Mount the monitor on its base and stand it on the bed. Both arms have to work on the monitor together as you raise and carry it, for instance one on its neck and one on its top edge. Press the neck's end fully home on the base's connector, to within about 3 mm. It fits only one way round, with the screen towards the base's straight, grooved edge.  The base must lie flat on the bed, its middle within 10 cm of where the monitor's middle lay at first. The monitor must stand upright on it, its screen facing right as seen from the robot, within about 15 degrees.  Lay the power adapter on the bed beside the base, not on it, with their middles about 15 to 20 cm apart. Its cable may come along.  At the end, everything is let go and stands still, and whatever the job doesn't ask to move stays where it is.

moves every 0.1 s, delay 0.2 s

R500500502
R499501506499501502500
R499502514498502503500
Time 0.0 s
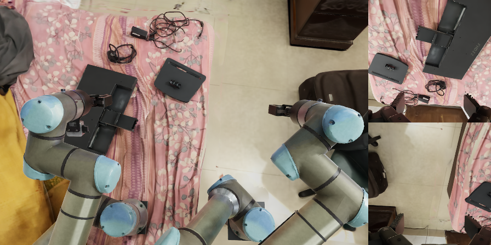C573 R579701324499589545400497503087 L423695331499587549400499501088

R497504522496503505500
R495506530495503506500
R491510538493504507500
R487515546492505508500
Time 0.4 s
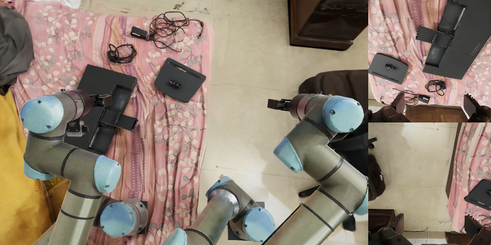C573 R578702330495591542401492506087 L423695331499587549400499501088

R480521553491507507500
R473527558490507507500
R464533562489507506500
R454541565489508505500
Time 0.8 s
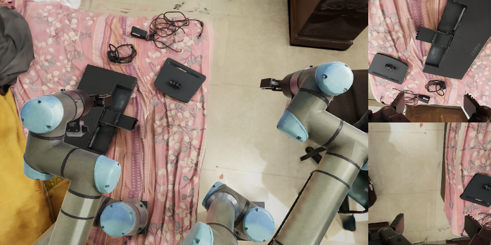C573 R571709348490594532402484515087 L423695331499587549400499501088

R444548565489508503500
R433556563489509502500
R425562558489508501500
R417567550489508499500
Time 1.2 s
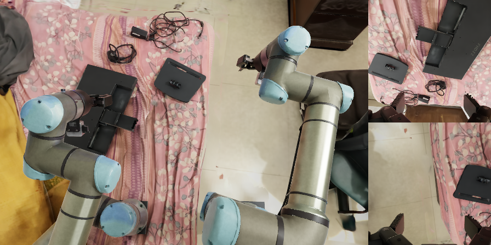C573 R555723369488597521405482526087 L423695331499587549400499501088

R412570542490508497500
R410572532491508496500
R411573523493507496500
R416570514494506496500
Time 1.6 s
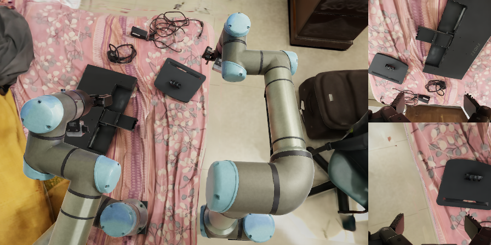C573 R521751387492599508409489539087 L423695331499587549400499501088

R422565507495506496500
R432557501496505496500
R444548497498504496500
R459536496499503497500
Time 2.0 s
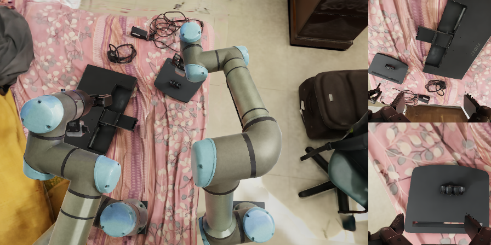C573 R492775390497600501411497546087 L423695331499587549400499501088

R475522497
R489510499
R497503500
hold
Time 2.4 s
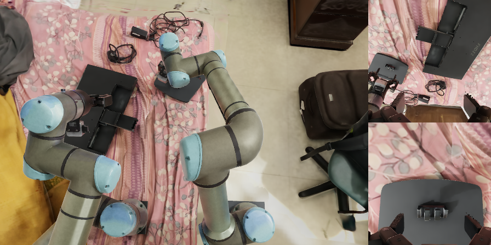C573 R481785389500600500413500549087 L423695331499587549400499501088

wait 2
R500505501
R501509500
R501512500
R502512499
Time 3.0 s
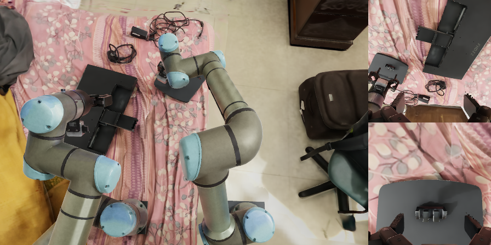C573 R481786389500600500413499549087 L423695331499587549400499501088

R502511500
R502509499
R502508499
R502507499
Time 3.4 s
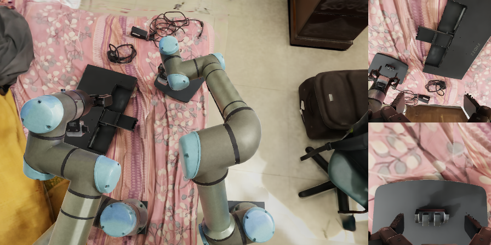C573 R481790389500600500413499549087 L423695331499587549400499501088

R502507500
R501506500
R501506500
R501506500
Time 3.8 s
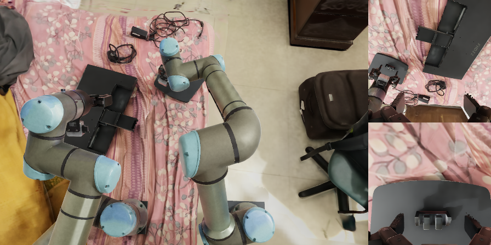C573 R481792389500600500413499549087 L423695331499587549400499501088

R501506500
R501505500
R501504500
R501504500
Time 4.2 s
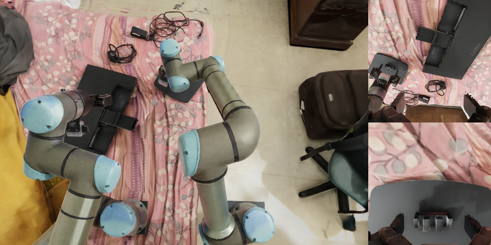C573 R481794389500600500413499549087 L423695331499587549400499501088

R501504500
R501504499
R501503499
R501503499
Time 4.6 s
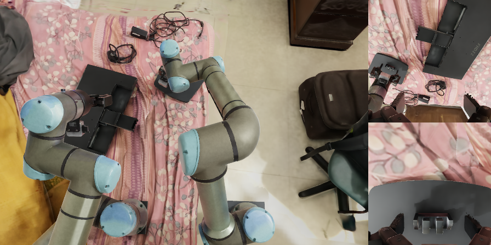C573 R481795389500600500413499549087 L423695331499587549400499501088

R501503500
R501503500
R501503500
R501504500
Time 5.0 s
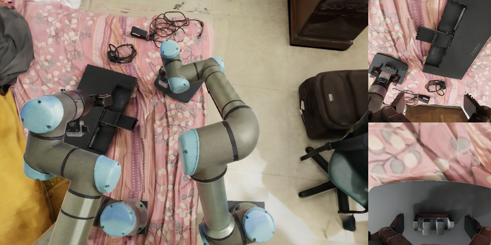C573 R481796389500600500413499549087 L423695331499587549400499501088

R501504500
R501504500
R501502500
R501502500499500500460
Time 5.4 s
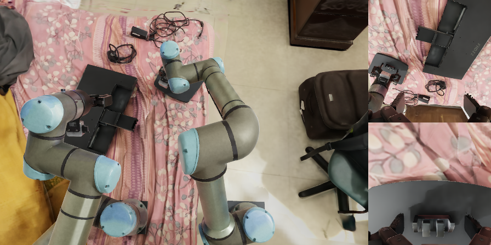C573 R481797389500600500413499549087 L423695331499587549400499501088

R501501500499500500460
R501500500500500500460
R501500500500500500460
R500500500500500500460
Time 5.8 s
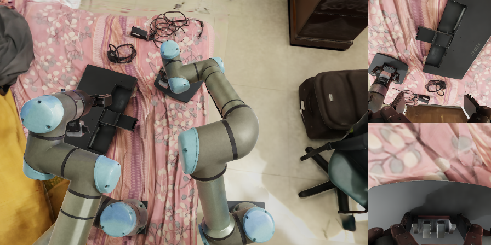C573 R482797389500600500413500549058 L423695331499587549400499501088

R500499500500500500460
R500500500500500500460
hold
hold
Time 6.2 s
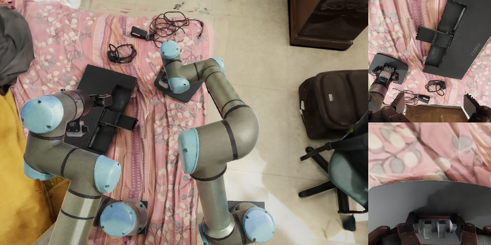C573 R482797389500600500413500549058 L423695331499587549400499501088

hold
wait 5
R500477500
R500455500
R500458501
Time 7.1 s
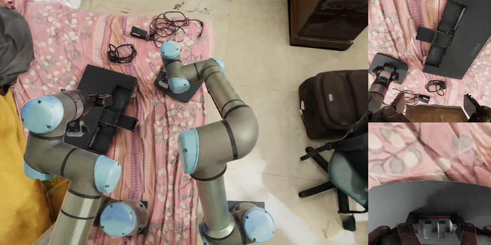C573 R482796388500600499413500549058 L423695331499587549400499501088

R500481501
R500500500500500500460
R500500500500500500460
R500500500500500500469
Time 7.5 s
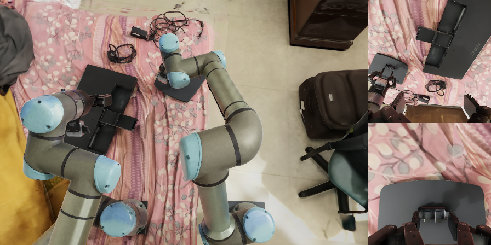C573 R482786389500600500413500549031 L423695331499587549400499501088

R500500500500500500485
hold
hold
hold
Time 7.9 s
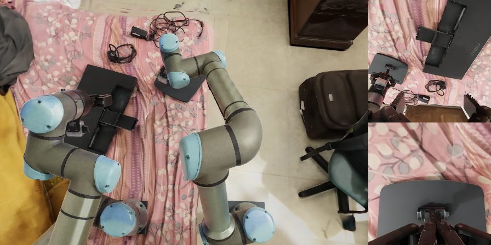C573 R482786389500600500413500549001 L423695331499587549400499501088

R500500500500500500540
R500500500500500500540
R500500500500500500540
R500500500500500500540
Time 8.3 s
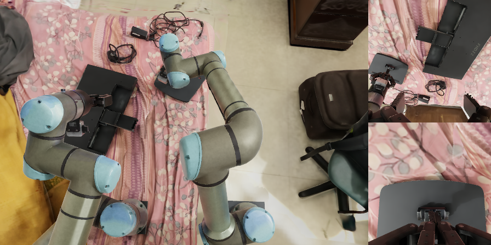C573 R482786389500600500413500549015 L423695331499587549400499501088

R500500500500500500540
R500500500500500500540
R500500500500500500534
R500500500500500500522
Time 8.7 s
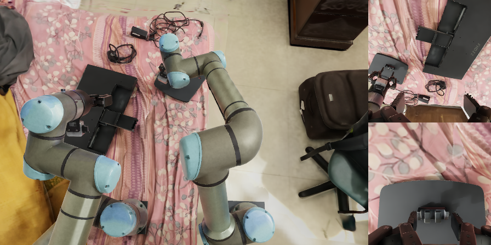C573 R482786389500600500413500549066 L423695331499587549400499501088

R500500500500500500509
hold
hold
hold
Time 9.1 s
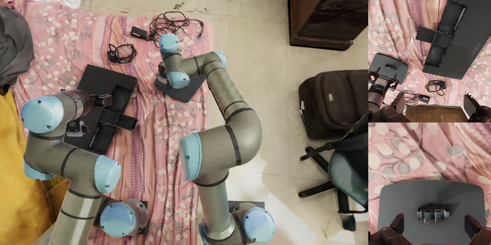C573 R482786389500600500413500549087 L423695331499587549400499501088

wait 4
R500505500
R500509500
R500513500
R500512500
R500511500
R500510500
R501510500
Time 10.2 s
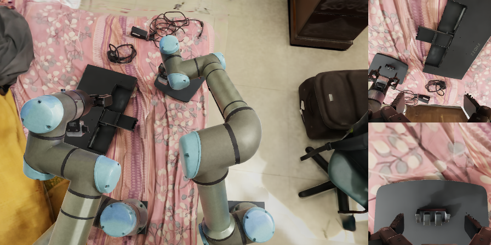C573 R482789389500600500413500549087 L423695331499587549400499501088

R501509500
R501508499
R500507499
R500506499
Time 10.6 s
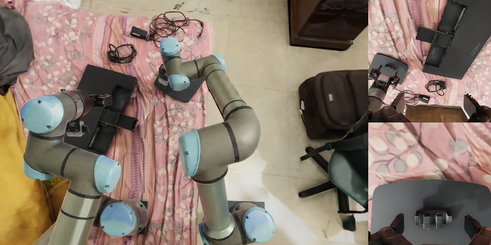C573 R482792389500600500413500549087 L423695331499587549400499501088

R500506500
R500506500500499500500
R500506500
R500505499
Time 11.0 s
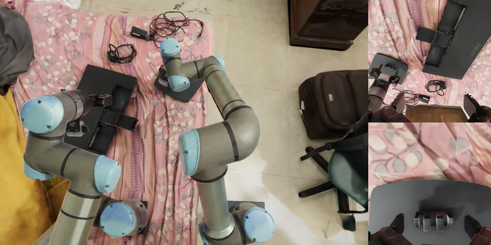C573 R482794389500600500413500549087 L423695331499587549400499501088

R500504499
R500504499
R500504499
R500505499
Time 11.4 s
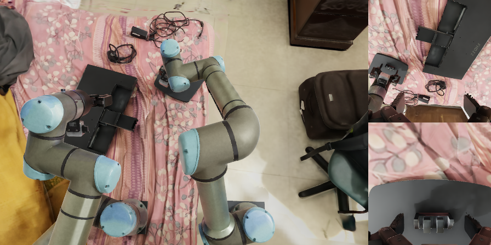C573 R482795389500600500412500548087 L423695331499587549400499501088

R500505499
R500505500
R500504500
R500504500
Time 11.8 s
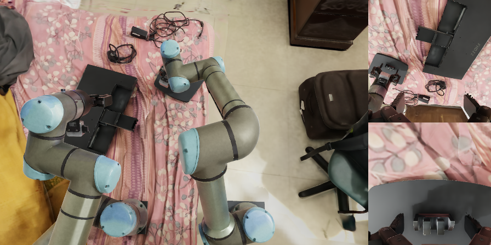C573 R482796389500600500412500548087 L423695331499587549400499501088

R500502500
R500503499
R500503499
R500503499
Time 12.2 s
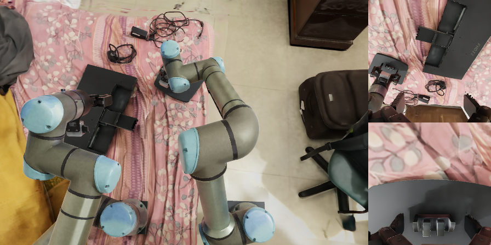C573 R482797389500600500412500548087 L423695331499587549400499501088

R500502500500500499460
R500502500500500499460
R500501500500500500460
R499500499500500500460
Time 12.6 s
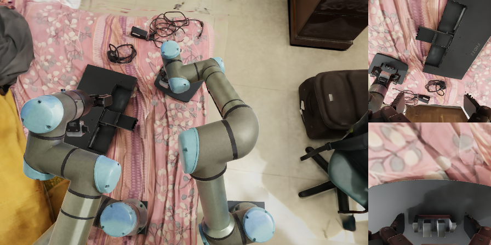C573 R482798389500600500412500548078 L423695331499587549400499501088

R500500499500500500460
R500500499500500500460
R500500500500500500460
hold
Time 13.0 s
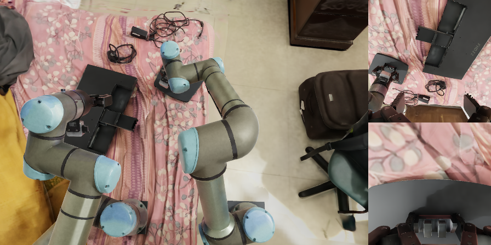C573 R482798389500600500412500548058 L423695331499587549400499501088

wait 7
R500498500
R500496500
R500492500
R500489500
R500482501
R499479501
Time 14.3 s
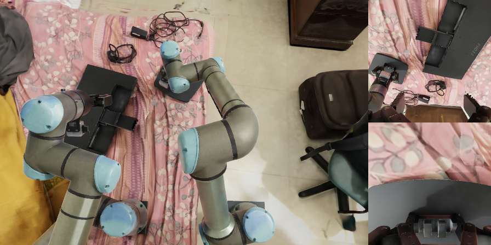C573 R482797389500600500412501548058 L423695331499587549400499501088

R499474501
R500473501
R500481501
R500490501
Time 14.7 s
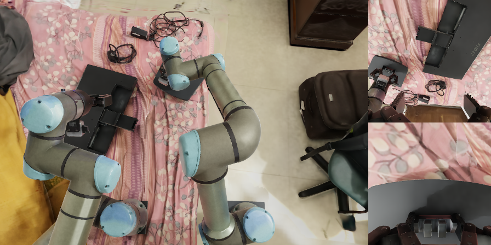C573 R482789389500600499412501548058 L423695331499587549400499501088

R500497500
R500498500
hold
hold
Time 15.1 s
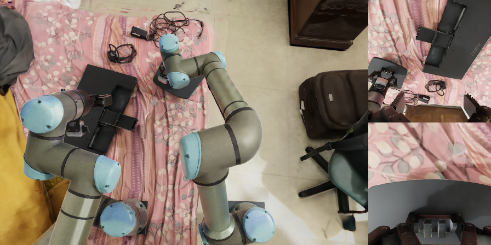C573 R482787389500600500412500548058 L423695331499587549400499501088

hold
R499500499500499500490
R498500498500495500490
R497501495500491500490
R496501492500486500490
R495502489500482500490
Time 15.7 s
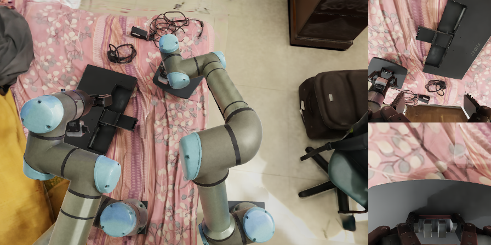C573 R482787388500600500411500545058 L423695331499587549400499501088

R493502488500477500490
R492503486500474500490
R492503484500471500490
R492504482500470500490
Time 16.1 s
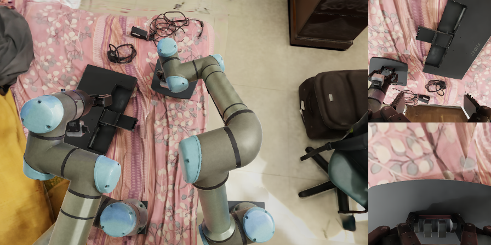C573 R480787384500600500402500518058 L423695331499587549400499501088

R492504481500468500490
R492504481500468500490
R492504481500467500490
R492504481500468500490
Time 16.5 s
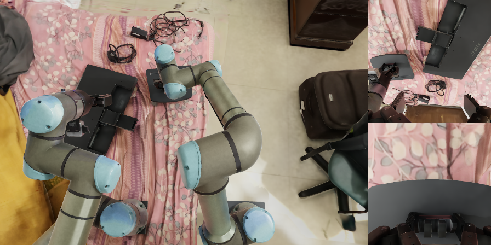C573 R477789377500600500402500479058 L423695331499587549400499501088

R492504481500468500490
R493503481500470500490
R494503483500472500490
R495503484500475500490
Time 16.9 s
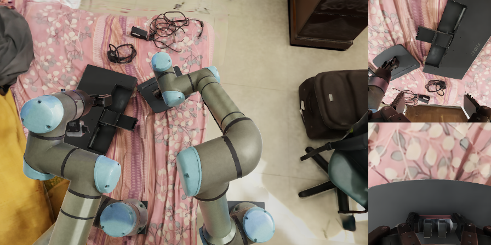C573 R475790371500600500418500442058 L423695331499587549400499501088

R495503487500479500490
R496502489500482500490
R497501492500487500490
R498501494500492500490
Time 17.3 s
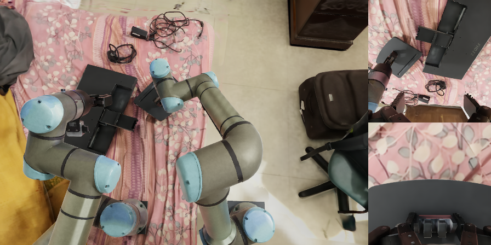C573 R473791366500600500438500422058 L423695331499587549400499501088

R499500497500497500490
hold
hold
hold
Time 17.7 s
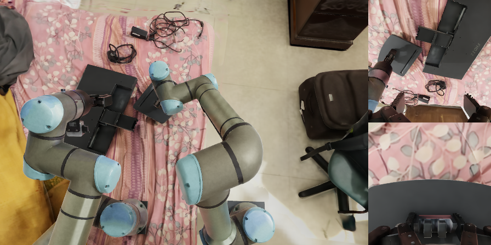C573 R473791364500600500443500418058 L423695331499587549400499501088

hold
R499502500
R499503500
R499503500
R500504500
R500504500
R500505500
R500505500
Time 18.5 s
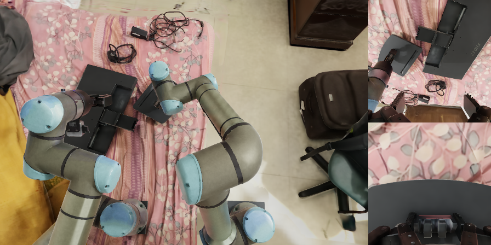C573 R473792364500600500443501418058 L423695331499587549400499501088

R500505500
R500505499
R500504500
R500504500
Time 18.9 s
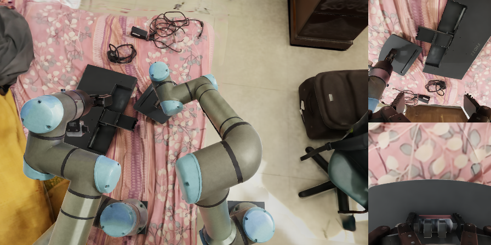C573 R473793364500600500443501418058 L423695331499587549400499501088

R500504500
R500504500
R500505500
R500505500
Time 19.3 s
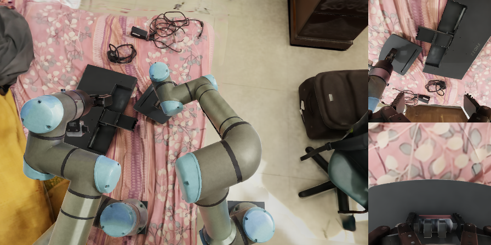C573 R473794364500600500443501418058 L423695331499587549400499501088

R500505500
R500505500
R500505500
R500505500
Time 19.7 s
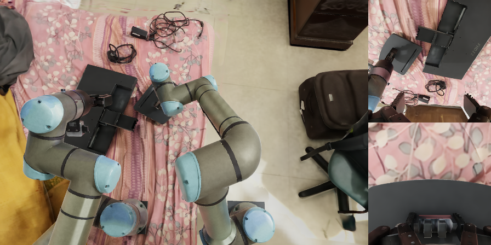C573 R473795364500600500443501418058 L423695331499587549400499501088

R500504499
R500504499
R500504499
R500505500
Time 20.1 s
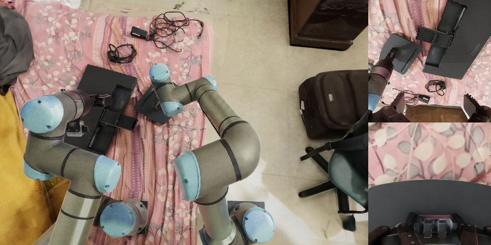C573 R473796364500600500443501418058 L423695331499587549400499501088

R500505500
R500505500
R500503500
R500504500
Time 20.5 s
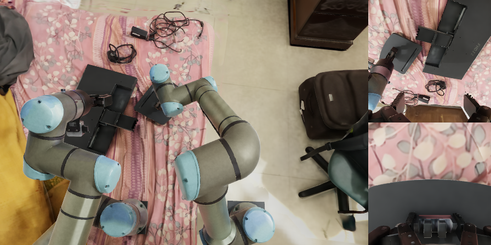C573 R473797364500600500443501418058 L423695331499587549400499501088

R500504500
R500505500
R500504499
R500500500
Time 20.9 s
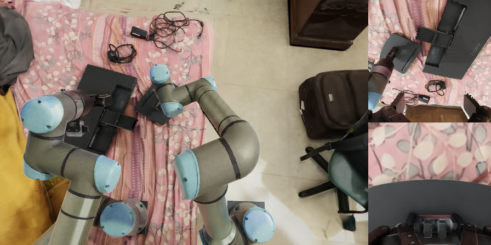C573 R472798364500600501443501418058 L423695331499587549400499501088

hold
hold
hold
R500500501500500500530
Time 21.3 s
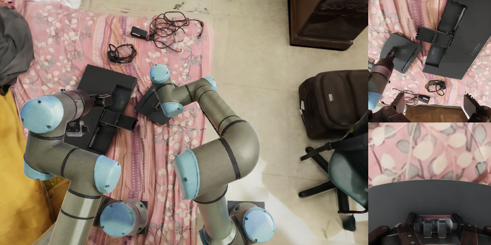C573 R473798364500600500443500418058 L423695331499587549400499501088

R500500501500500500530
R500501500500500500530
R500501500500500500522
R500501500500500500509
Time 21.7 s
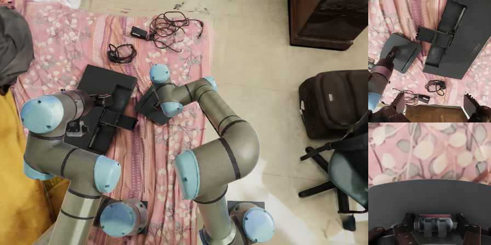C573 R472797365500600500443500418079 L423695331499587549400499501088

hold
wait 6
R500480500
R500460500
R500443500
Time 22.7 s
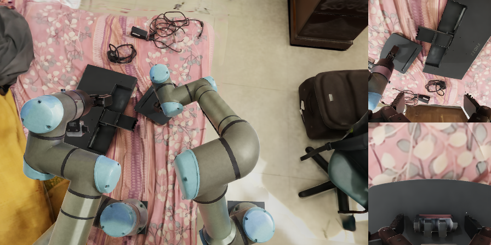C573 R473797364500600500443500418087 L423695331499587549400499501088

R500443500
R500463500
R499483501
hold
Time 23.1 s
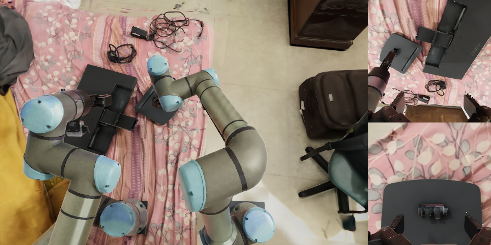C573 R473778364500600500443500418087 L423695331499587549400499501088

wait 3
L500500501499499500500
L499501503497497499500
L497502507494493497500
L495504512490489495500
L492506516486485494500
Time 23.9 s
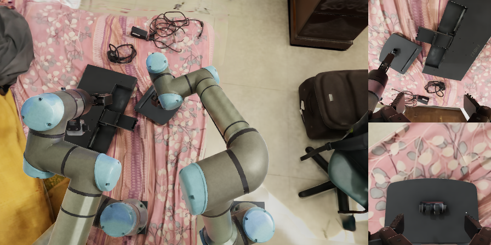C573 R472778364500600500443500418087 L422696332499588547400500498088

L489509520483482493500
L486512523481478491500
L482516527479475490500
L477520529476471489500
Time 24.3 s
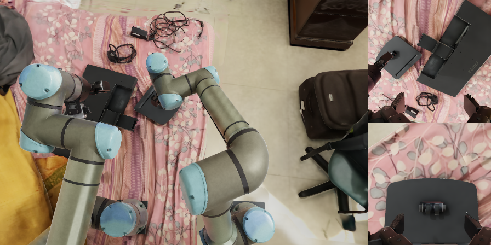C573 R472778364500600500443500418087 L418699339499596528403506476088

L472525531474468489500
L467529532473465488500
L461535532472463488500
L455539530471461488500
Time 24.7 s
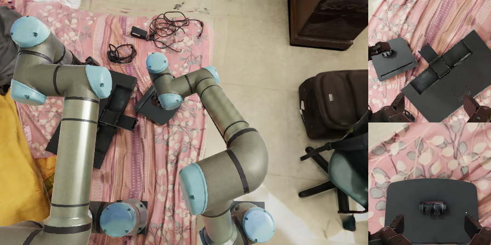C573 R472778364500600500443500418087 L409707349508600498421505438088

L450544528470459488500
L446548524470458488500
L443552520469458488500
L441554515469460489500
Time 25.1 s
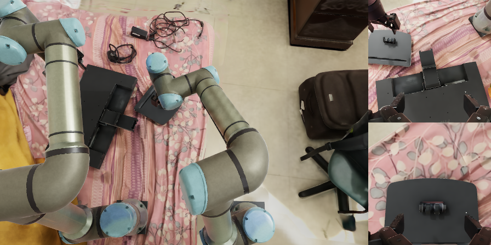C573 R472778364500600500443500418087 L391722360532591472461485409088

L440556510469461489500
L440557505470463489500
L442557500471465489500
L446555496473468489500
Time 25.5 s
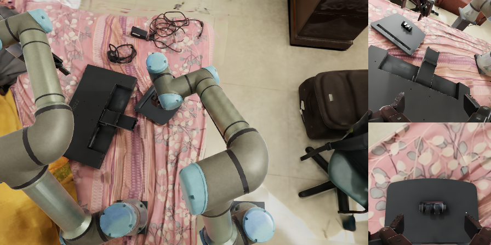C573 R472778364500600500443501418087 L370742363561570463503452412088

L451552492475471490500
L457547490478475490500
L463541489481479492500
L471534489484483493500
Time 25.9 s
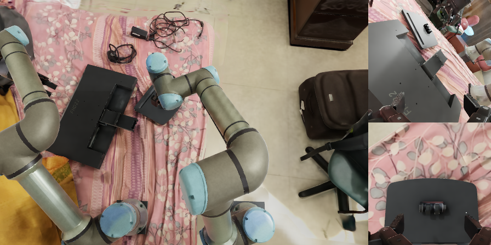C573 R472778364500600500443501418087 L353759362580552469522428434088

L479526491488487495500
L487516495493492496500
L494507498497497498500
L499502500
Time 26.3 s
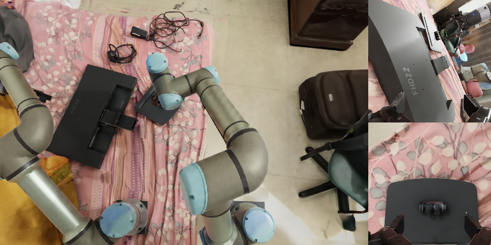C573 R472778364500600500443501418087 L343771358590539479526415455088

hold
hold
hold
R499499502
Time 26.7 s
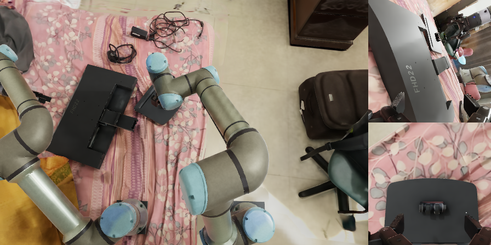C573 R472778365500600500443501418087 L343772358590538479526414456088

R493499508500499500500
R484499516499498500500
R475500524499496501500
R468500530498495501500
R463501533498494501500
R458503535497493500500
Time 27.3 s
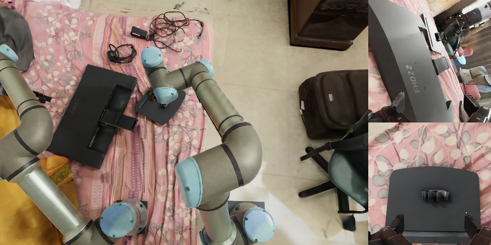C573 R466777371500600500446500416087 L343772358590538479526414456088

R454505534497493501500
R452507533497492501500
R451510529497493501500
R453512524497492501500
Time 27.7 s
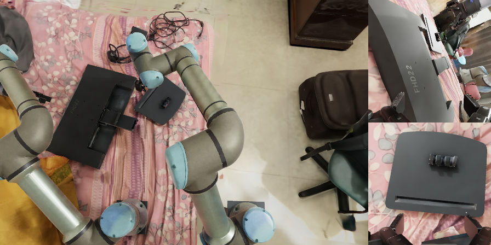C573 R448778385499600496454496411087 L343772358590538479526414456088

R454514519497493501500
R458514514497493501500
R462514510498494501500
R469514506498494501500
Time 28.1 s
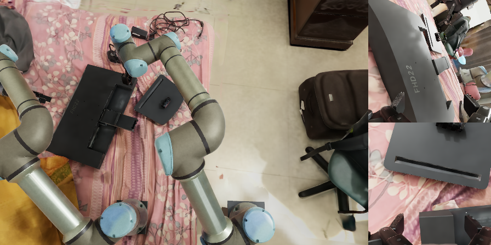C573 R431782392498600492462492408087 L343772358590538479526414456088

R475513503498495500500
R481510501498496500500
R488507500
R495504499
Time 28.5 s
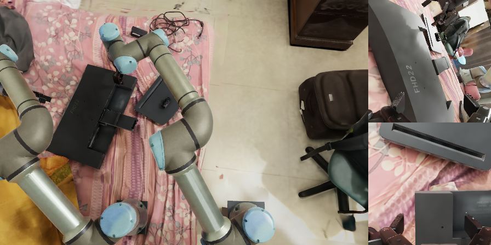C573 R421786394498599490468490406087 L343772358590538479526414456088

R499502500
hold
hold
R501502499
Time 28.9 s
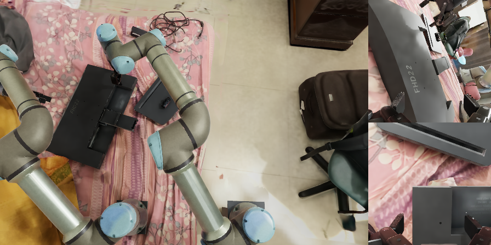C573 R420786394498599490469490405087 L343772358590538479526414456088

R501502499
hold
R500498501
R500498501
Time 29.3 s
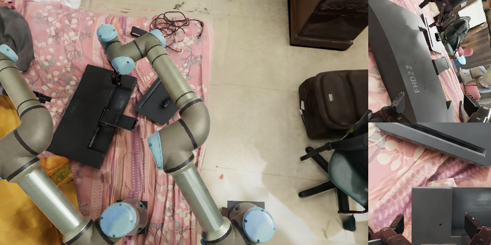C573 R420787394498599489469489405087 L343772358590538479526414456088

hold
hold
hold
hold
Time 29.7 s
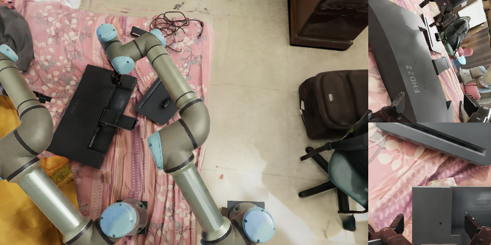C573 R420787394498599490469489405087 L343772358590538479526414456088

R500505500
R499510499
R499514499
R498514498
R498513498
R498513498
R499512498
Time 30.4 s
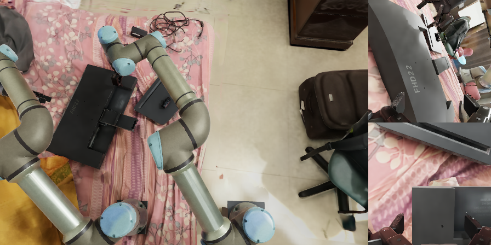C573 R420790394498599490469490405087 L343772358590538479526414456088

R499511498
R499511498
R499510498
R499510498
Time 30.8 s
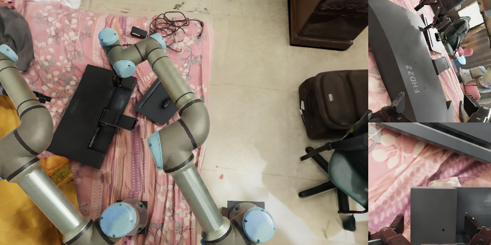C573 R420793394498599490469490405087 L343772358590538479526414456088

R500509498
R499508498
R500508498
R499506498
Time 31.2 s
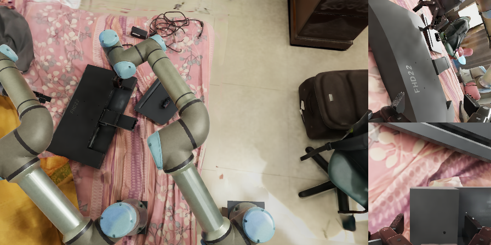C573 R420796393498599490469490405087 L343772358590538479526414456088

R499506498
R499506498
R499506499
R499507498
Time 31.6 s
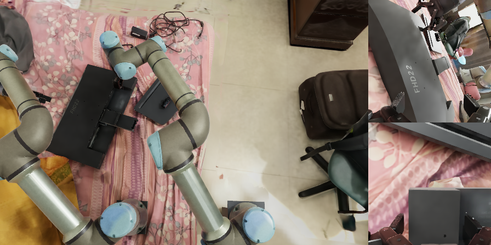C573 R420797393498599490469490405087 L343772358590538479526414456088

R499506499
R499506499
R499506499
R499506499
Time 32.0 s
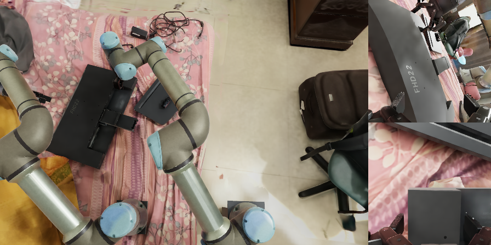C573 R420798393498599490469490405087 L343772358590538479526414456088

R500506498
R500506498
R500505498
R499504499
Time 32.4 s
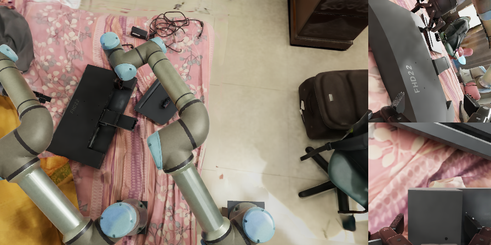C573 R420799393498599490469489405087 L343772358590538479526414456088

R499504499
R499503499500499500460
R499503499500499500460
R499503499500500500460
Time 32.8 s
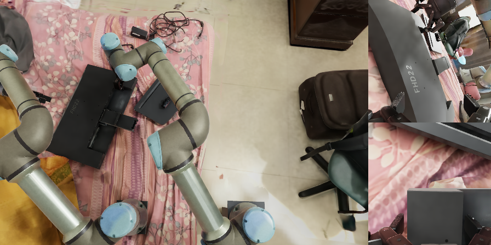C573 R420799393498599490469490405086 L343772358590538479526414456088

R499503497499500500460
R499503497499500500460
R499503497499499500460
R499503497
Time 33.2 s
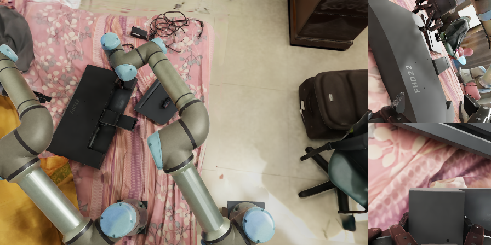C573 R420799393498599490469490405071 L343772358590538479526414456088

R499503497
R499503497
R499503497
R499503497
R499503497
R499503497
R499503497
R499503497
R499503497
R499503497
R499503497
R499501497
R499500498500500499490
R499495498501500499490
R498491499503500499490
R498483498505500499490
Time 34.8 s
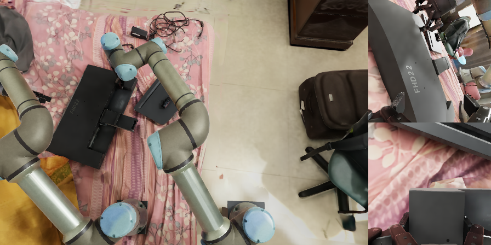C573 R420799393498599490469490405071 L343772358590538479526414456088

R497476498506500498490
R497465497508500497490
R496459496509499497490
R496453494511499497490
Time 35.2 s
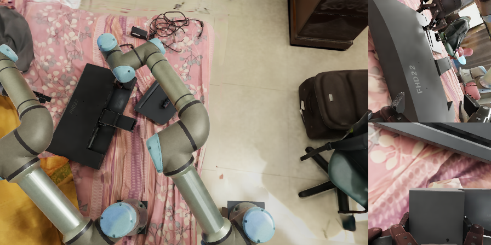C573 R420794392501600495469496405071 L343772358590538479526414456088

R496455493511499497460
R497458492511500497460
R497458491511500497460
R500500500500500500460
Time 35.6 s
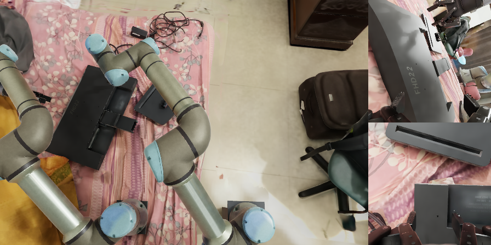C573 R419776390505599510470511405049 L343772358590538479526414456088

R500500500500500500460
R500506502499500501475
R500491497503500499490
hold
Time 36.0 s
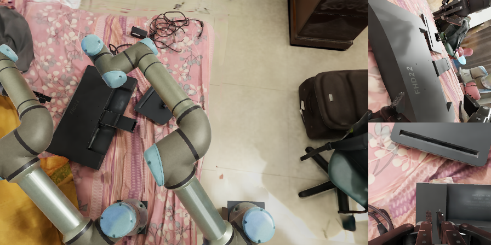C573 R418773389505599513470514406002 L343772358590538479526414456088

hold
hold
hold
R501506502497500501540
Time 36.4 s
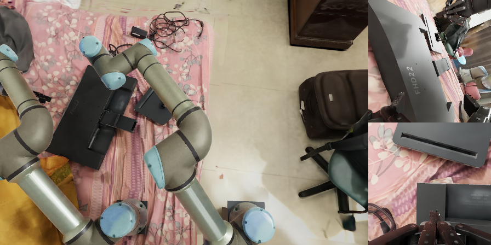C573 R418773389505599514470515406001 L343772358590538479526414456088

R502511503495500502540
R503514504493501502540
R504512504494501502540
R503511504495501501540
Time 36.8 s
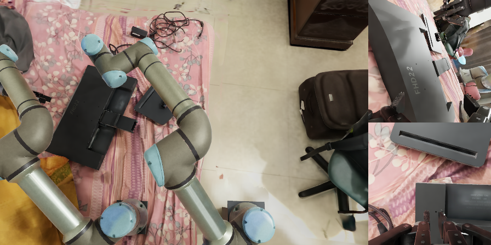C573 R419775390504600509470509405028 L343772358590538479526414456088

R503511504495500502540
R502510504495500501534
R503509503496500502522
R502508503497500501509
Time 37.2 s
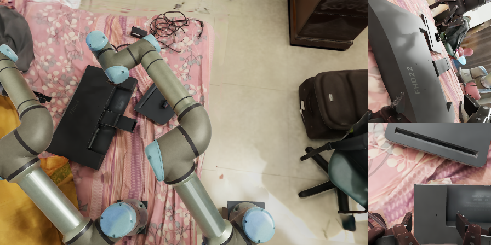C573 R419779391502600502469503405079 L343772358590538479526414456088

R503508502497500501500
R502504503
R502506502497501501500
R501505502
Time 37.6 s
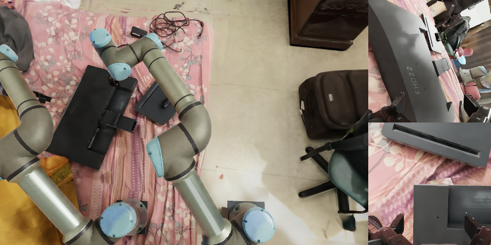C573 R420781391501600498469499405087 L343772358590538479526414456088

R502505502497501501500
R502505501
R502505501498500500500
R501504501498500500500
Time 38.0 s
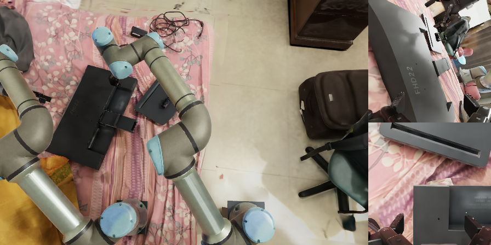C573 R420783392500600496468496405087 L343772358590538479526414456088

R502504502
R502504502498500501500
R502504501
R501504501
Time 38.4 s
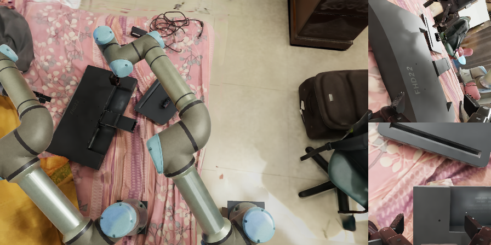C573 R420784392500600494468494405087 L343772358590538479526414456088

R501504501499501500500
R501504502498501500500
R502503502
R502503502498500501500
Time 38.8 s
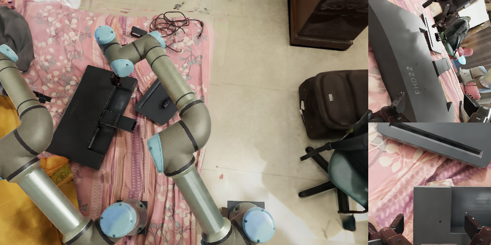C573 R421785392499600492468492406087 L343772358590538479526414456088

R502504501
R501504501
R501503501
R501503500
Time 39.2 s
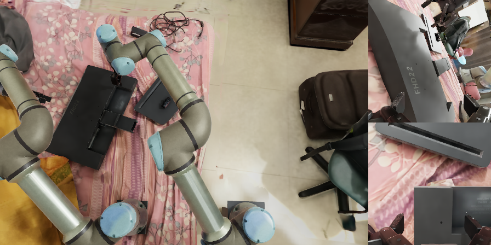C573 R421786393498600491468491406087 L343772358590538479526414456088

R501502500
R501502500
hold
hold
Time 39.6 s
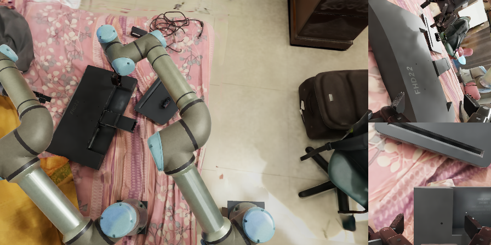C573 R421786393498600491468490406087 L343772358590538479526414456088

R500505501
R499510500
R498513500
R498513499
R498511499
R498510498
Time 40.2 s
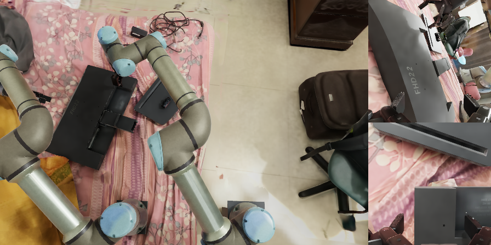C573 R421790393498600491468491406087 L343772358590538479526414456088

R499510498
R499509498
R499509498
R499508498
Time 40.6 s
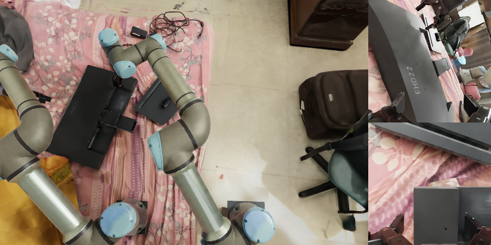C573 R421793393498600491468491406087 L343772358590538479526414456088

R499507498
R499506498
R499506498
R499506498
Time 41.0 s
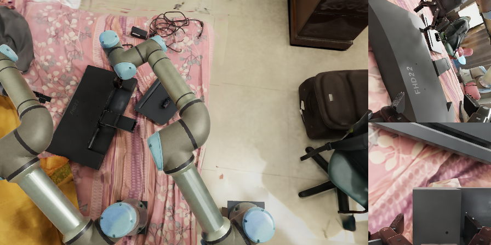C573 R421795393498600491468491406087 L343772358590538479526414456088

R499505499
R499504499
R499504498
R499503499
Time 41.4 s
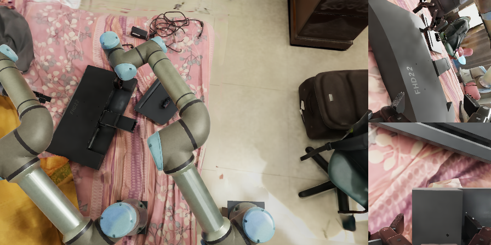C573 R421797393498600491468490406087 L343772358590538479526414456088

R499504498
R498502499
R499503499
R499503499
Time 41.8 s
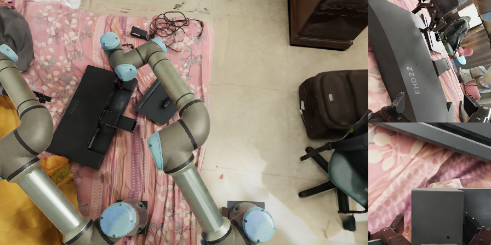C573 R421798392498600491468491406087 L343772358590538479526414456088

R499503499
R499503499
R499503499
R499503499
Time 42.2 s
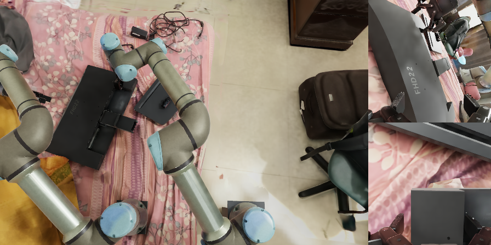C573 R420798393498600491468491406087 L343772358590538479526414456088

R499504498
R499502499
R500501499499500500460
R500499500499500500460
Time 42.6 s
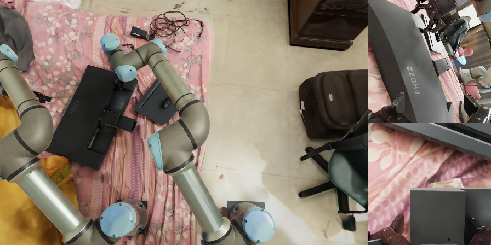C573 R420800392498600490468490406087 L343772358590538479526414456088

R500500500499500500460
R501499500500500500460
R501498500500500500460
R501498500500500500460
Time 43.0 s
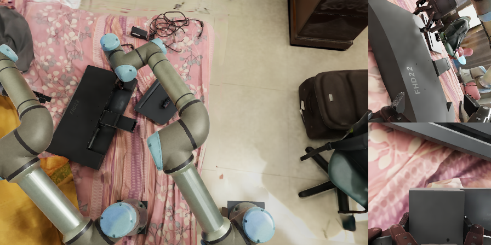C573 R420799392498599490468490406071 L343772358590538479526414456088

R501498500
R501498500
R501498500
R501498500
R501498500
R501498500
R501498500
R501498500
R501498500
R501498500
R501498500
R501498500
R502498501
R503498503
R505498506
R507498509
R506498509
R505498508
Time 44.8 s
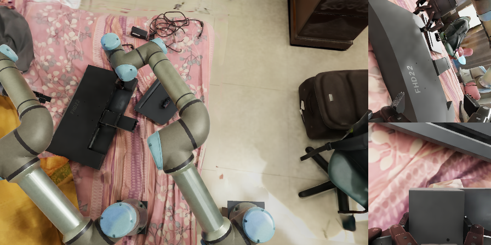C573 R421799393498599490468489406071 L343772358590538479526414456088

R505498508
R505498508
R505498508
R504498506
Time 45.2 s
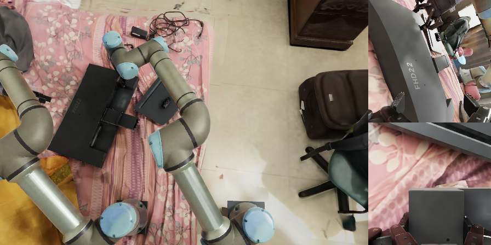C573 R422799395498599489468489406071 L343772358590538479526414456088

R503498506
R504498505
R503498506
R503498505
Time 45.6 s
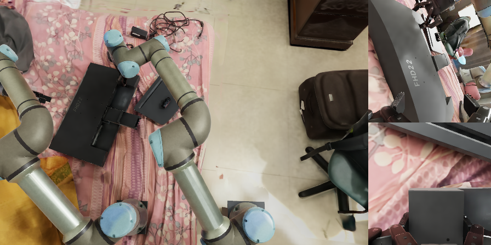C573 R423799396498599489468489406071 L343772358590538479526414456088

R504498506
R502497503
R502495502
R501492501502500500490
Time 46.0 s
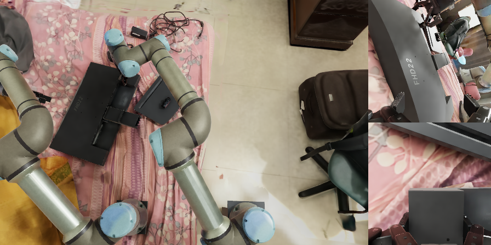C573 R424799397498599489468489406071 L343772358590538479526414456088

R501489501
R500490502
R499492502
R499494502
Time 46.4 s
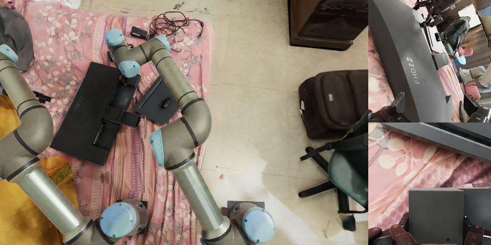C573 R424798397499600490468490406071 L343772358590538479526414456088

R499494502
R499494502
R499495501
R499497501
hold
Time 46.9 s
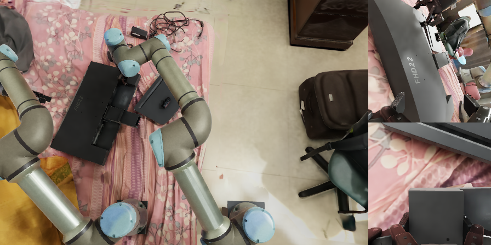C573 R424797397498600491468491406071 L343772358590538479526414456088

hold
hold
hold
R500498499501500499490
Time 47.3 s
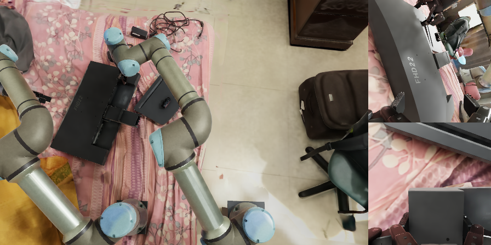C573 R424796398498600491468491406071 L343772358590538479526414456088

R500494499502500499490
R500487498504500498490
R499482499505500498490
R499477498506500498490
R498474497506500498490
R498470495507500498490
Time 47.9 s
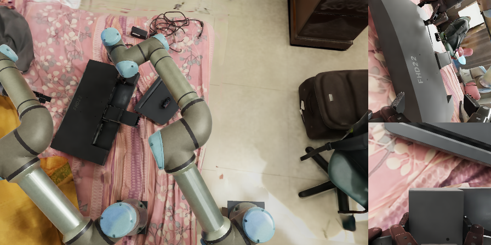C573 R424791397500600497469497405071 L343772358590538479526414456088

R498468495508500498490
R498467494508500497490
R497467493508500497490
R497468492508500497490
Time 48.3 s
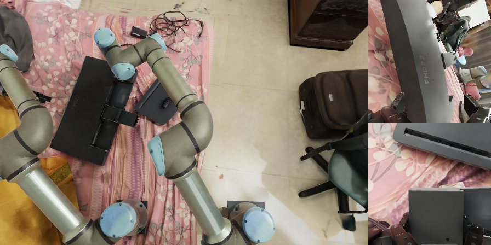C573 R424780396503600506468507405071 L343772358590538479526414456088

R497468491508500498490
R496471491508500498490
R496472491507500498490
R496477492506500498490
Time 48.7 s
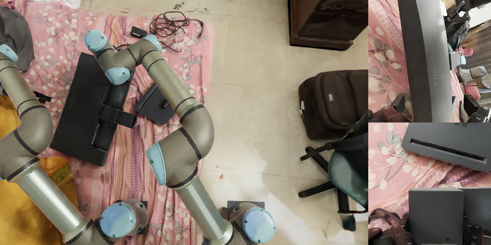C573 R423769393506599516469517406071 L343772358590538479526414456088

R497481493505500498490
R498489496503500499490
R499495498
hold
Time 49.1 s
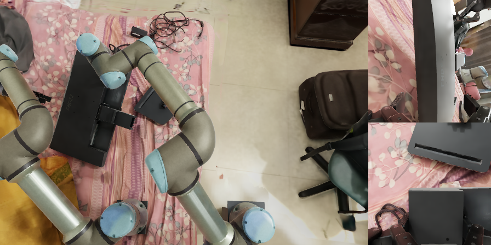C573 R422762391509597522469524408071 L343772358590538479526414456088

hold
L505501502
L511501503499499499500
L516501505499498499500
L516500505499497499500
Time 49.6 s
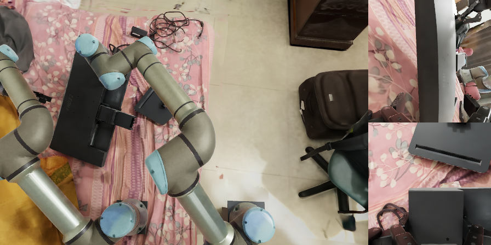C573 R422762391509597522469524408071 L344772358590538479526414456088

L516501505
L516501505499498498500
L513501504
L512502502
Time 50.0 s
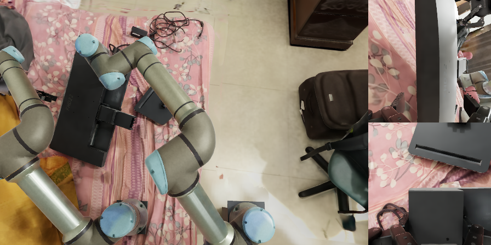C573 R422762391509597522469524408071 L349773360591536481526413458088

L511503499
L512503498
L510502498
L510502498
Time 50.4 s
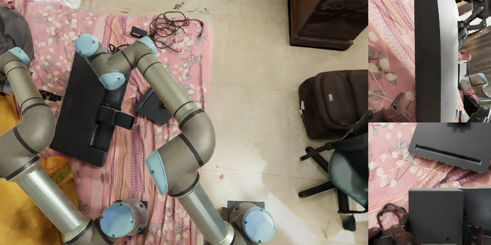C573 R422762391509597522469524408071 L354774360592535481525412459088

L508502498
L508502498
L507501499
L507501499
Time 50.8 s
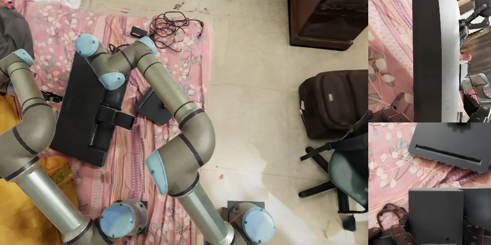C573 R422762391509597522469524408071 L357775359592535481525412459088

L505501499
L505501499
L504501499
L504500499
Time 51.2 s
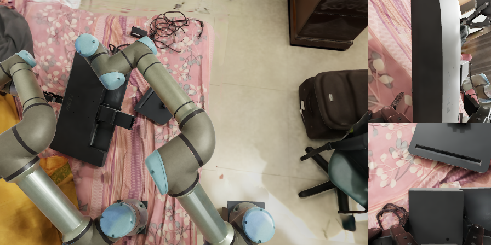C573 R422762391509597522469524408071 L360776359592535481525412459088

L504500499
L504500500
L503500500
L502500500
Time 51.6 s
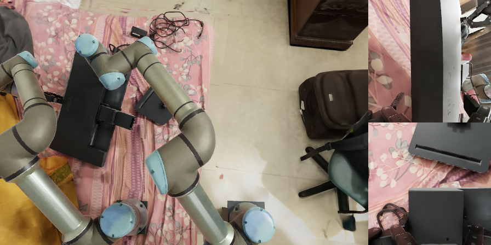C573 R422762391509597522469524408071 L361777359592535481525412459088

L503500499
L503500499
L502500499
L502499500
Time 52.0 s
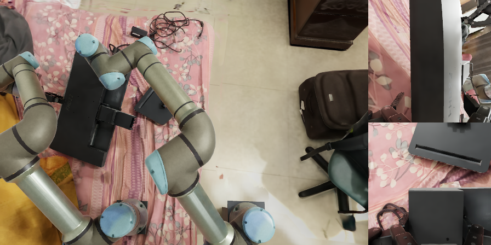C573 R422762391509597522469524408071 L362777358592535481525412459088

L502500500
L503500500
L503500499
L502499500
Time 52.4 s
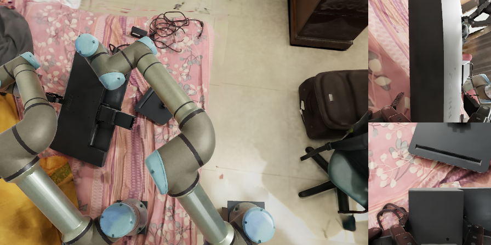C573 R422762391509597522469524408071 L363777358592535481525412459088

L502499500
L502500500
L502500500500500500460
L501499500500500500460
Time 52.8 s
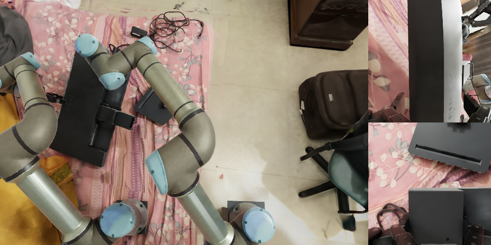C573 R422762391509597522469524408071 L364778358592535481525412459088

L500499500500500500460
L500499500500500500460
L500499500500500500460
L500499500500500500460
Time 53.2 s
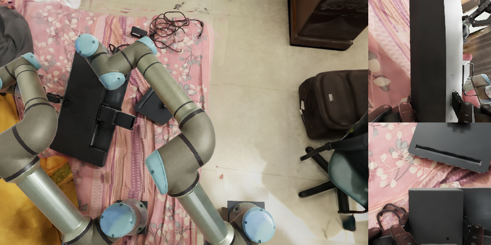C573 R422762391509597522469524408071 L364778358592535481525413459057

L500499500500500500460
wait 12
R501497498502500502490 L501493499501500501490
R503494496503500504490 L502488497502500502490
R505491495504500505490 L504483496503500503490
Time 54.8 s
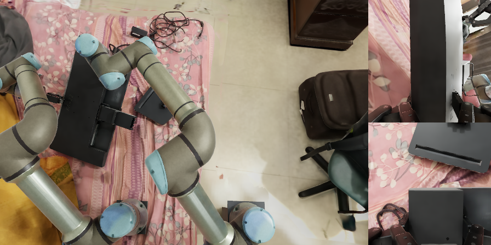C573 R422761391508597522469524408071 L364778358592535481525413458057

R505493495502500504490 L504484496503500503490
R505493496503500504490 L504484496503500503490
R505493496503500505490 L505484496502501503490
R506493495504500505490 L505483496502501503490
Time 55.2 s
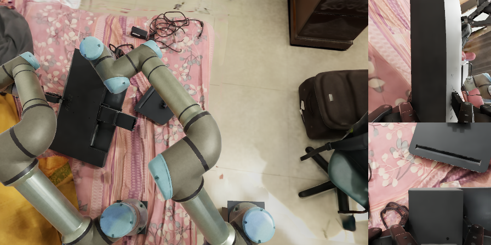C573 R424759389503597526468525409071 L365773357590539482528415456056

R506493495503499505490 L506484496502501503490
R506493495503499505490 L506484495503500503490
R506494495503499505490 L507484495503500503490
R506494494503500505490 L507484495503501503490
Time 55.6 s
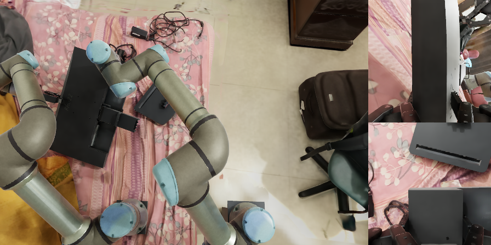C573 R427756387497595530467527410071 L366767355589543483531417453053

R506494495503500504490 L506485496502501503490
R506495495503500505490 L507485496502501503490
R506495495503500505490 L507485495502500503490
R507495495503500505490 L508484495502500503490
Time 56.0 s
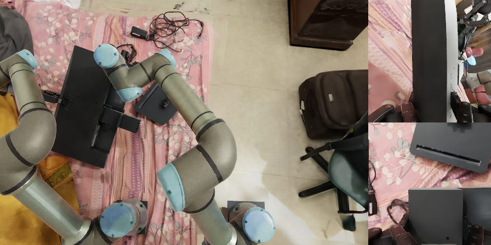C573 R429754386491594533466529410071 L368762353587547484534420450052

R505496496502500504490 L507487495501500503490
R505496496503499504490 L508487496501501503490
R506496496503499505490 L509487495502501503490
R507495495503499506490 L510485495502501503490
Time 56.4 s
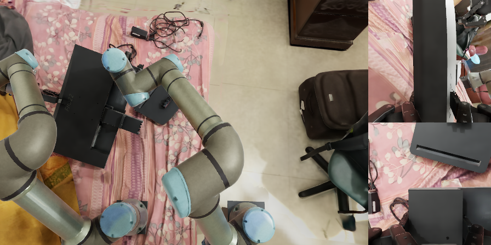C573 R431752384487592536465529411071 L370758352585550485537422449050

R506496495502500505490 L509487495502501502490
R506497495503500505490 L508487495501501503490
R506497495503500505490 L509487495502501503490
R507498495503499506490 L510486494502501503490
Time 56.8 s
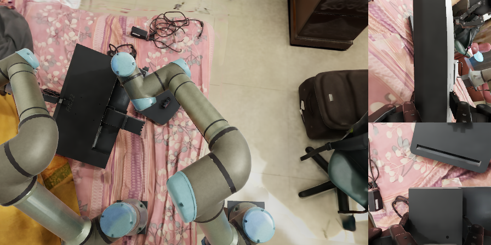C573 R434751383480590539463530412071 L373753350583554485539425446048

R507498495502499505490 L510488495502501502490
R507498495502499505490 L510488494501501503490
R507498495502500505490 L511488495501500503490
R507498495503500506490 L511487494501500504490
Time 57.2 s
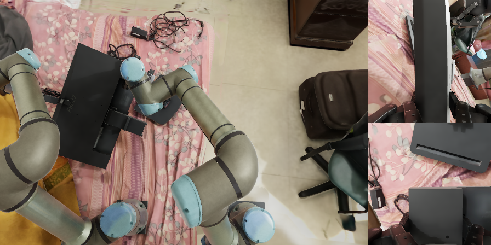C573 R437750381475587542462531413071 L376750348581557485541427445047

R506498495502500505490 L510489495
R506499496502499505490 L510490495501501503490
R506500496502499505490 L511490495
R508500495503499506490 L512488495502501503490
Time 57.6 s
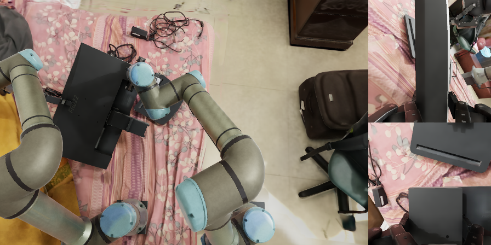C573 R440749380469584544460531414071 L380746346578560485544430444045

R507499496502500505490 L511490495
R507500496502499505490 L511490495501501503490
R506501496502499505490 L511491495500501503490
R508501496502499506490 L513490494500501504490
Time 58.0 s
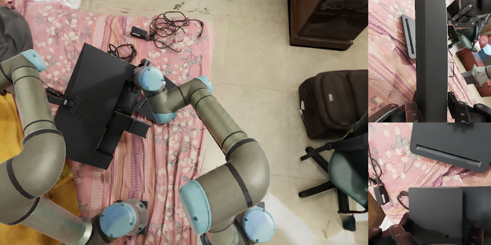C573 R443749378464581546459530414071 L383742344576563486545432442043

R506501496502500505490 L511492495
R507502496502500505490 L512492495501501503490
R507502497502500505490 L512492495
R508504497502499506490 L515491494500501503490
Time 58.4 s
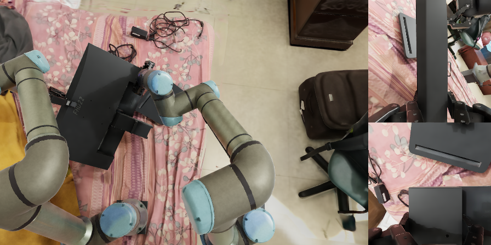C573 R446750377458577548457530415071 L387739342574566485547434442041

R506503497501499505490 L512493495
R507503497502499505490 L512493495501500504490
R507504497501499505490 L513494496502500505490
R508504497502499507490 L515492495502500507490
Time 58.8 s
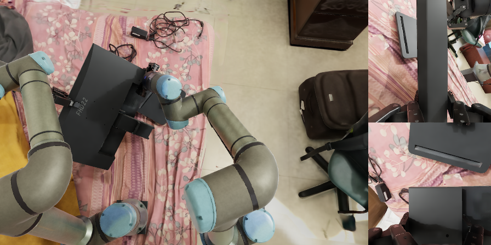C573 R449751377454574549456529415071 L391737341571568484549435441039

R505504498501499505490 L511495497501500504490
R505504498501499505490 L510495497501499504490
R506506498501499505490 L512496497502499505490
R508507497501499506490 L515495496502499507490
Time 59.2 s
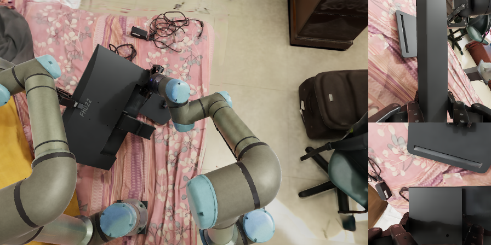C573 R451752376448569550455528415071 L395735339567573486553440440039

R507506498501499506490 L514494496502499507490
R506505499501499506490 L514493497502499506490
R506505499501499506490 L515492497502499506490
R504504499500500504490 L511494499501500504490
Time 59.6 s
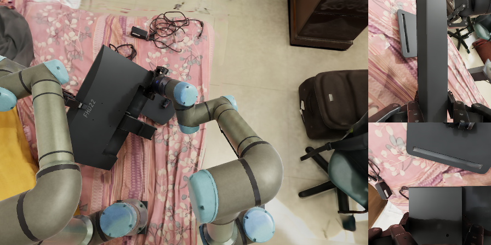C573 R455754376443564551454526415071 L401733338560579488559446440039

R504502499500500503490 L510492499501500504490
R503499500500500504490 L509490501501499504490
R505498501500499505490 L512487501502499505490
R505498501500499505490 L512487501501499505490
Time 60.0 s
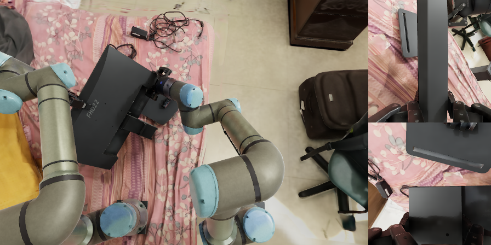C573 R457754376440561551453525415071 L404731337556582490562450440039

R504498501500499503490 L510489501501500504490
R504498501500499503490 L510489501501499504490
R504498502500499504490 L510488502502499503490
R505497503500499505490 L512486503502499504490
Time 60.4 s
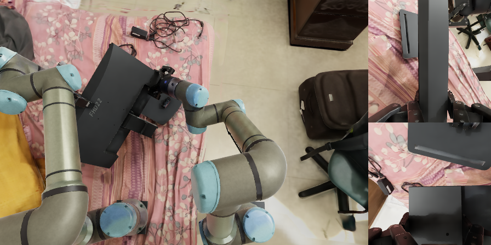C573 R458752377437558551453523415071 L408727337551585490565454440039

R505498503500499504490 L512487503501499504490
R504499502499500503490 L510489503501499504490
R504499503500500503490 L510489503501499504490
R504499504500500504490 L511489504502499504490
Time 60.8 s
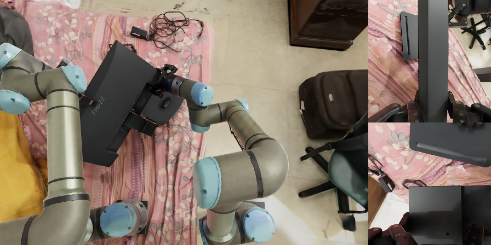C573 R461751378433555551452521415071 L412723338547588492569458440039

R505499505500499504490 L513488505501499505490
R505499504499499504490 L513488505502499504490
R504499504499499504490 L512489505501500504490
R504499505500499505490 L512489505502500504490
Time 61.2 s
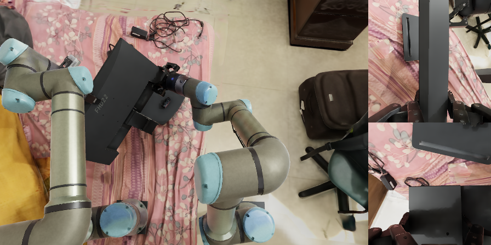C573 R463750380431552550452519414071 L416720339542591493571462441039

R504500506500499505490 L512490506501499504490
R505499507500498505490 L513490506501499504490
R505500507500499505490 L513489507501499504490
R504500505500499504490 L511491506501500504490
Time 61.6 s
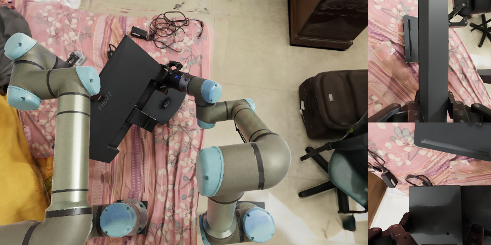C573 R464749382428548550452517414071 L419717340538592494573466441039

R503501505500499504490 L511492506501499504490
R504501507500499504490 L512492507501499504490
R505501508500499505490 L514491508501499505490
R505501508500499505490 L514491509501499505490
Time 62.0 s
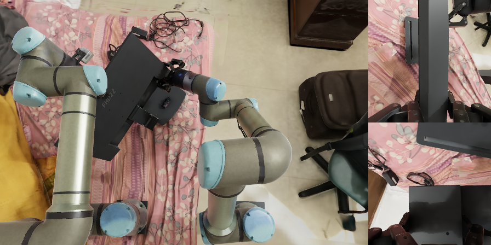C573 R466749385425544549452514413071 L424715342532594494576471442039

R504501506500499504490 L513492507501499504490
R504501507500498504490 L512493508501499503490
R504502507500499504490 L512494508501499503490
R505502509500498505490 L514493510501499504490
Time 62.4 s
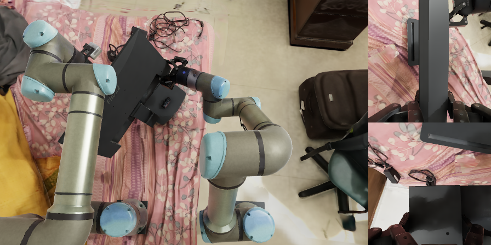C573 R468749388422540549452512413071 L428713345527596495578475443039

R505503508500499505490 L514494510501499505490
R505503509500499505490 L514494510501499504490
R504503508500499505490 L512495510501499504490
R504503509500499504490 L513495510501499504490
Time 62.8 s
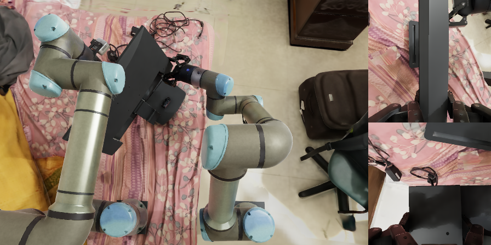C573 R471750391419535548453510413071 L433711348522597495580479443038

R505503509499499504490 L514495511501499504490
R505503509499499504490 L514495511501499504490
R505503509500498505490 L514495511501499503490
R503502506500499503490 L510496508
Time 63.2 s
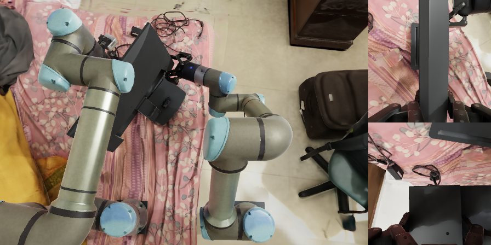C573 R473750395417531547453507412071 L438710351517598496581484444038

R503502506500499503490 L509496508501500502490
R504502506499499503490 L510496509501500503490
R506503509500499504490 L514496512501499504490
R506503509500499504490 L513496511500499504490
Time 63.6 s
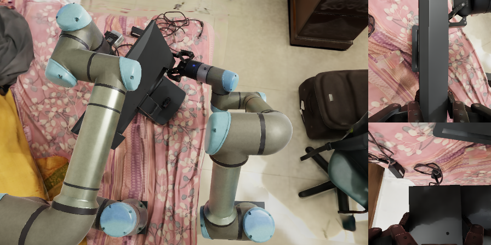C573 R475750398416528546453506412071 L441709354514599496582487445038

R506503509500499504490 L513496511500499504490
R506502509500499504490 L513496511501500503490
R504503506 L510497509
R504502506500499502490 L510497509501500502490
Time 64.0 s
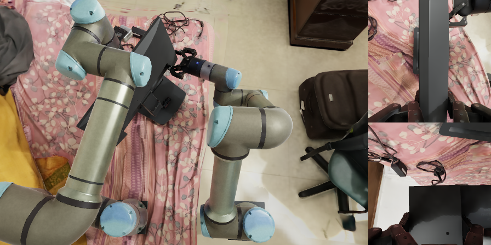C573 R477751401414524546454504411071 L446708357509599496583490445038

R506502507499499502490 L511496510
R508501509499499503490 L514495512501500503490
R508501508499500503490 L513496511
R507502507500500503490 L513496511501500503490
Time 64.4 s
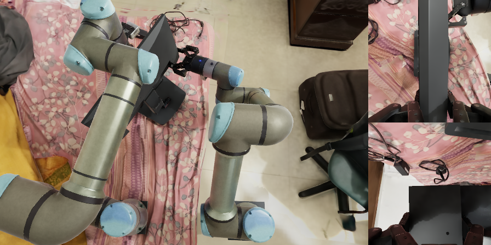C573 R480751405413522545454502411071 L450707360507600496583492445038

R507502507 L511497510
R506501507500499503490 L511496509500499502490
R503501503 L507497506
R504501502 L507497506500500501490
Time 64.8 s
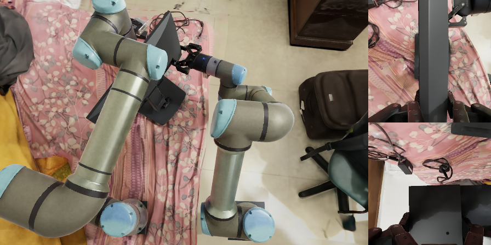C573 R483751408413519545454501411071 L454706363504600496584495445038

R505502502 L507498506
R507501503500501500490 L509497507501501501490
R506501502 L507498506
R505501502 L507498505
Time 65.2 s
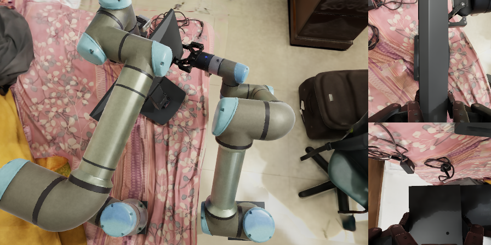C573 R485751409413518545454500411071 L457706365503600496584495445038

R505501502499500501490 L507498505
R504501502 L506497505
R504501501 L506498505501501500490
R503501501 L505498504
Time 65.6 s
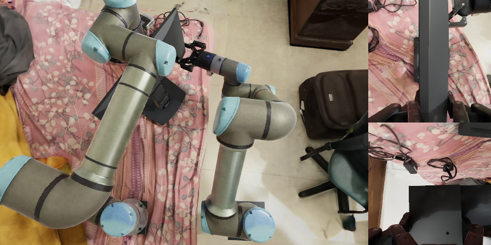C573 R487751410413518546453500412071 L459706366502600496583496445038

R503501501 L505498504
R503501501 L504498504
R502501500 L503498504
R502502500 L503498503
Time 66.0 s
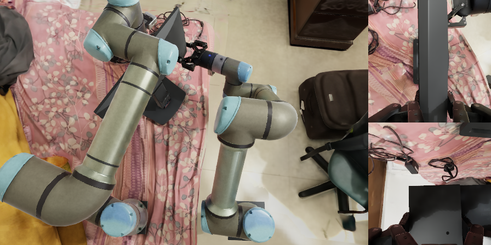C573 R488751411413518546453500412071 L460706367502600496583496444038

R501501500500500501490 L503498503
R502501500 L503498503500500501490
L503498503
R501502500 L503498503
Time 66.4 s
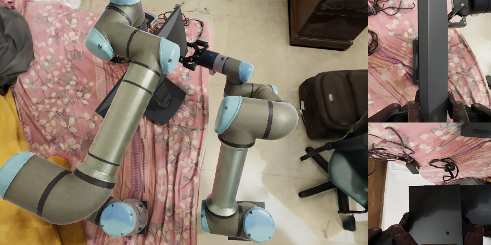C573 R489751412413517547453500412071 L461705368501600496583497444038

R501502500 L502499503
R501501500 L503499503
R502501500 L503498503
L503498503
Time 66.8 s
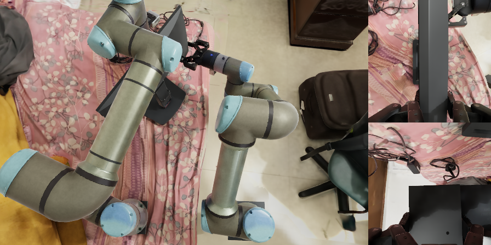C573 R490751412413517547453500412071 L462705368501600495583497444038

R501501500 L503498504
R501501500 L502498503
L502498503
L501498502
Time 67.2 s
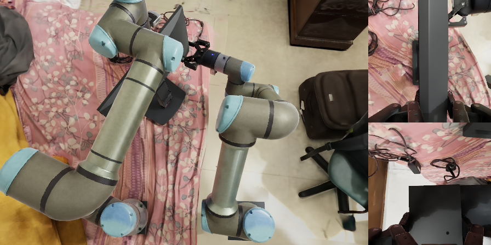C573 R491751412413517547452500412071 L463705369501600495583497444038

R499502499 L500498502
R499502499 L500498502
R499502499 L500499502
R499502499 L500498502
R499501499 L500498502
R499501499 L500498502
R499506499499500501490 L500501504500501500490
R499510499 L500503506
R499513500498501501490 L500505507499501501490
R499512500498501501490 L500505507499501501490
R499512500497501501490 L500504508498501501490
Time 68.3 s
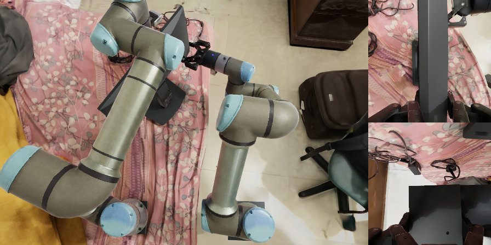C573 R491753413413517547452498412071 L463707370500600494582496443038

R499512499 L500506505
R499511499 L500506503
R498511499 L500508501
R498509499 L500506501
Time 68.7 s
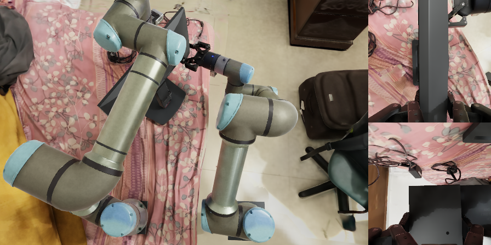C573 R491757413414518548451496413071 L463709371499600492582496443038

R498508499 L500505501
R498507499 L500504501
R498507499 L500504501
R498506499 L500503501
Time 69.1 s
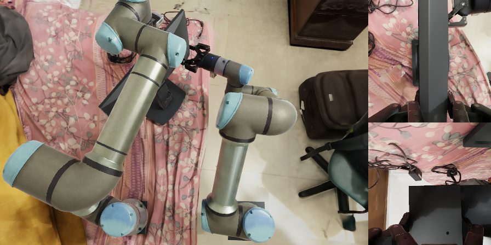C573 R491759413414518548451496413071 L463711371499600492582496443038

R498505498 L500502501
R498505499 L500502501
R498505499 L500502501
R498506499 L500502501
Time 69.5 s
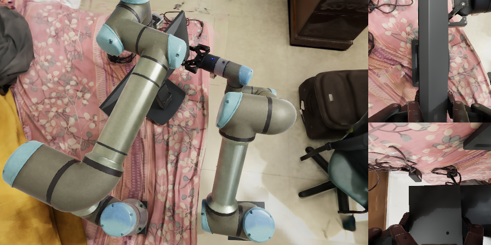C573 R491760413414518548451496413071 L463713371499600492582496443038

R498505498 L500502501
R498505498 L500501501
R498504498 L500501501
R498505498 L500501501
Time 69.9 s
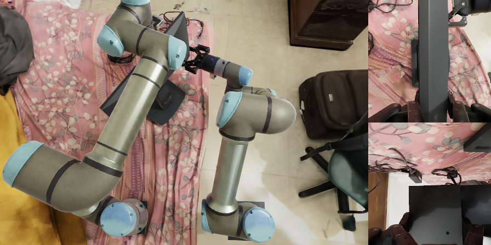C573 R491762413414518548451496413071 L463714371499600492582496443038

R498505499 L500502501
R498504499
R498504499 L500501501
R498504498 L500501501
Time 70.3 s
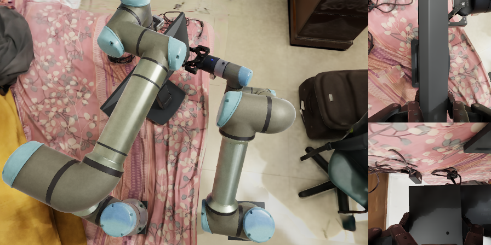C573 R491763413414518548451496413071 L463715371499600492582496443038

R498504498
R498503498
R498503499 L500500501
R498504499 L500501501
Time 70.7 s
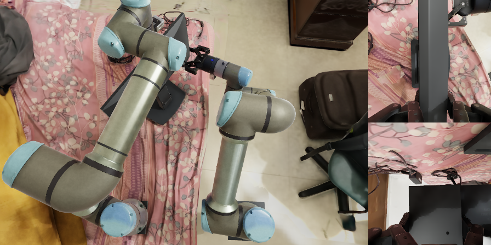C573 R491763413414518548451496413071 L463716371499600492582496443038

R498504499
R499504498
R499503498
R499503498
R498503498
R498503498
R498503498
R499503498
R498503498
R498504498 L500500500
R498505498 L499501500
R498505498
R499505499
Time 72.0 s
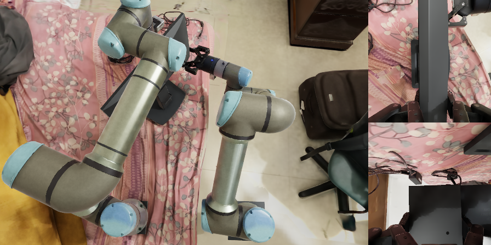C573 R491763413414517548451496413071 L463716371499600492582496443038

R499505499
R499505499
R499505498
R499505498
R499505498
R499505499
R499504499 L499499500
R499503498 L499498499
R499501498 L499496499
R499499499 L499494500
R499495500 L499491500
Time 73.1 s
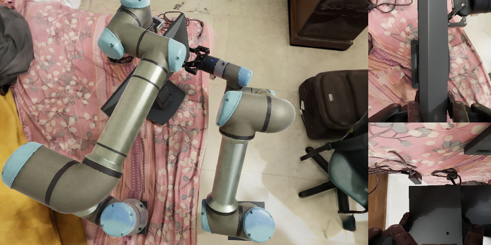C573 R491764413414517547451496413071 L463716371499600492582496443038

R500493500 L499489501
R500490500 L499486501
R500488499 L499484501
R500492500 L499488501
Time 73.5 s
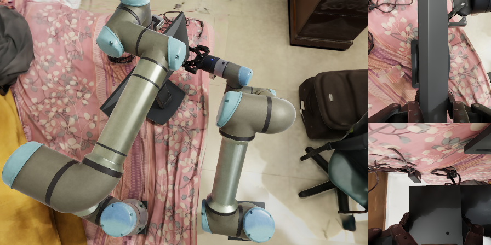C573 R491761413414517547452496413071 L463713371499600492582496443038

R500498500 L499493501
R500502500 L500498501
R500502500 L500498501
R500502500 L500498501
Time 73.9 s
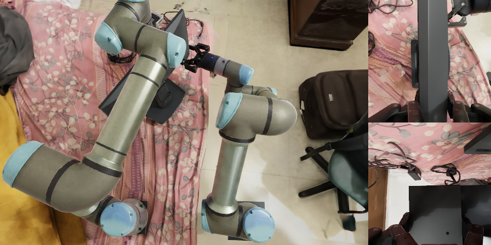C573 R491758413414517547452496413071 L463710371499600492582496443038

R500502500 L499498501
R500502500 L499498501
R500502500
R499502495500504500490 L494499500501504500490
R499502490500508500490 L488499500501508500490
R499501491500507500490 L488500499501507500490
R499499492500507500490 L488499499501507499490
R500500500500500500490 L500500500500500500490
R500500500500500500490 L500500500
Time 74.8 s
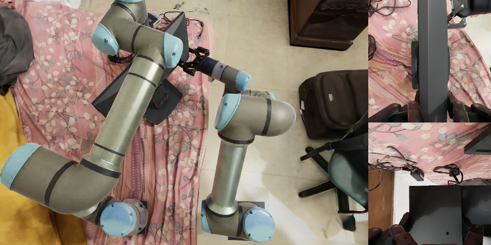C573 R491759410418518554445495417071 L460711371499600493578496437038

R501500503 L510500501500497501490
L510501501
L515501501
R499499500 L510501500
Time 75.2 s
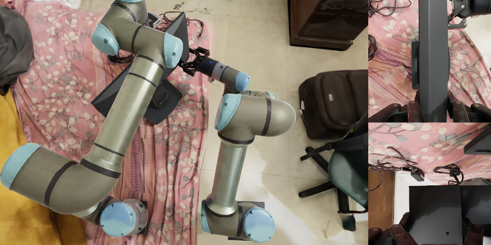C573 R491759410418518554444495417071 L461710371498600493578497437038

R499498500 L505502499
R500497500 L501502499
R500497500 L500502498
R500497500 L499502497
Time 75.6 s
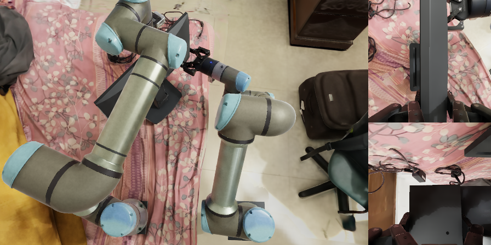C573 R491760411418518554444495417071 L463710372498600494578497437038

R500497500 L499502497
R500498500 L500502498
hold
hold
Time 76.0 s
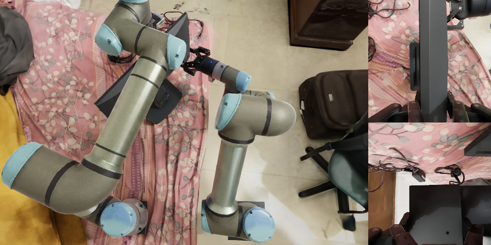C573 R492760411418518554445495417071 L463710371499600494578497437038

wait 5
R498496496501503500490 L495497499500503500490
R497492493501506500490 L490494498500506500490
R496491491501508500490 L487492498501508500490
R496493490501508500490 L487494498501508499490
R495497489501508500490 L486498498501509499490
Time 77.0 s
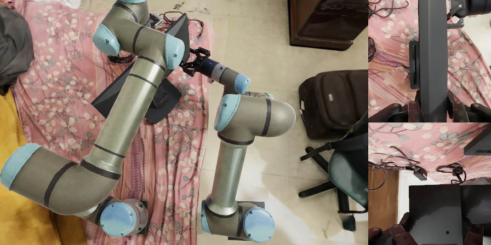C573 R491758409420517558441496419071 L461710370498600493575497434038

R495499490501507500490 L487499499501507500490
R494499491501507500490 L487499499501507500490
R494498490501508500490 L486499499502507500490
R494498489501508500490 L486500498501507500490
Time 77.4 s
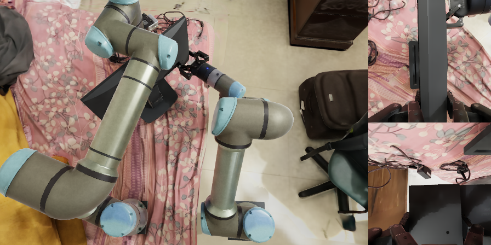C573 R490757406427516566433497426071 L455709369497600494567498426038

R493499489501508500490 L487499498502507500490
R492499489501507500490 L486499499501507500490
R491499489501507500490 L484499499502508500490
R491499489501507500490 L485499499501508500490
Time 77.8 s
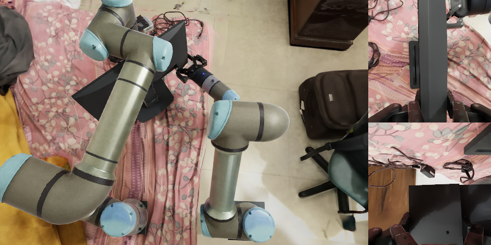C573 R488756402434516573426497433071 L450709368497600496560499420038

R490499489501507500490 L484499499502508500490
R490499488501508500490 L484499499501507500490
R493499492501505500490 L489499499501505500490
R493500491500505501490 L489499499501505500490
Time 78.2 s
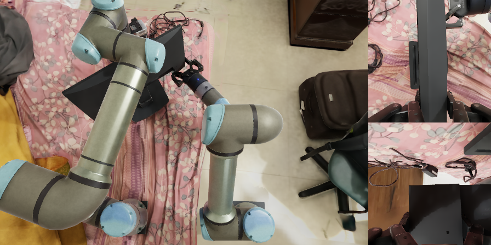C573 R485756399440515578421498439071 L445709368496600497552500415038

R492499491501505500490 L488500499501505500490
R489500488500507500490 L484500499501507500490
R492499491500506500490 L488499501500505500490
R491500491500505500490 L488499500500505500490
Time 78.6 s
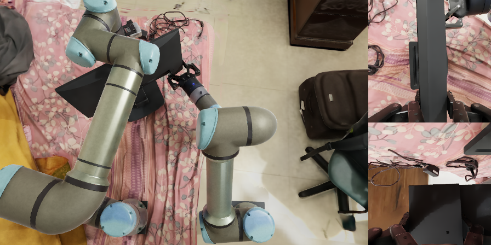C573 R482756395446514583416498446071 L439709367496600498546500411038

R491500490500506500490 L488499500500505500490
R489500489501507500490 L484500500500506500490
R491500490500506500490 L487499500501506499490
R490499491501505500490 L487499500501505499490
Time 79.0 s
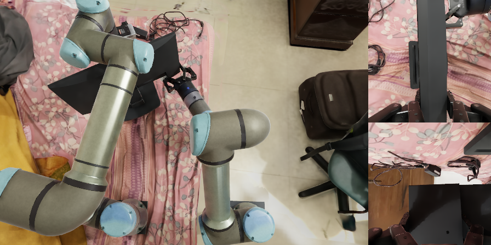C573 R479756392453514587412498452071 L434709367496600498539500408038

R489501490500505500490 L487500500501505499490
R487500490500506500490 L484500500500505500490
R487501489500505500490 L484500501500506500490
R491501493500503500490 L490500501500504500490
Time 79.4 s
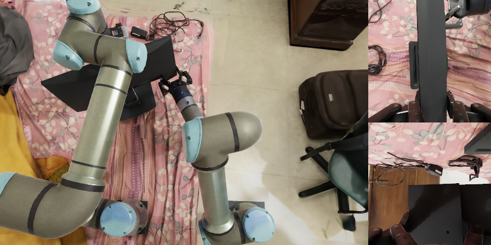C573 R475756389458514590410498457071 L430709367496600499534500406038

R491500493500503500490 L490500501500504500490
R489501493500504500490 L489500501500503500490
R485501491500505500490 L484500501500505500490
R486501492500505500490 L485500501501505500490
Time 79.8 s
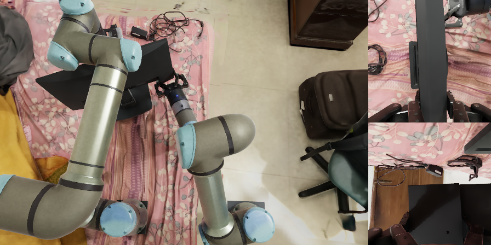C573 R471756386463514592407498463071 L424709366496600499528500404038

R487501492500505500490 L485500501501505500490
R486501492500504500490 L485500501501504500490
R485500493500504500490 L485500501500503500490
R485501493500504500490 L484500501500503500490
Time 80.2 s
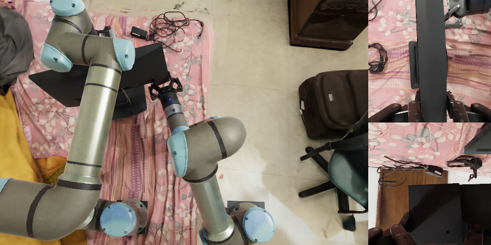C573 R467757383468514594405498468071 L419709366496600499522500402038

R484501493500504500490 L484500502500504499490
R484501493500503500490 L484500501500504499490
R485501494500503500490 L485500502500504499490
R489501495 L490500501
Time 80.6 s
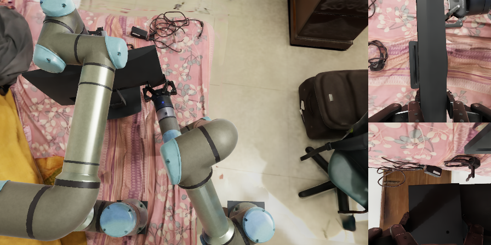C573 R461757381473514595404498473071 L412710366496600499518500402038

R489500496500502500490 L490500502500502500490
R487500496500502500490 L488500502501502500490
R483501496500503500490 L484500502
R483501495 L484500502501502500490
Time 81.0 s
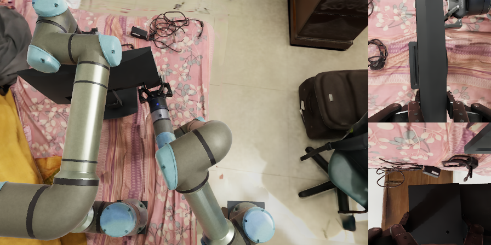C573 R457757379475514596403498475071 L408710366496600499515500401038

R484501495500502500490 L485500502500502500490
R484500495500502500490 L485500502500503500490
R483501496500503500490 L484500502
R488501497 L489500502
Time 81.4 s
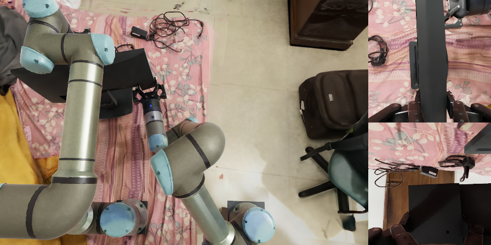C573 R451757378478514597402498478071 L402710366496600500512500401038

R489502498 L490501502500501500490
R490502498 L490502502
R486503498 L487503502
R487503499500501500490 L488503502500501500490
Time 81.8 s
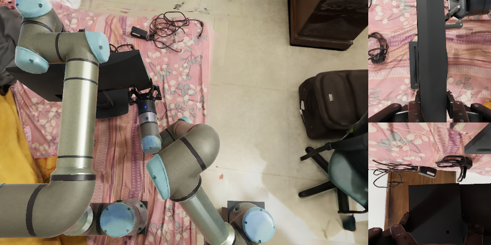C573 R447758377480514597402498480071 L398710366496600500510500401038

R488503499 L489502503
R489503499 L490502502
R491503499 L492502502500501499490
R491502499 L493502502
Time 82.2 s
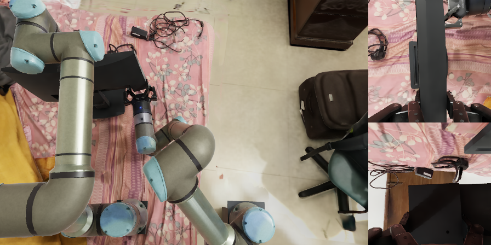C573 R443759377481514597402498481071 L393711367496600499510500400038

R492502499 L494502502
R493502499501501500490 L494501502
R493502499 L495501502
R494502498 L495501502
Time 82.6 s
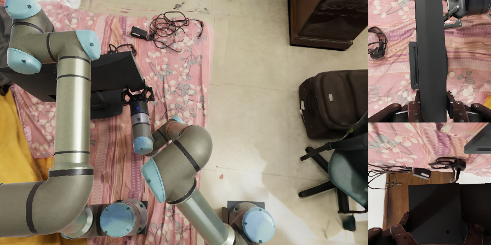C573 R440759377481514597402498481071 L390712367496600499509500400038

R496501499 L497501501
R497502499 L499502502
R499503500 L500502503
R499504500499500500490 L501503504
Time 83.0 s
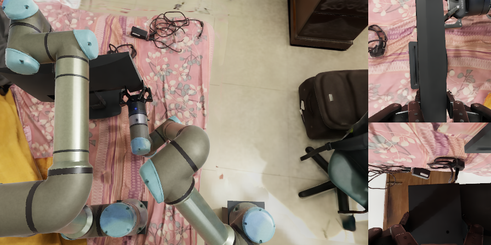C573 R439760376482514597402498482071 L389713367496600499509500400038

R499504499 L501503503
R499504500 L501503503
R500503500 L501503503
R500503500 L501503503499501500490
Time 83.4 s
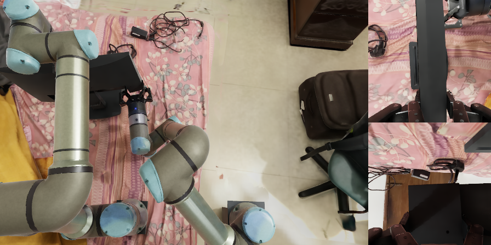C573 R438761377482515597402498482071 L389713367496600499509500400038

R500502500 L501502503
R500502500499500500490 L501502503
R499502500 L500502503
R499503500 L500503504
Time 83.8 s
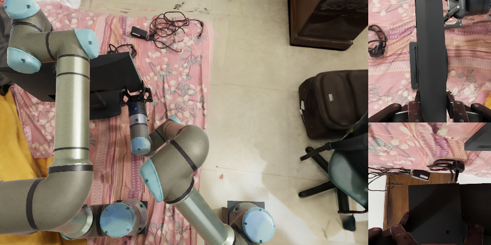C573 R439761377482515597402498482071 L389714368496600499508499400038

R500502500 L500503504
R500503500499500499490 L500503503499499500490
R500503500 L500504504
R500504501 L500504504
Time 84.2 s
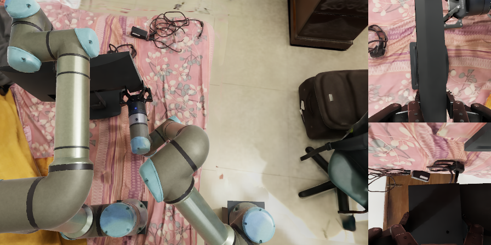C573 R438762377482515597402498482071 L389714369496600499508499400038

R500503500 L501504502
R500503500 L500504501
R500503499 L501503501
R500503499 L501503501
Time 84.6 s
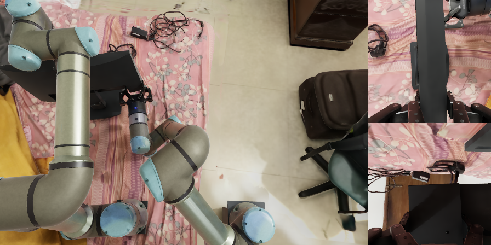C573 R438762377482516597402498482071 L389714369496600498508499400038

R500503499 L501503500
R500503499 L500503500
R500503499 L500503500
R500503499 L500503500
R500503499499500500518 L501503500499500500518
R500503499499500500518 L501503500499500500518
R500503499499500500518 L500503500499500500518
R501501500500500499511 L500503501499500500511
L500502500
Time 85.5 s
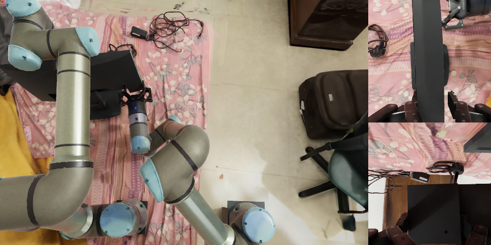C573 R438762377482517597402497482088 L389715369496600498508498400056

hold
hold
hold
hold
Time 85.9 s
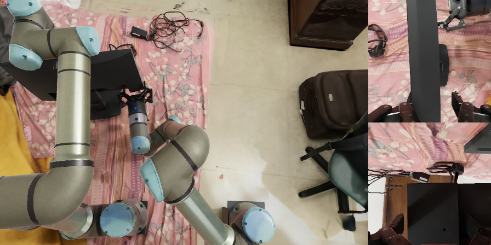C573 R438763377482517597402498482088 L389715369496600497508498400056

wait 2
R501498495 L500502501
R502495490 L499504502499500499500
R502491485 L499505504
R502490485 L499505504499499498500
R502490485 L499504504
R502491486 L498504504499499499500
R501491486 L499504504
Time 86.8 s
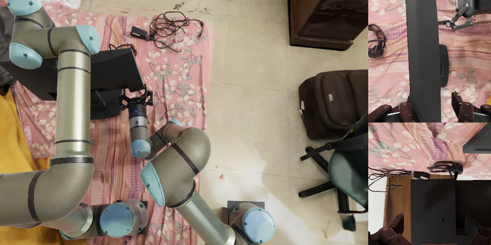C573 R440760372482517597402498482088 L389717371498600496509496400056

R500493490 L499503503499499499500
R500493491 L499503502
R501494491 L499503502
R501494490 L499503503
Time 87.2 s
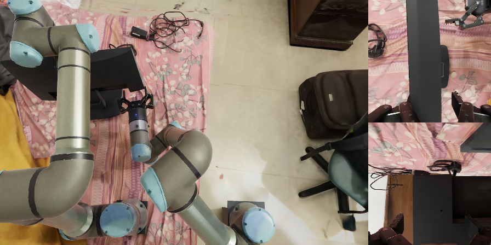C573 R440757368482517597402498482088 L388718372499600495510495401056

R501494491 L499503503499500499500
R500494492 L499503503
R500495493 L499502502
R500495494 L499502501
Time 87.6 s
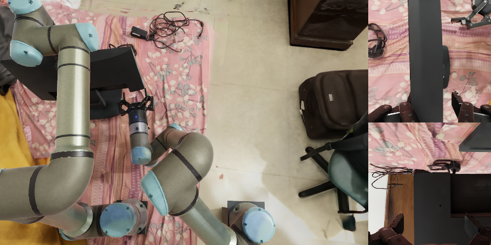C573 R441756365482517597402498482088 L388719372499600494510494401056

R500496494 L499502502
R500496494 L499502502500499499500
R500496495 L500502502
R500496496 L500501501
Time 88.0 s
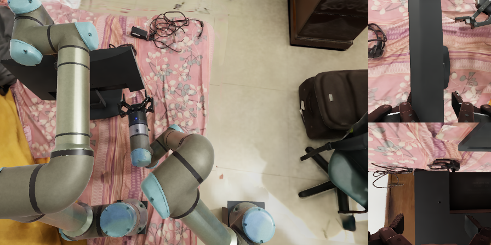C573 R441755363482517597402498482088 L388720373499600494510494401056

R500497496 L500501501
R500497496 L499502501
R500497496 L499502501
R499497497
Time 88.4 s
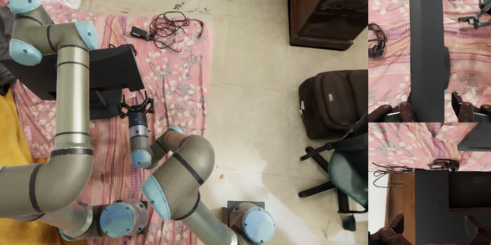C573 R441754362482517597402498482088 L388720373500600494511494401056

R499498497 L500501501499500500500
R499497497
R500497497 L500501501
R500497497
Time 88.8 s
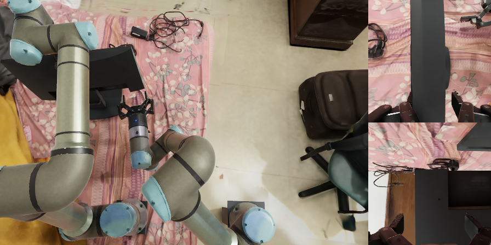C573 R442753361482517597402498482088 L388721373500600493511493401056

R500498497 L500501501
R499498497
R499498497
R500497497 L500501501499500499500
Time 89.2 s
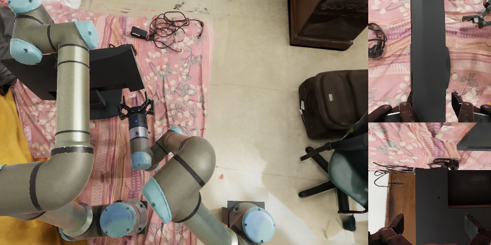C573 R442753360482517597402498482088 L388721374500600493511493401056

R500498497
R500498498 L500501501499500499460
R499499499 L500500500500500500460
L500500500500500500460
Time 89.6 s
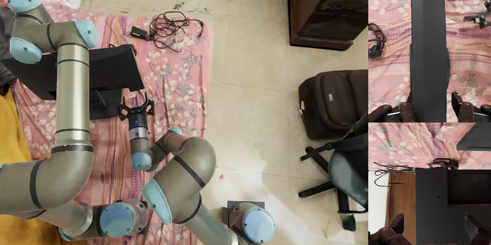C573 R442752359482517597402498482088 L388721374501600493511492401056

L499500500500500500460
L499500500500500500460
L499500500500500500460
hold
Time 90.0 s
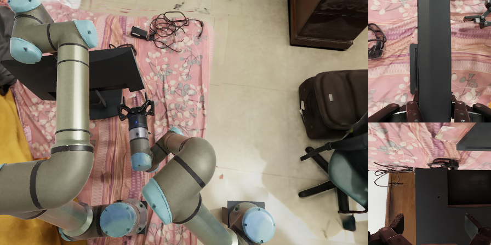C573 R442752359482517597402498482088 L388721374501600493511492401042

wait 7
R514503504499503500500
R551513515496509498500
R603525525493517496500
R647535525490523495500
R605524513493516497500
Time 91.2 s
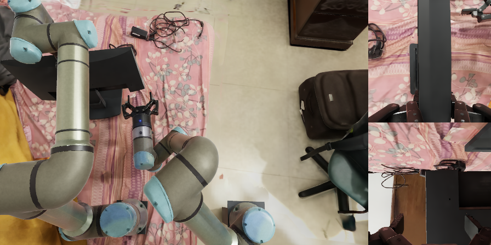C573 R457756364491521597400500491088 L388721374501600493511492401042

R613524501491518497500
R624525487490521497500
R611522487491519498500
R592517478493517499500
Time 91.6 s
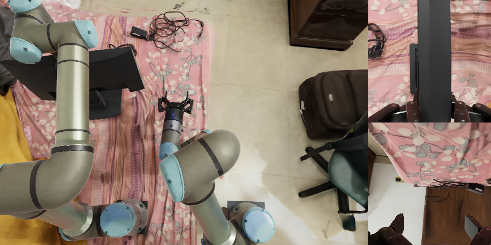C573 R504766366517532593401505516088 L388721374501600493511492401042

R578514474493515500500
R580515471493515499500
R535506486497507500500
R508502496
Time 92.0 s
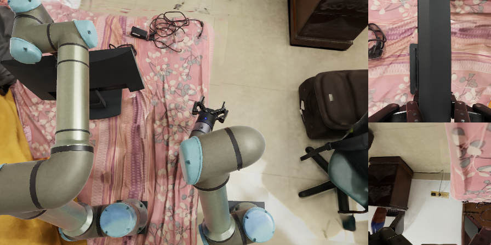C573 R535772358536540584407508536088 L388721374501600493511492401042

hold
hold
hold
L500497501
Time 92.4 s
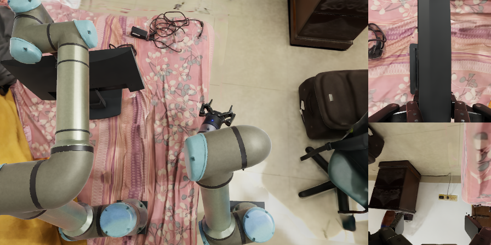C573 R537772357537540584407508537088 L388721374501600492511492401042

L500494501
L500494501500503500490
L501495501501507500490
L502497501501514500460
L503498500501518500461
L503498499501521500461
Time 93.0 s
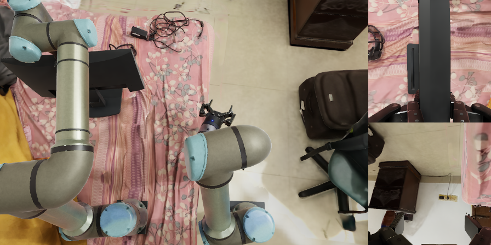C573 R537772357537541584407509537088 L388720373500600492503492400039

L504498498500521500490
L504498499500521500490
L503498499500520500490
L503498498501520500490
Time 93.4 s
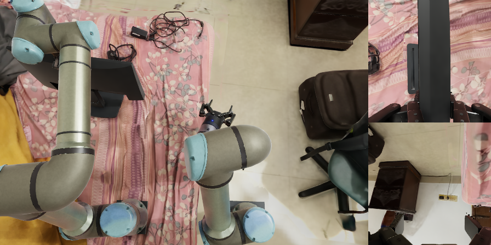C573 R537772357537541584407509537088 L389720373498600492477492403039

L503498498501521500490
L503498498500521500490
L502498498500521500490
L502498497500520500490
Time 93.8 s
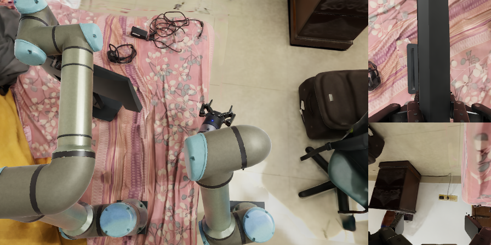C573 R537772357537541584407509537088 L390720372497600493453492412039

L503498497501521499490
L503498498501521499490
L503498498500521500490
L503498497500520500490
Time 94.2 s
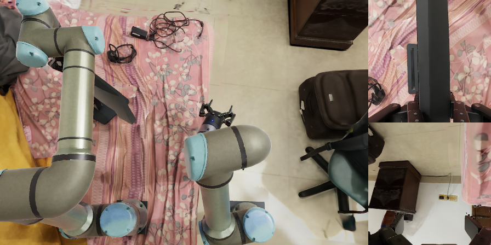C573 R537772357537541584407509537088 L391720371495600494432493427039

L502498497500520500490
L501498496501521500490
L501498498501521500490
L501498497501521500490
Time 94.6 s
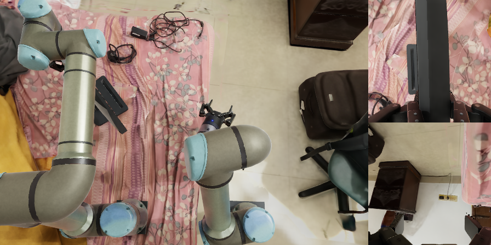C573 R537772357537541584407509537088 L392720370494600495416492447040

L501498497500520500490
L501498497500520500490
L501498498500519500490
L501498499500514499490
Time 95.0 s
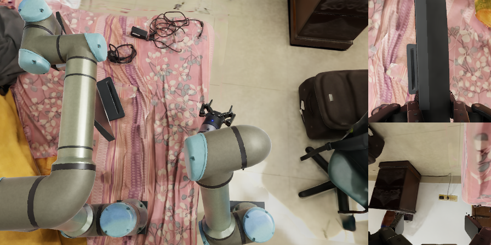C573 R537772357537541584407509537088 L392720368493600497405492470040

L501498498500512499490
L501498498501512499490
L501499498501514500490
L500499499501514500490
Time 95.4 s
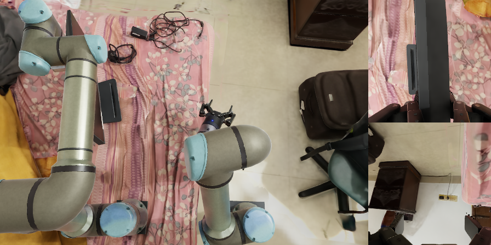C573 R537772357537541584407509537088 L392720368493600498401493485040

L500498498500515500490
L500498498500513500490
L500500500500500500490
L500500500
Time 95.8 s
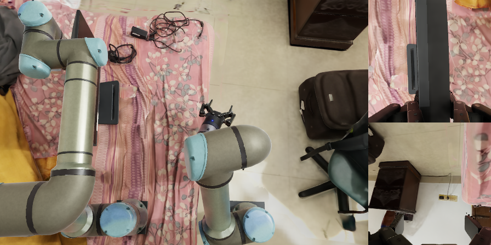C573 R537772357537541584407509537088 L392720367492600499400492497039

L500500501500491500490
hold
hold
hold
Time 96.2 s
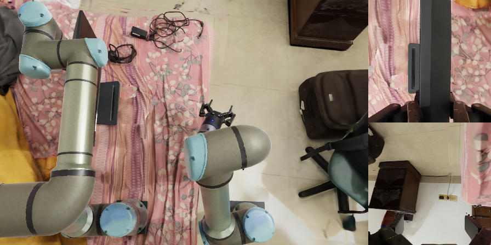C573 R537772357537541584407509537088 L392720367492600500400492497039

hold
L500498500
L500497500
L499497500500502500490
L499497501501504500490
L499497501501507500490
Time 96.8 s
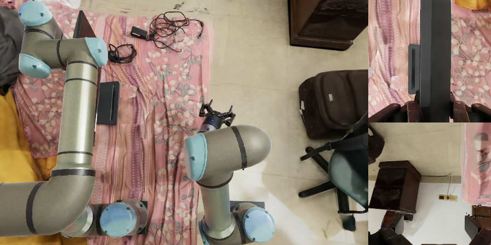C573 R537772357537541584407509537088 L392720367492600499400492498039

L499497500501509500490
L499497499501510500490
L499497499501510500490
L499498500501506500490
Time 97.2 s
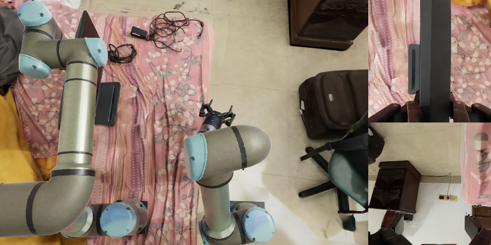C573 R537772357537541584407509537088 L392720366492600499401492508039

L499499500501503500490
hold
hold
hold
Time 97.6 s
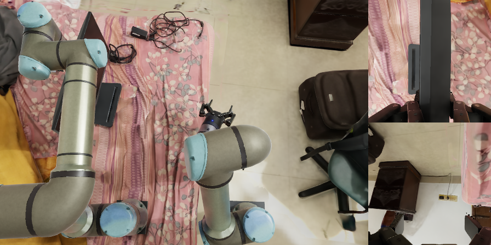C573 R537772357537541584407509537088 L391720366492600500401492513039

hold
hold
L500499500500500500540
L500499500500500500540
L500499500500500500540
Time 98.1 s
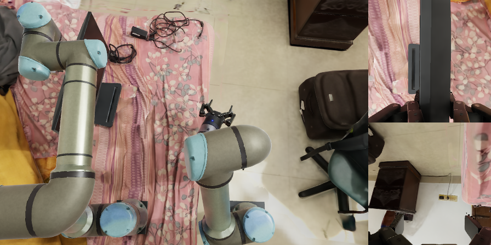C573 R537772357537541584407509537088 L391720366492600501401492513039

L501501500500500499540
L501501500500500499528
L501501500500500500515
hold
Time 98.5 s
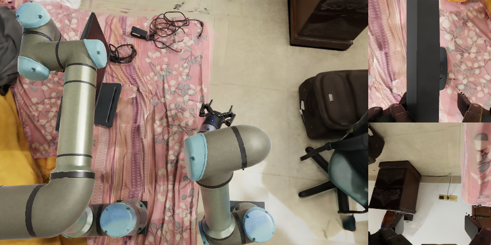C573 R537772357537541584407509537088 L391719367493600501401493513085

hold
hold
hold
hold
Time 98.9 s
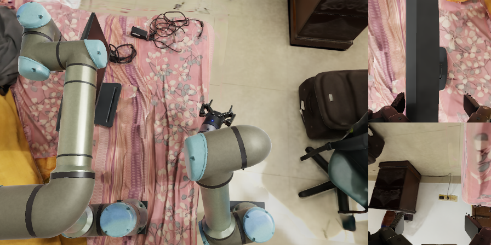C573 R537772357537541584407509537088 L391719366492600501401492513087

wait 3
L501477500
L503454500
L504435500
L504437500
L502461501
L501484501
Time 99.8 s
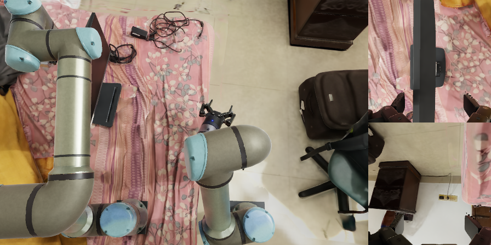C573 R537772357537541584407509537088 L392700366492600501401492513087

hold
hold
hold
hold
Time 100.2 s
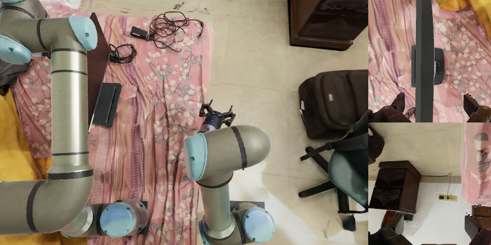C573 R537772357537541584407509537088 L393697366492600501401492514087

L503501504499503501500
L510502514497511503500
L520504527494523506500
L531505538491533509500
L540507545489540512500
L547508547488543513500
L550508546488543512500
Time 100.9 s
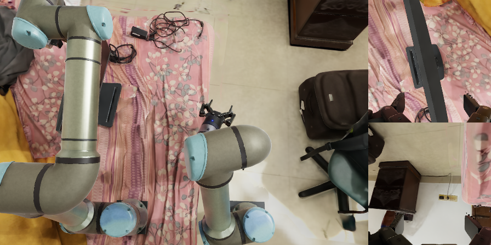C573 R537772357537541584407509537088 L402698378481598496414486548087

L549508540488538511500
L541506532490531509500
L527505520493520506500
L512502509497509503500
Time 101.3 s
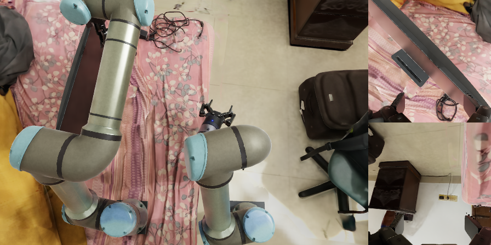C573 R537772357537541584407509537088 L420701394465593495449486585087

L503501502
hold
hold
hold
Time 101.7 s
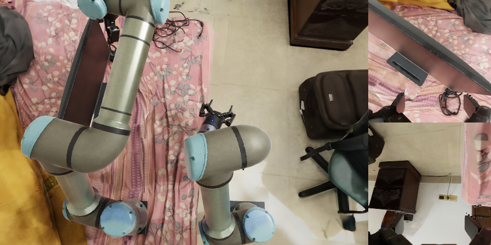C573 R537772357537541584407509537088 L423702396462592495457487589087

L502504507500502500500
L506518526499506501500
L511539552498513502500
L516561576497519503500
L519581590496523503500
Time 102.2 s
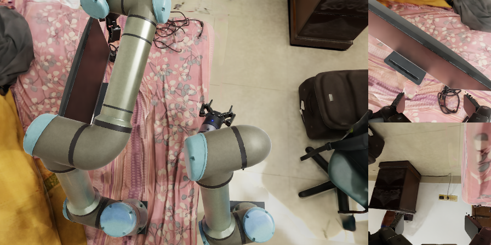C573 R537772357537541584407509537088 L424707404461592497463487592087

L520597596495526504500
L519609593494527506500
L517614584494527507500
L515611571495525507500
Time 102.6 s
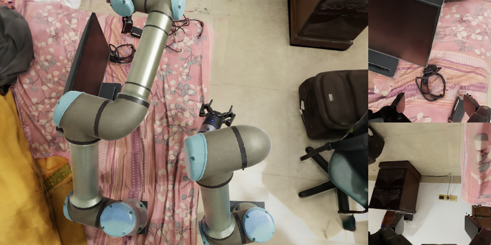C573 R537772357537541584407509537088 L431740437457590505494492599087

L511601555495521506500
L508581539496516505500
L504552523497510503500
L502523510499505501500
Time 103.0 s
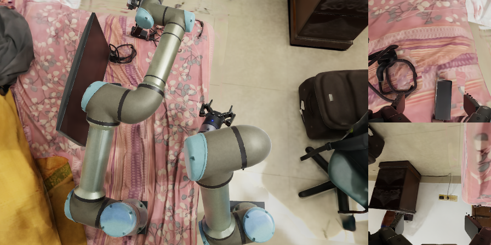C573 R537772357537541584407509537088 L435777459452587511521499598087

L501506502
hold
hold
L500498501
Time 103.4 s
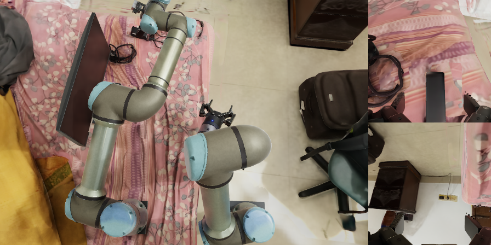C573 R537772357537541584407509537088 L435783461452587513526500597087

hold
hold
hold
hold
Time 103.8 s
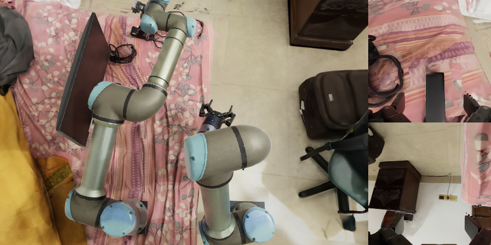C573 R537772357537541584407509537088 L436783462452587513526500597087

L499505501500500500467
L497510503500499500467
L496514504500499500468
L496514503500498500484
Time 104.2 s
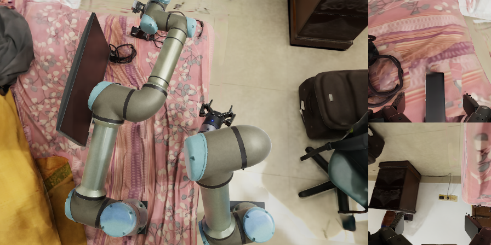C573 R537772357537541584407509537088 L435784462452587513526500597070

L497512503
L498507502
L497507501
L496507501
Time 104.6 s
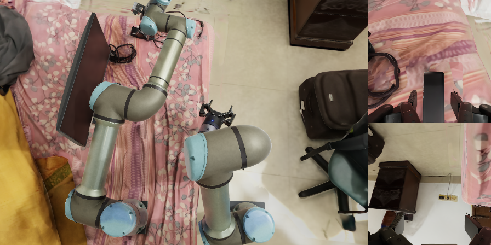C573 R537772357537541584407509537088 L434788463452587512524500597054

L496507502
L496508501
L497507501
L496508500
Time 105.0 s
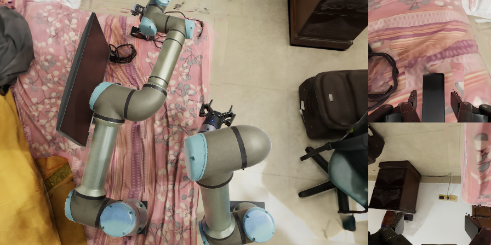C573 R537772357537541584407509537088 L433789463452587512524500597054

L497507501
L497506500
L497505501
L497505500
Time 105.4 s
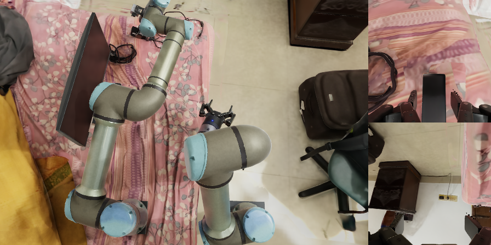C573 R537772357537541584407509537088 L432791464452587512524500597054

L498504501
L498505500
L498504501
L498504501
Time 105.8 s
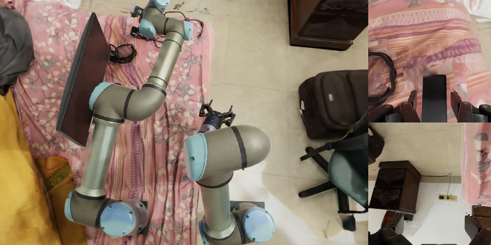C573 R537772357537541584407509537088 L432792464452587512524500597054

L498504501
L498503500
L498504500
L498504500
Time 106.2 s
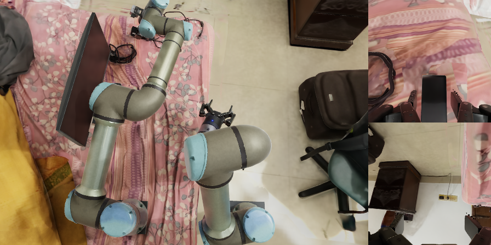C573 R537772357537541584407509537088 L431793464452587512524500597054

L498503501
L498504500
L499504500
L499504500
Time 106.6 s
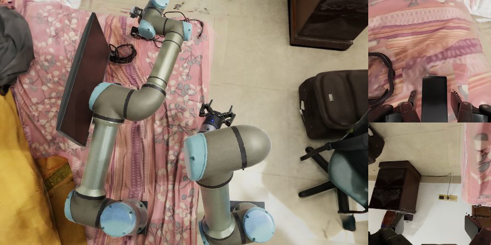C573 R537772357537541584407509537088 L431794464452587512524500597054

L498503501
L498503501500500500460
L499503500499500500460
L500501500500500500460
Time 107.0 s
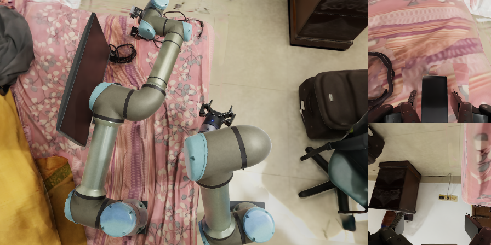C573 R537772357537541584407509537088 L430795464452587512524500597053

L500502500500500500464
L499502500500500500465
L500502500499500500465
L500502499499500500465
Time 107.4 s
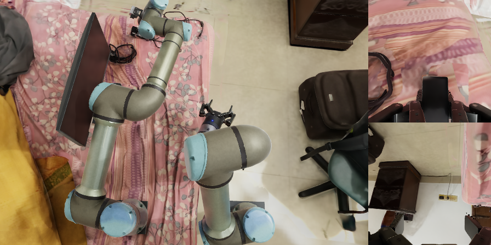C573 R537772357537541584407509537088 L430795464452587512524500597035

hold
hold
hold
hold
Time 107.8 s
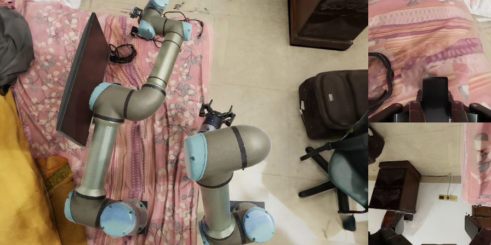C573 R537772357537541584407509537088 L430795464452587512524500597035

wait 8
L501497498
L501493497
L503483494
L506472493
L509460489
L510454487
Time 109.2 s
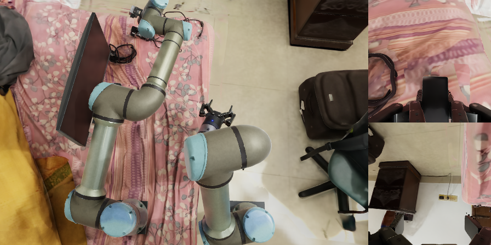C573 R537772357537541584407509537088 L431791462452587511524501597035

L511449485
L511449486
L507466491
L503484496
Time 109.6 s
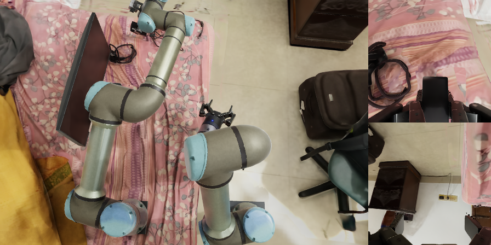C573 R537772357537541584407509537088 L435774457452587511524501597035

L500497500
L500497500
L501497501
L501497501
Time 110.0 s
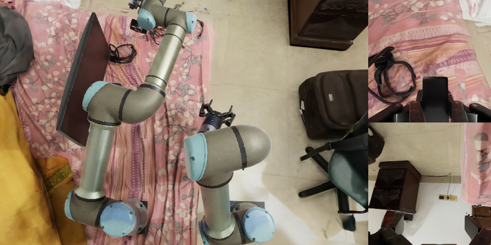C573 R537772357537541584407509537088 L435771456452587511524501597035

L500497501
hold
hold
hold
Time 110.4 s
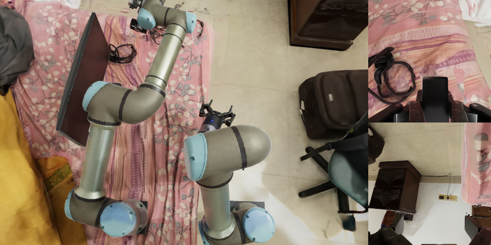C573 R537772357537541584407509537088 L435770456452587512524500597035

hold
L500500498
L501502492500497500490
L502505482500494499490
L503508472500491498490
L502510463500489497490
L501511454500486498490
L500513445500483498490
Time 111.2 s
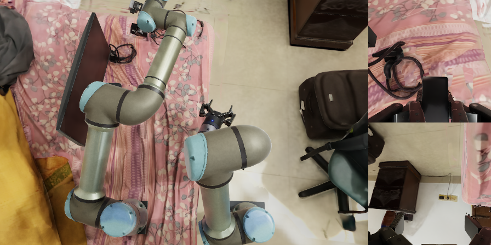C573 R537772357537541584407509537088 L436772449452587508516500599035

L498514436500482499490
L496515429500481499490
L494516423499481500490
L493516420499481500490
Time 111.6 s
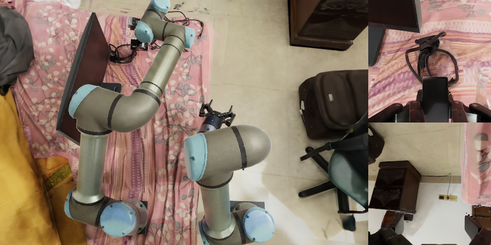C573 R537772357537541584407509537088 L435777426454588497493500600035

L491516418499481501490
L489515419500482501490
L488515424500483502490
L489513431500486502490
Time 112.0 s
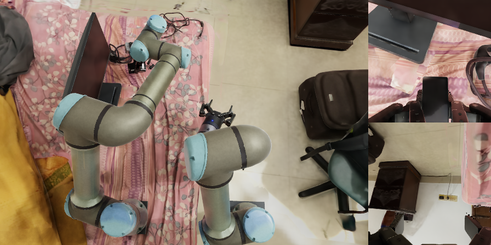C573 R537772357537541584407509537088 L432783396455588484469501595035

L490511442499488502490
L492508455499491502490
L495505473500494501490
L498503488
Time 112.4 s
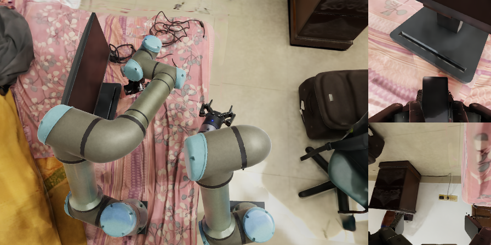C573 R537772357537541584407509537088 L429786376456587478455501590035

L500501497
hold
hold
hold
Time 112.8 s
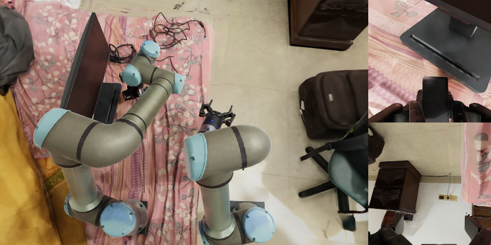C573 R537772357537541584407509537088 L428787371456587476452500588035

L500502499
L500503499
L500503500
L500504500
L500504500
L500504500
L500504500
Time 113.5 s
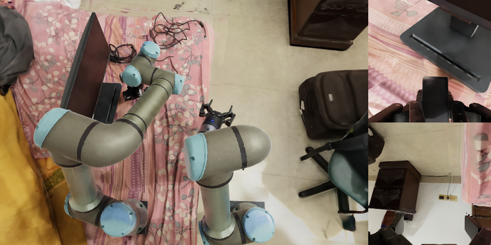C573 R537772357537541584407509537088 L428788371456587476452500588035

L500504500
L500504499
L500504499
L500504499
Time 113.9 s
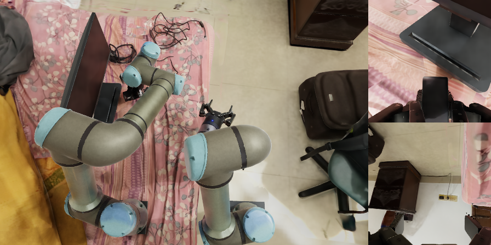C573 R537772357537541584407509537088 L428789371456587476452500588035

L500504500
L500504500
L500505500
L499504500
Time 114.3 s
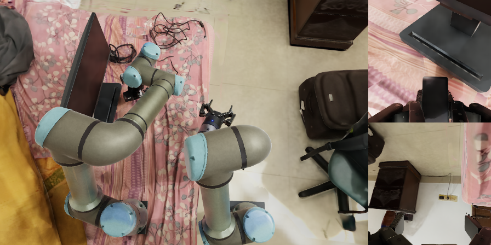C573 R537772357537541584407509537088 L428790371456587476452500588035

L499504500
L499504500
L500504499
L499504499
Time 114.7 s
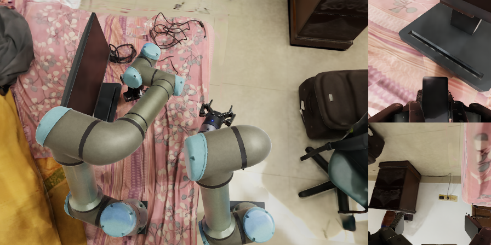C573 R537772357537541584407509537088 L428791371456587476452500588035

L500504500
L500504500
L500504500
L500504500
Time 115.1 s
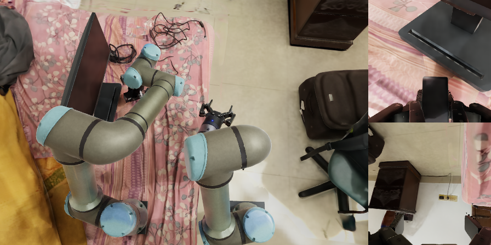C573 R537772357537541584407509537088 L428792371456587476452500588035

L500504500
L499503500
L499503500
L499504499
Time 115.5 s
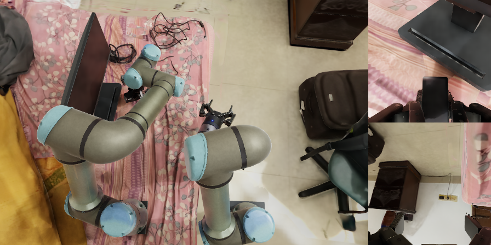C573 R537772357537541584407509537088 L428793371456587476452500588035

L499504499
L500504499
L500504500
L500505500
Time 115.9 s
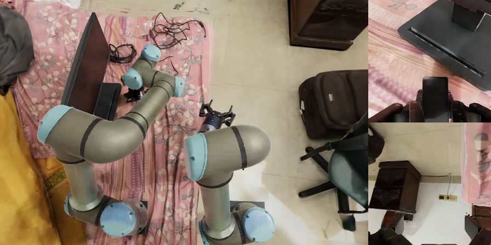C573 R537772357537541584407509537088 L428794371456587476452500588035

L500504500
L499504500
L499503500
L499504500
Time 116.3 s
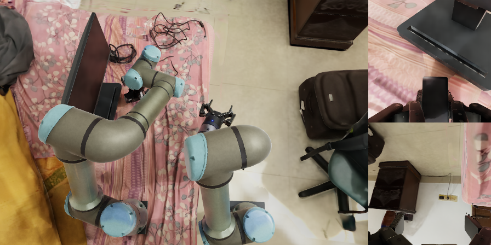C573 R537772357537541584407509537088 L428795371456587476452500588035

L499503499
L499503499
L499503499
L500500500
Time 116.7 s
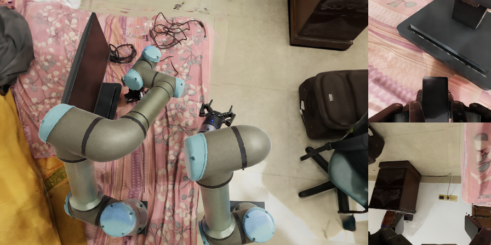C573 R537772357537541584407509537088 L428796371456587476452500588035

hold
L500499500
hold
L500499500500500500531
L500500500500500500531
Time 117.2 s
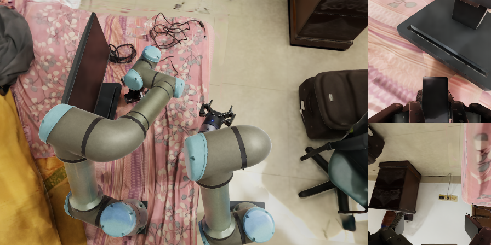C573 R537772357537541584407509537088 L428795371456587476452500588035

L500500500500500500531
L500500500500500500523
L500500500500500500511
hold
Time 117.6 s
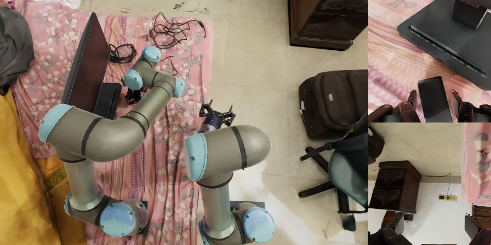C573 R537772357537541584407509537088 L428795371456587476452500588066

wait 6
L506480503
L512460507
L517444510
L516445509
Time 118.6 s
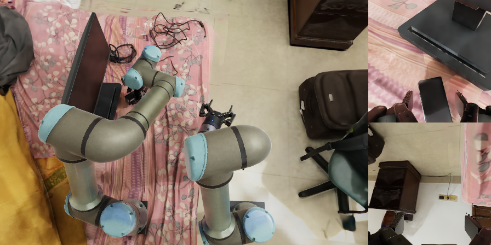C573 R537772357537541584407509537088 L430789372456587476452500588066

L516445508
L516445509
L511465506
L505485503
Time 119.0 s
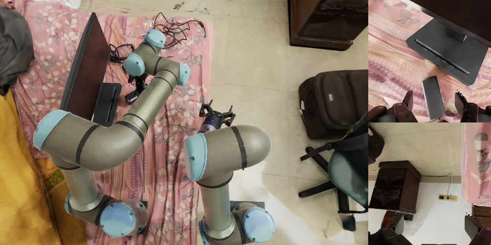C573 R537772357537541584407509537088 L436769375456587476452500588066

hold
hold
hold
hold
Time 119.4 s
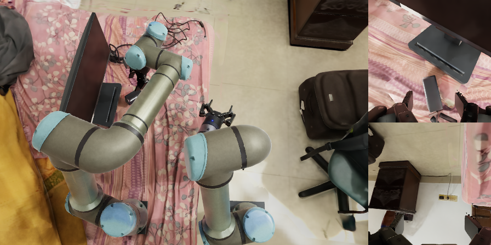C573 R537772357537541584407509537088 L437766376456587476452500588066

hold
hold
hold
hold
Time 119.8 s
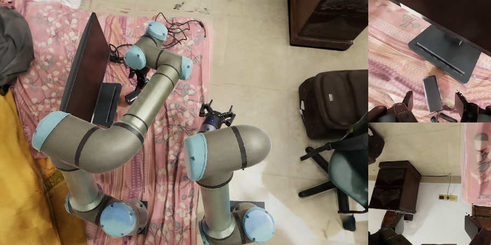C573 R537772357537541584407509537088 L437766376456587476452500588066

hold
hold
hold
hold
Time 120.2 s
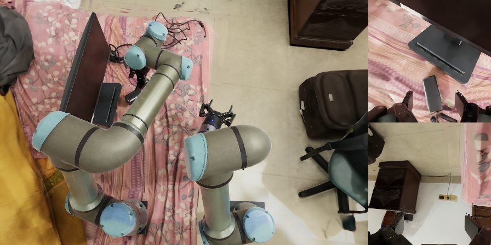C573 R537772357537541584407509537088 L437766376456587476452500588066

hold
hold
hold
hold
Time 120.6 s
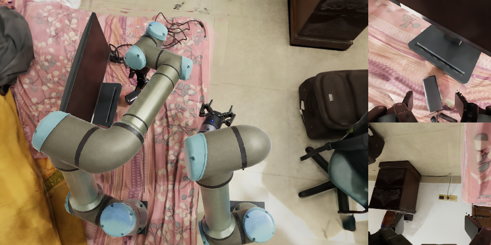C573 R537772357537541584407509537088 L437766376456587476452500588066

done
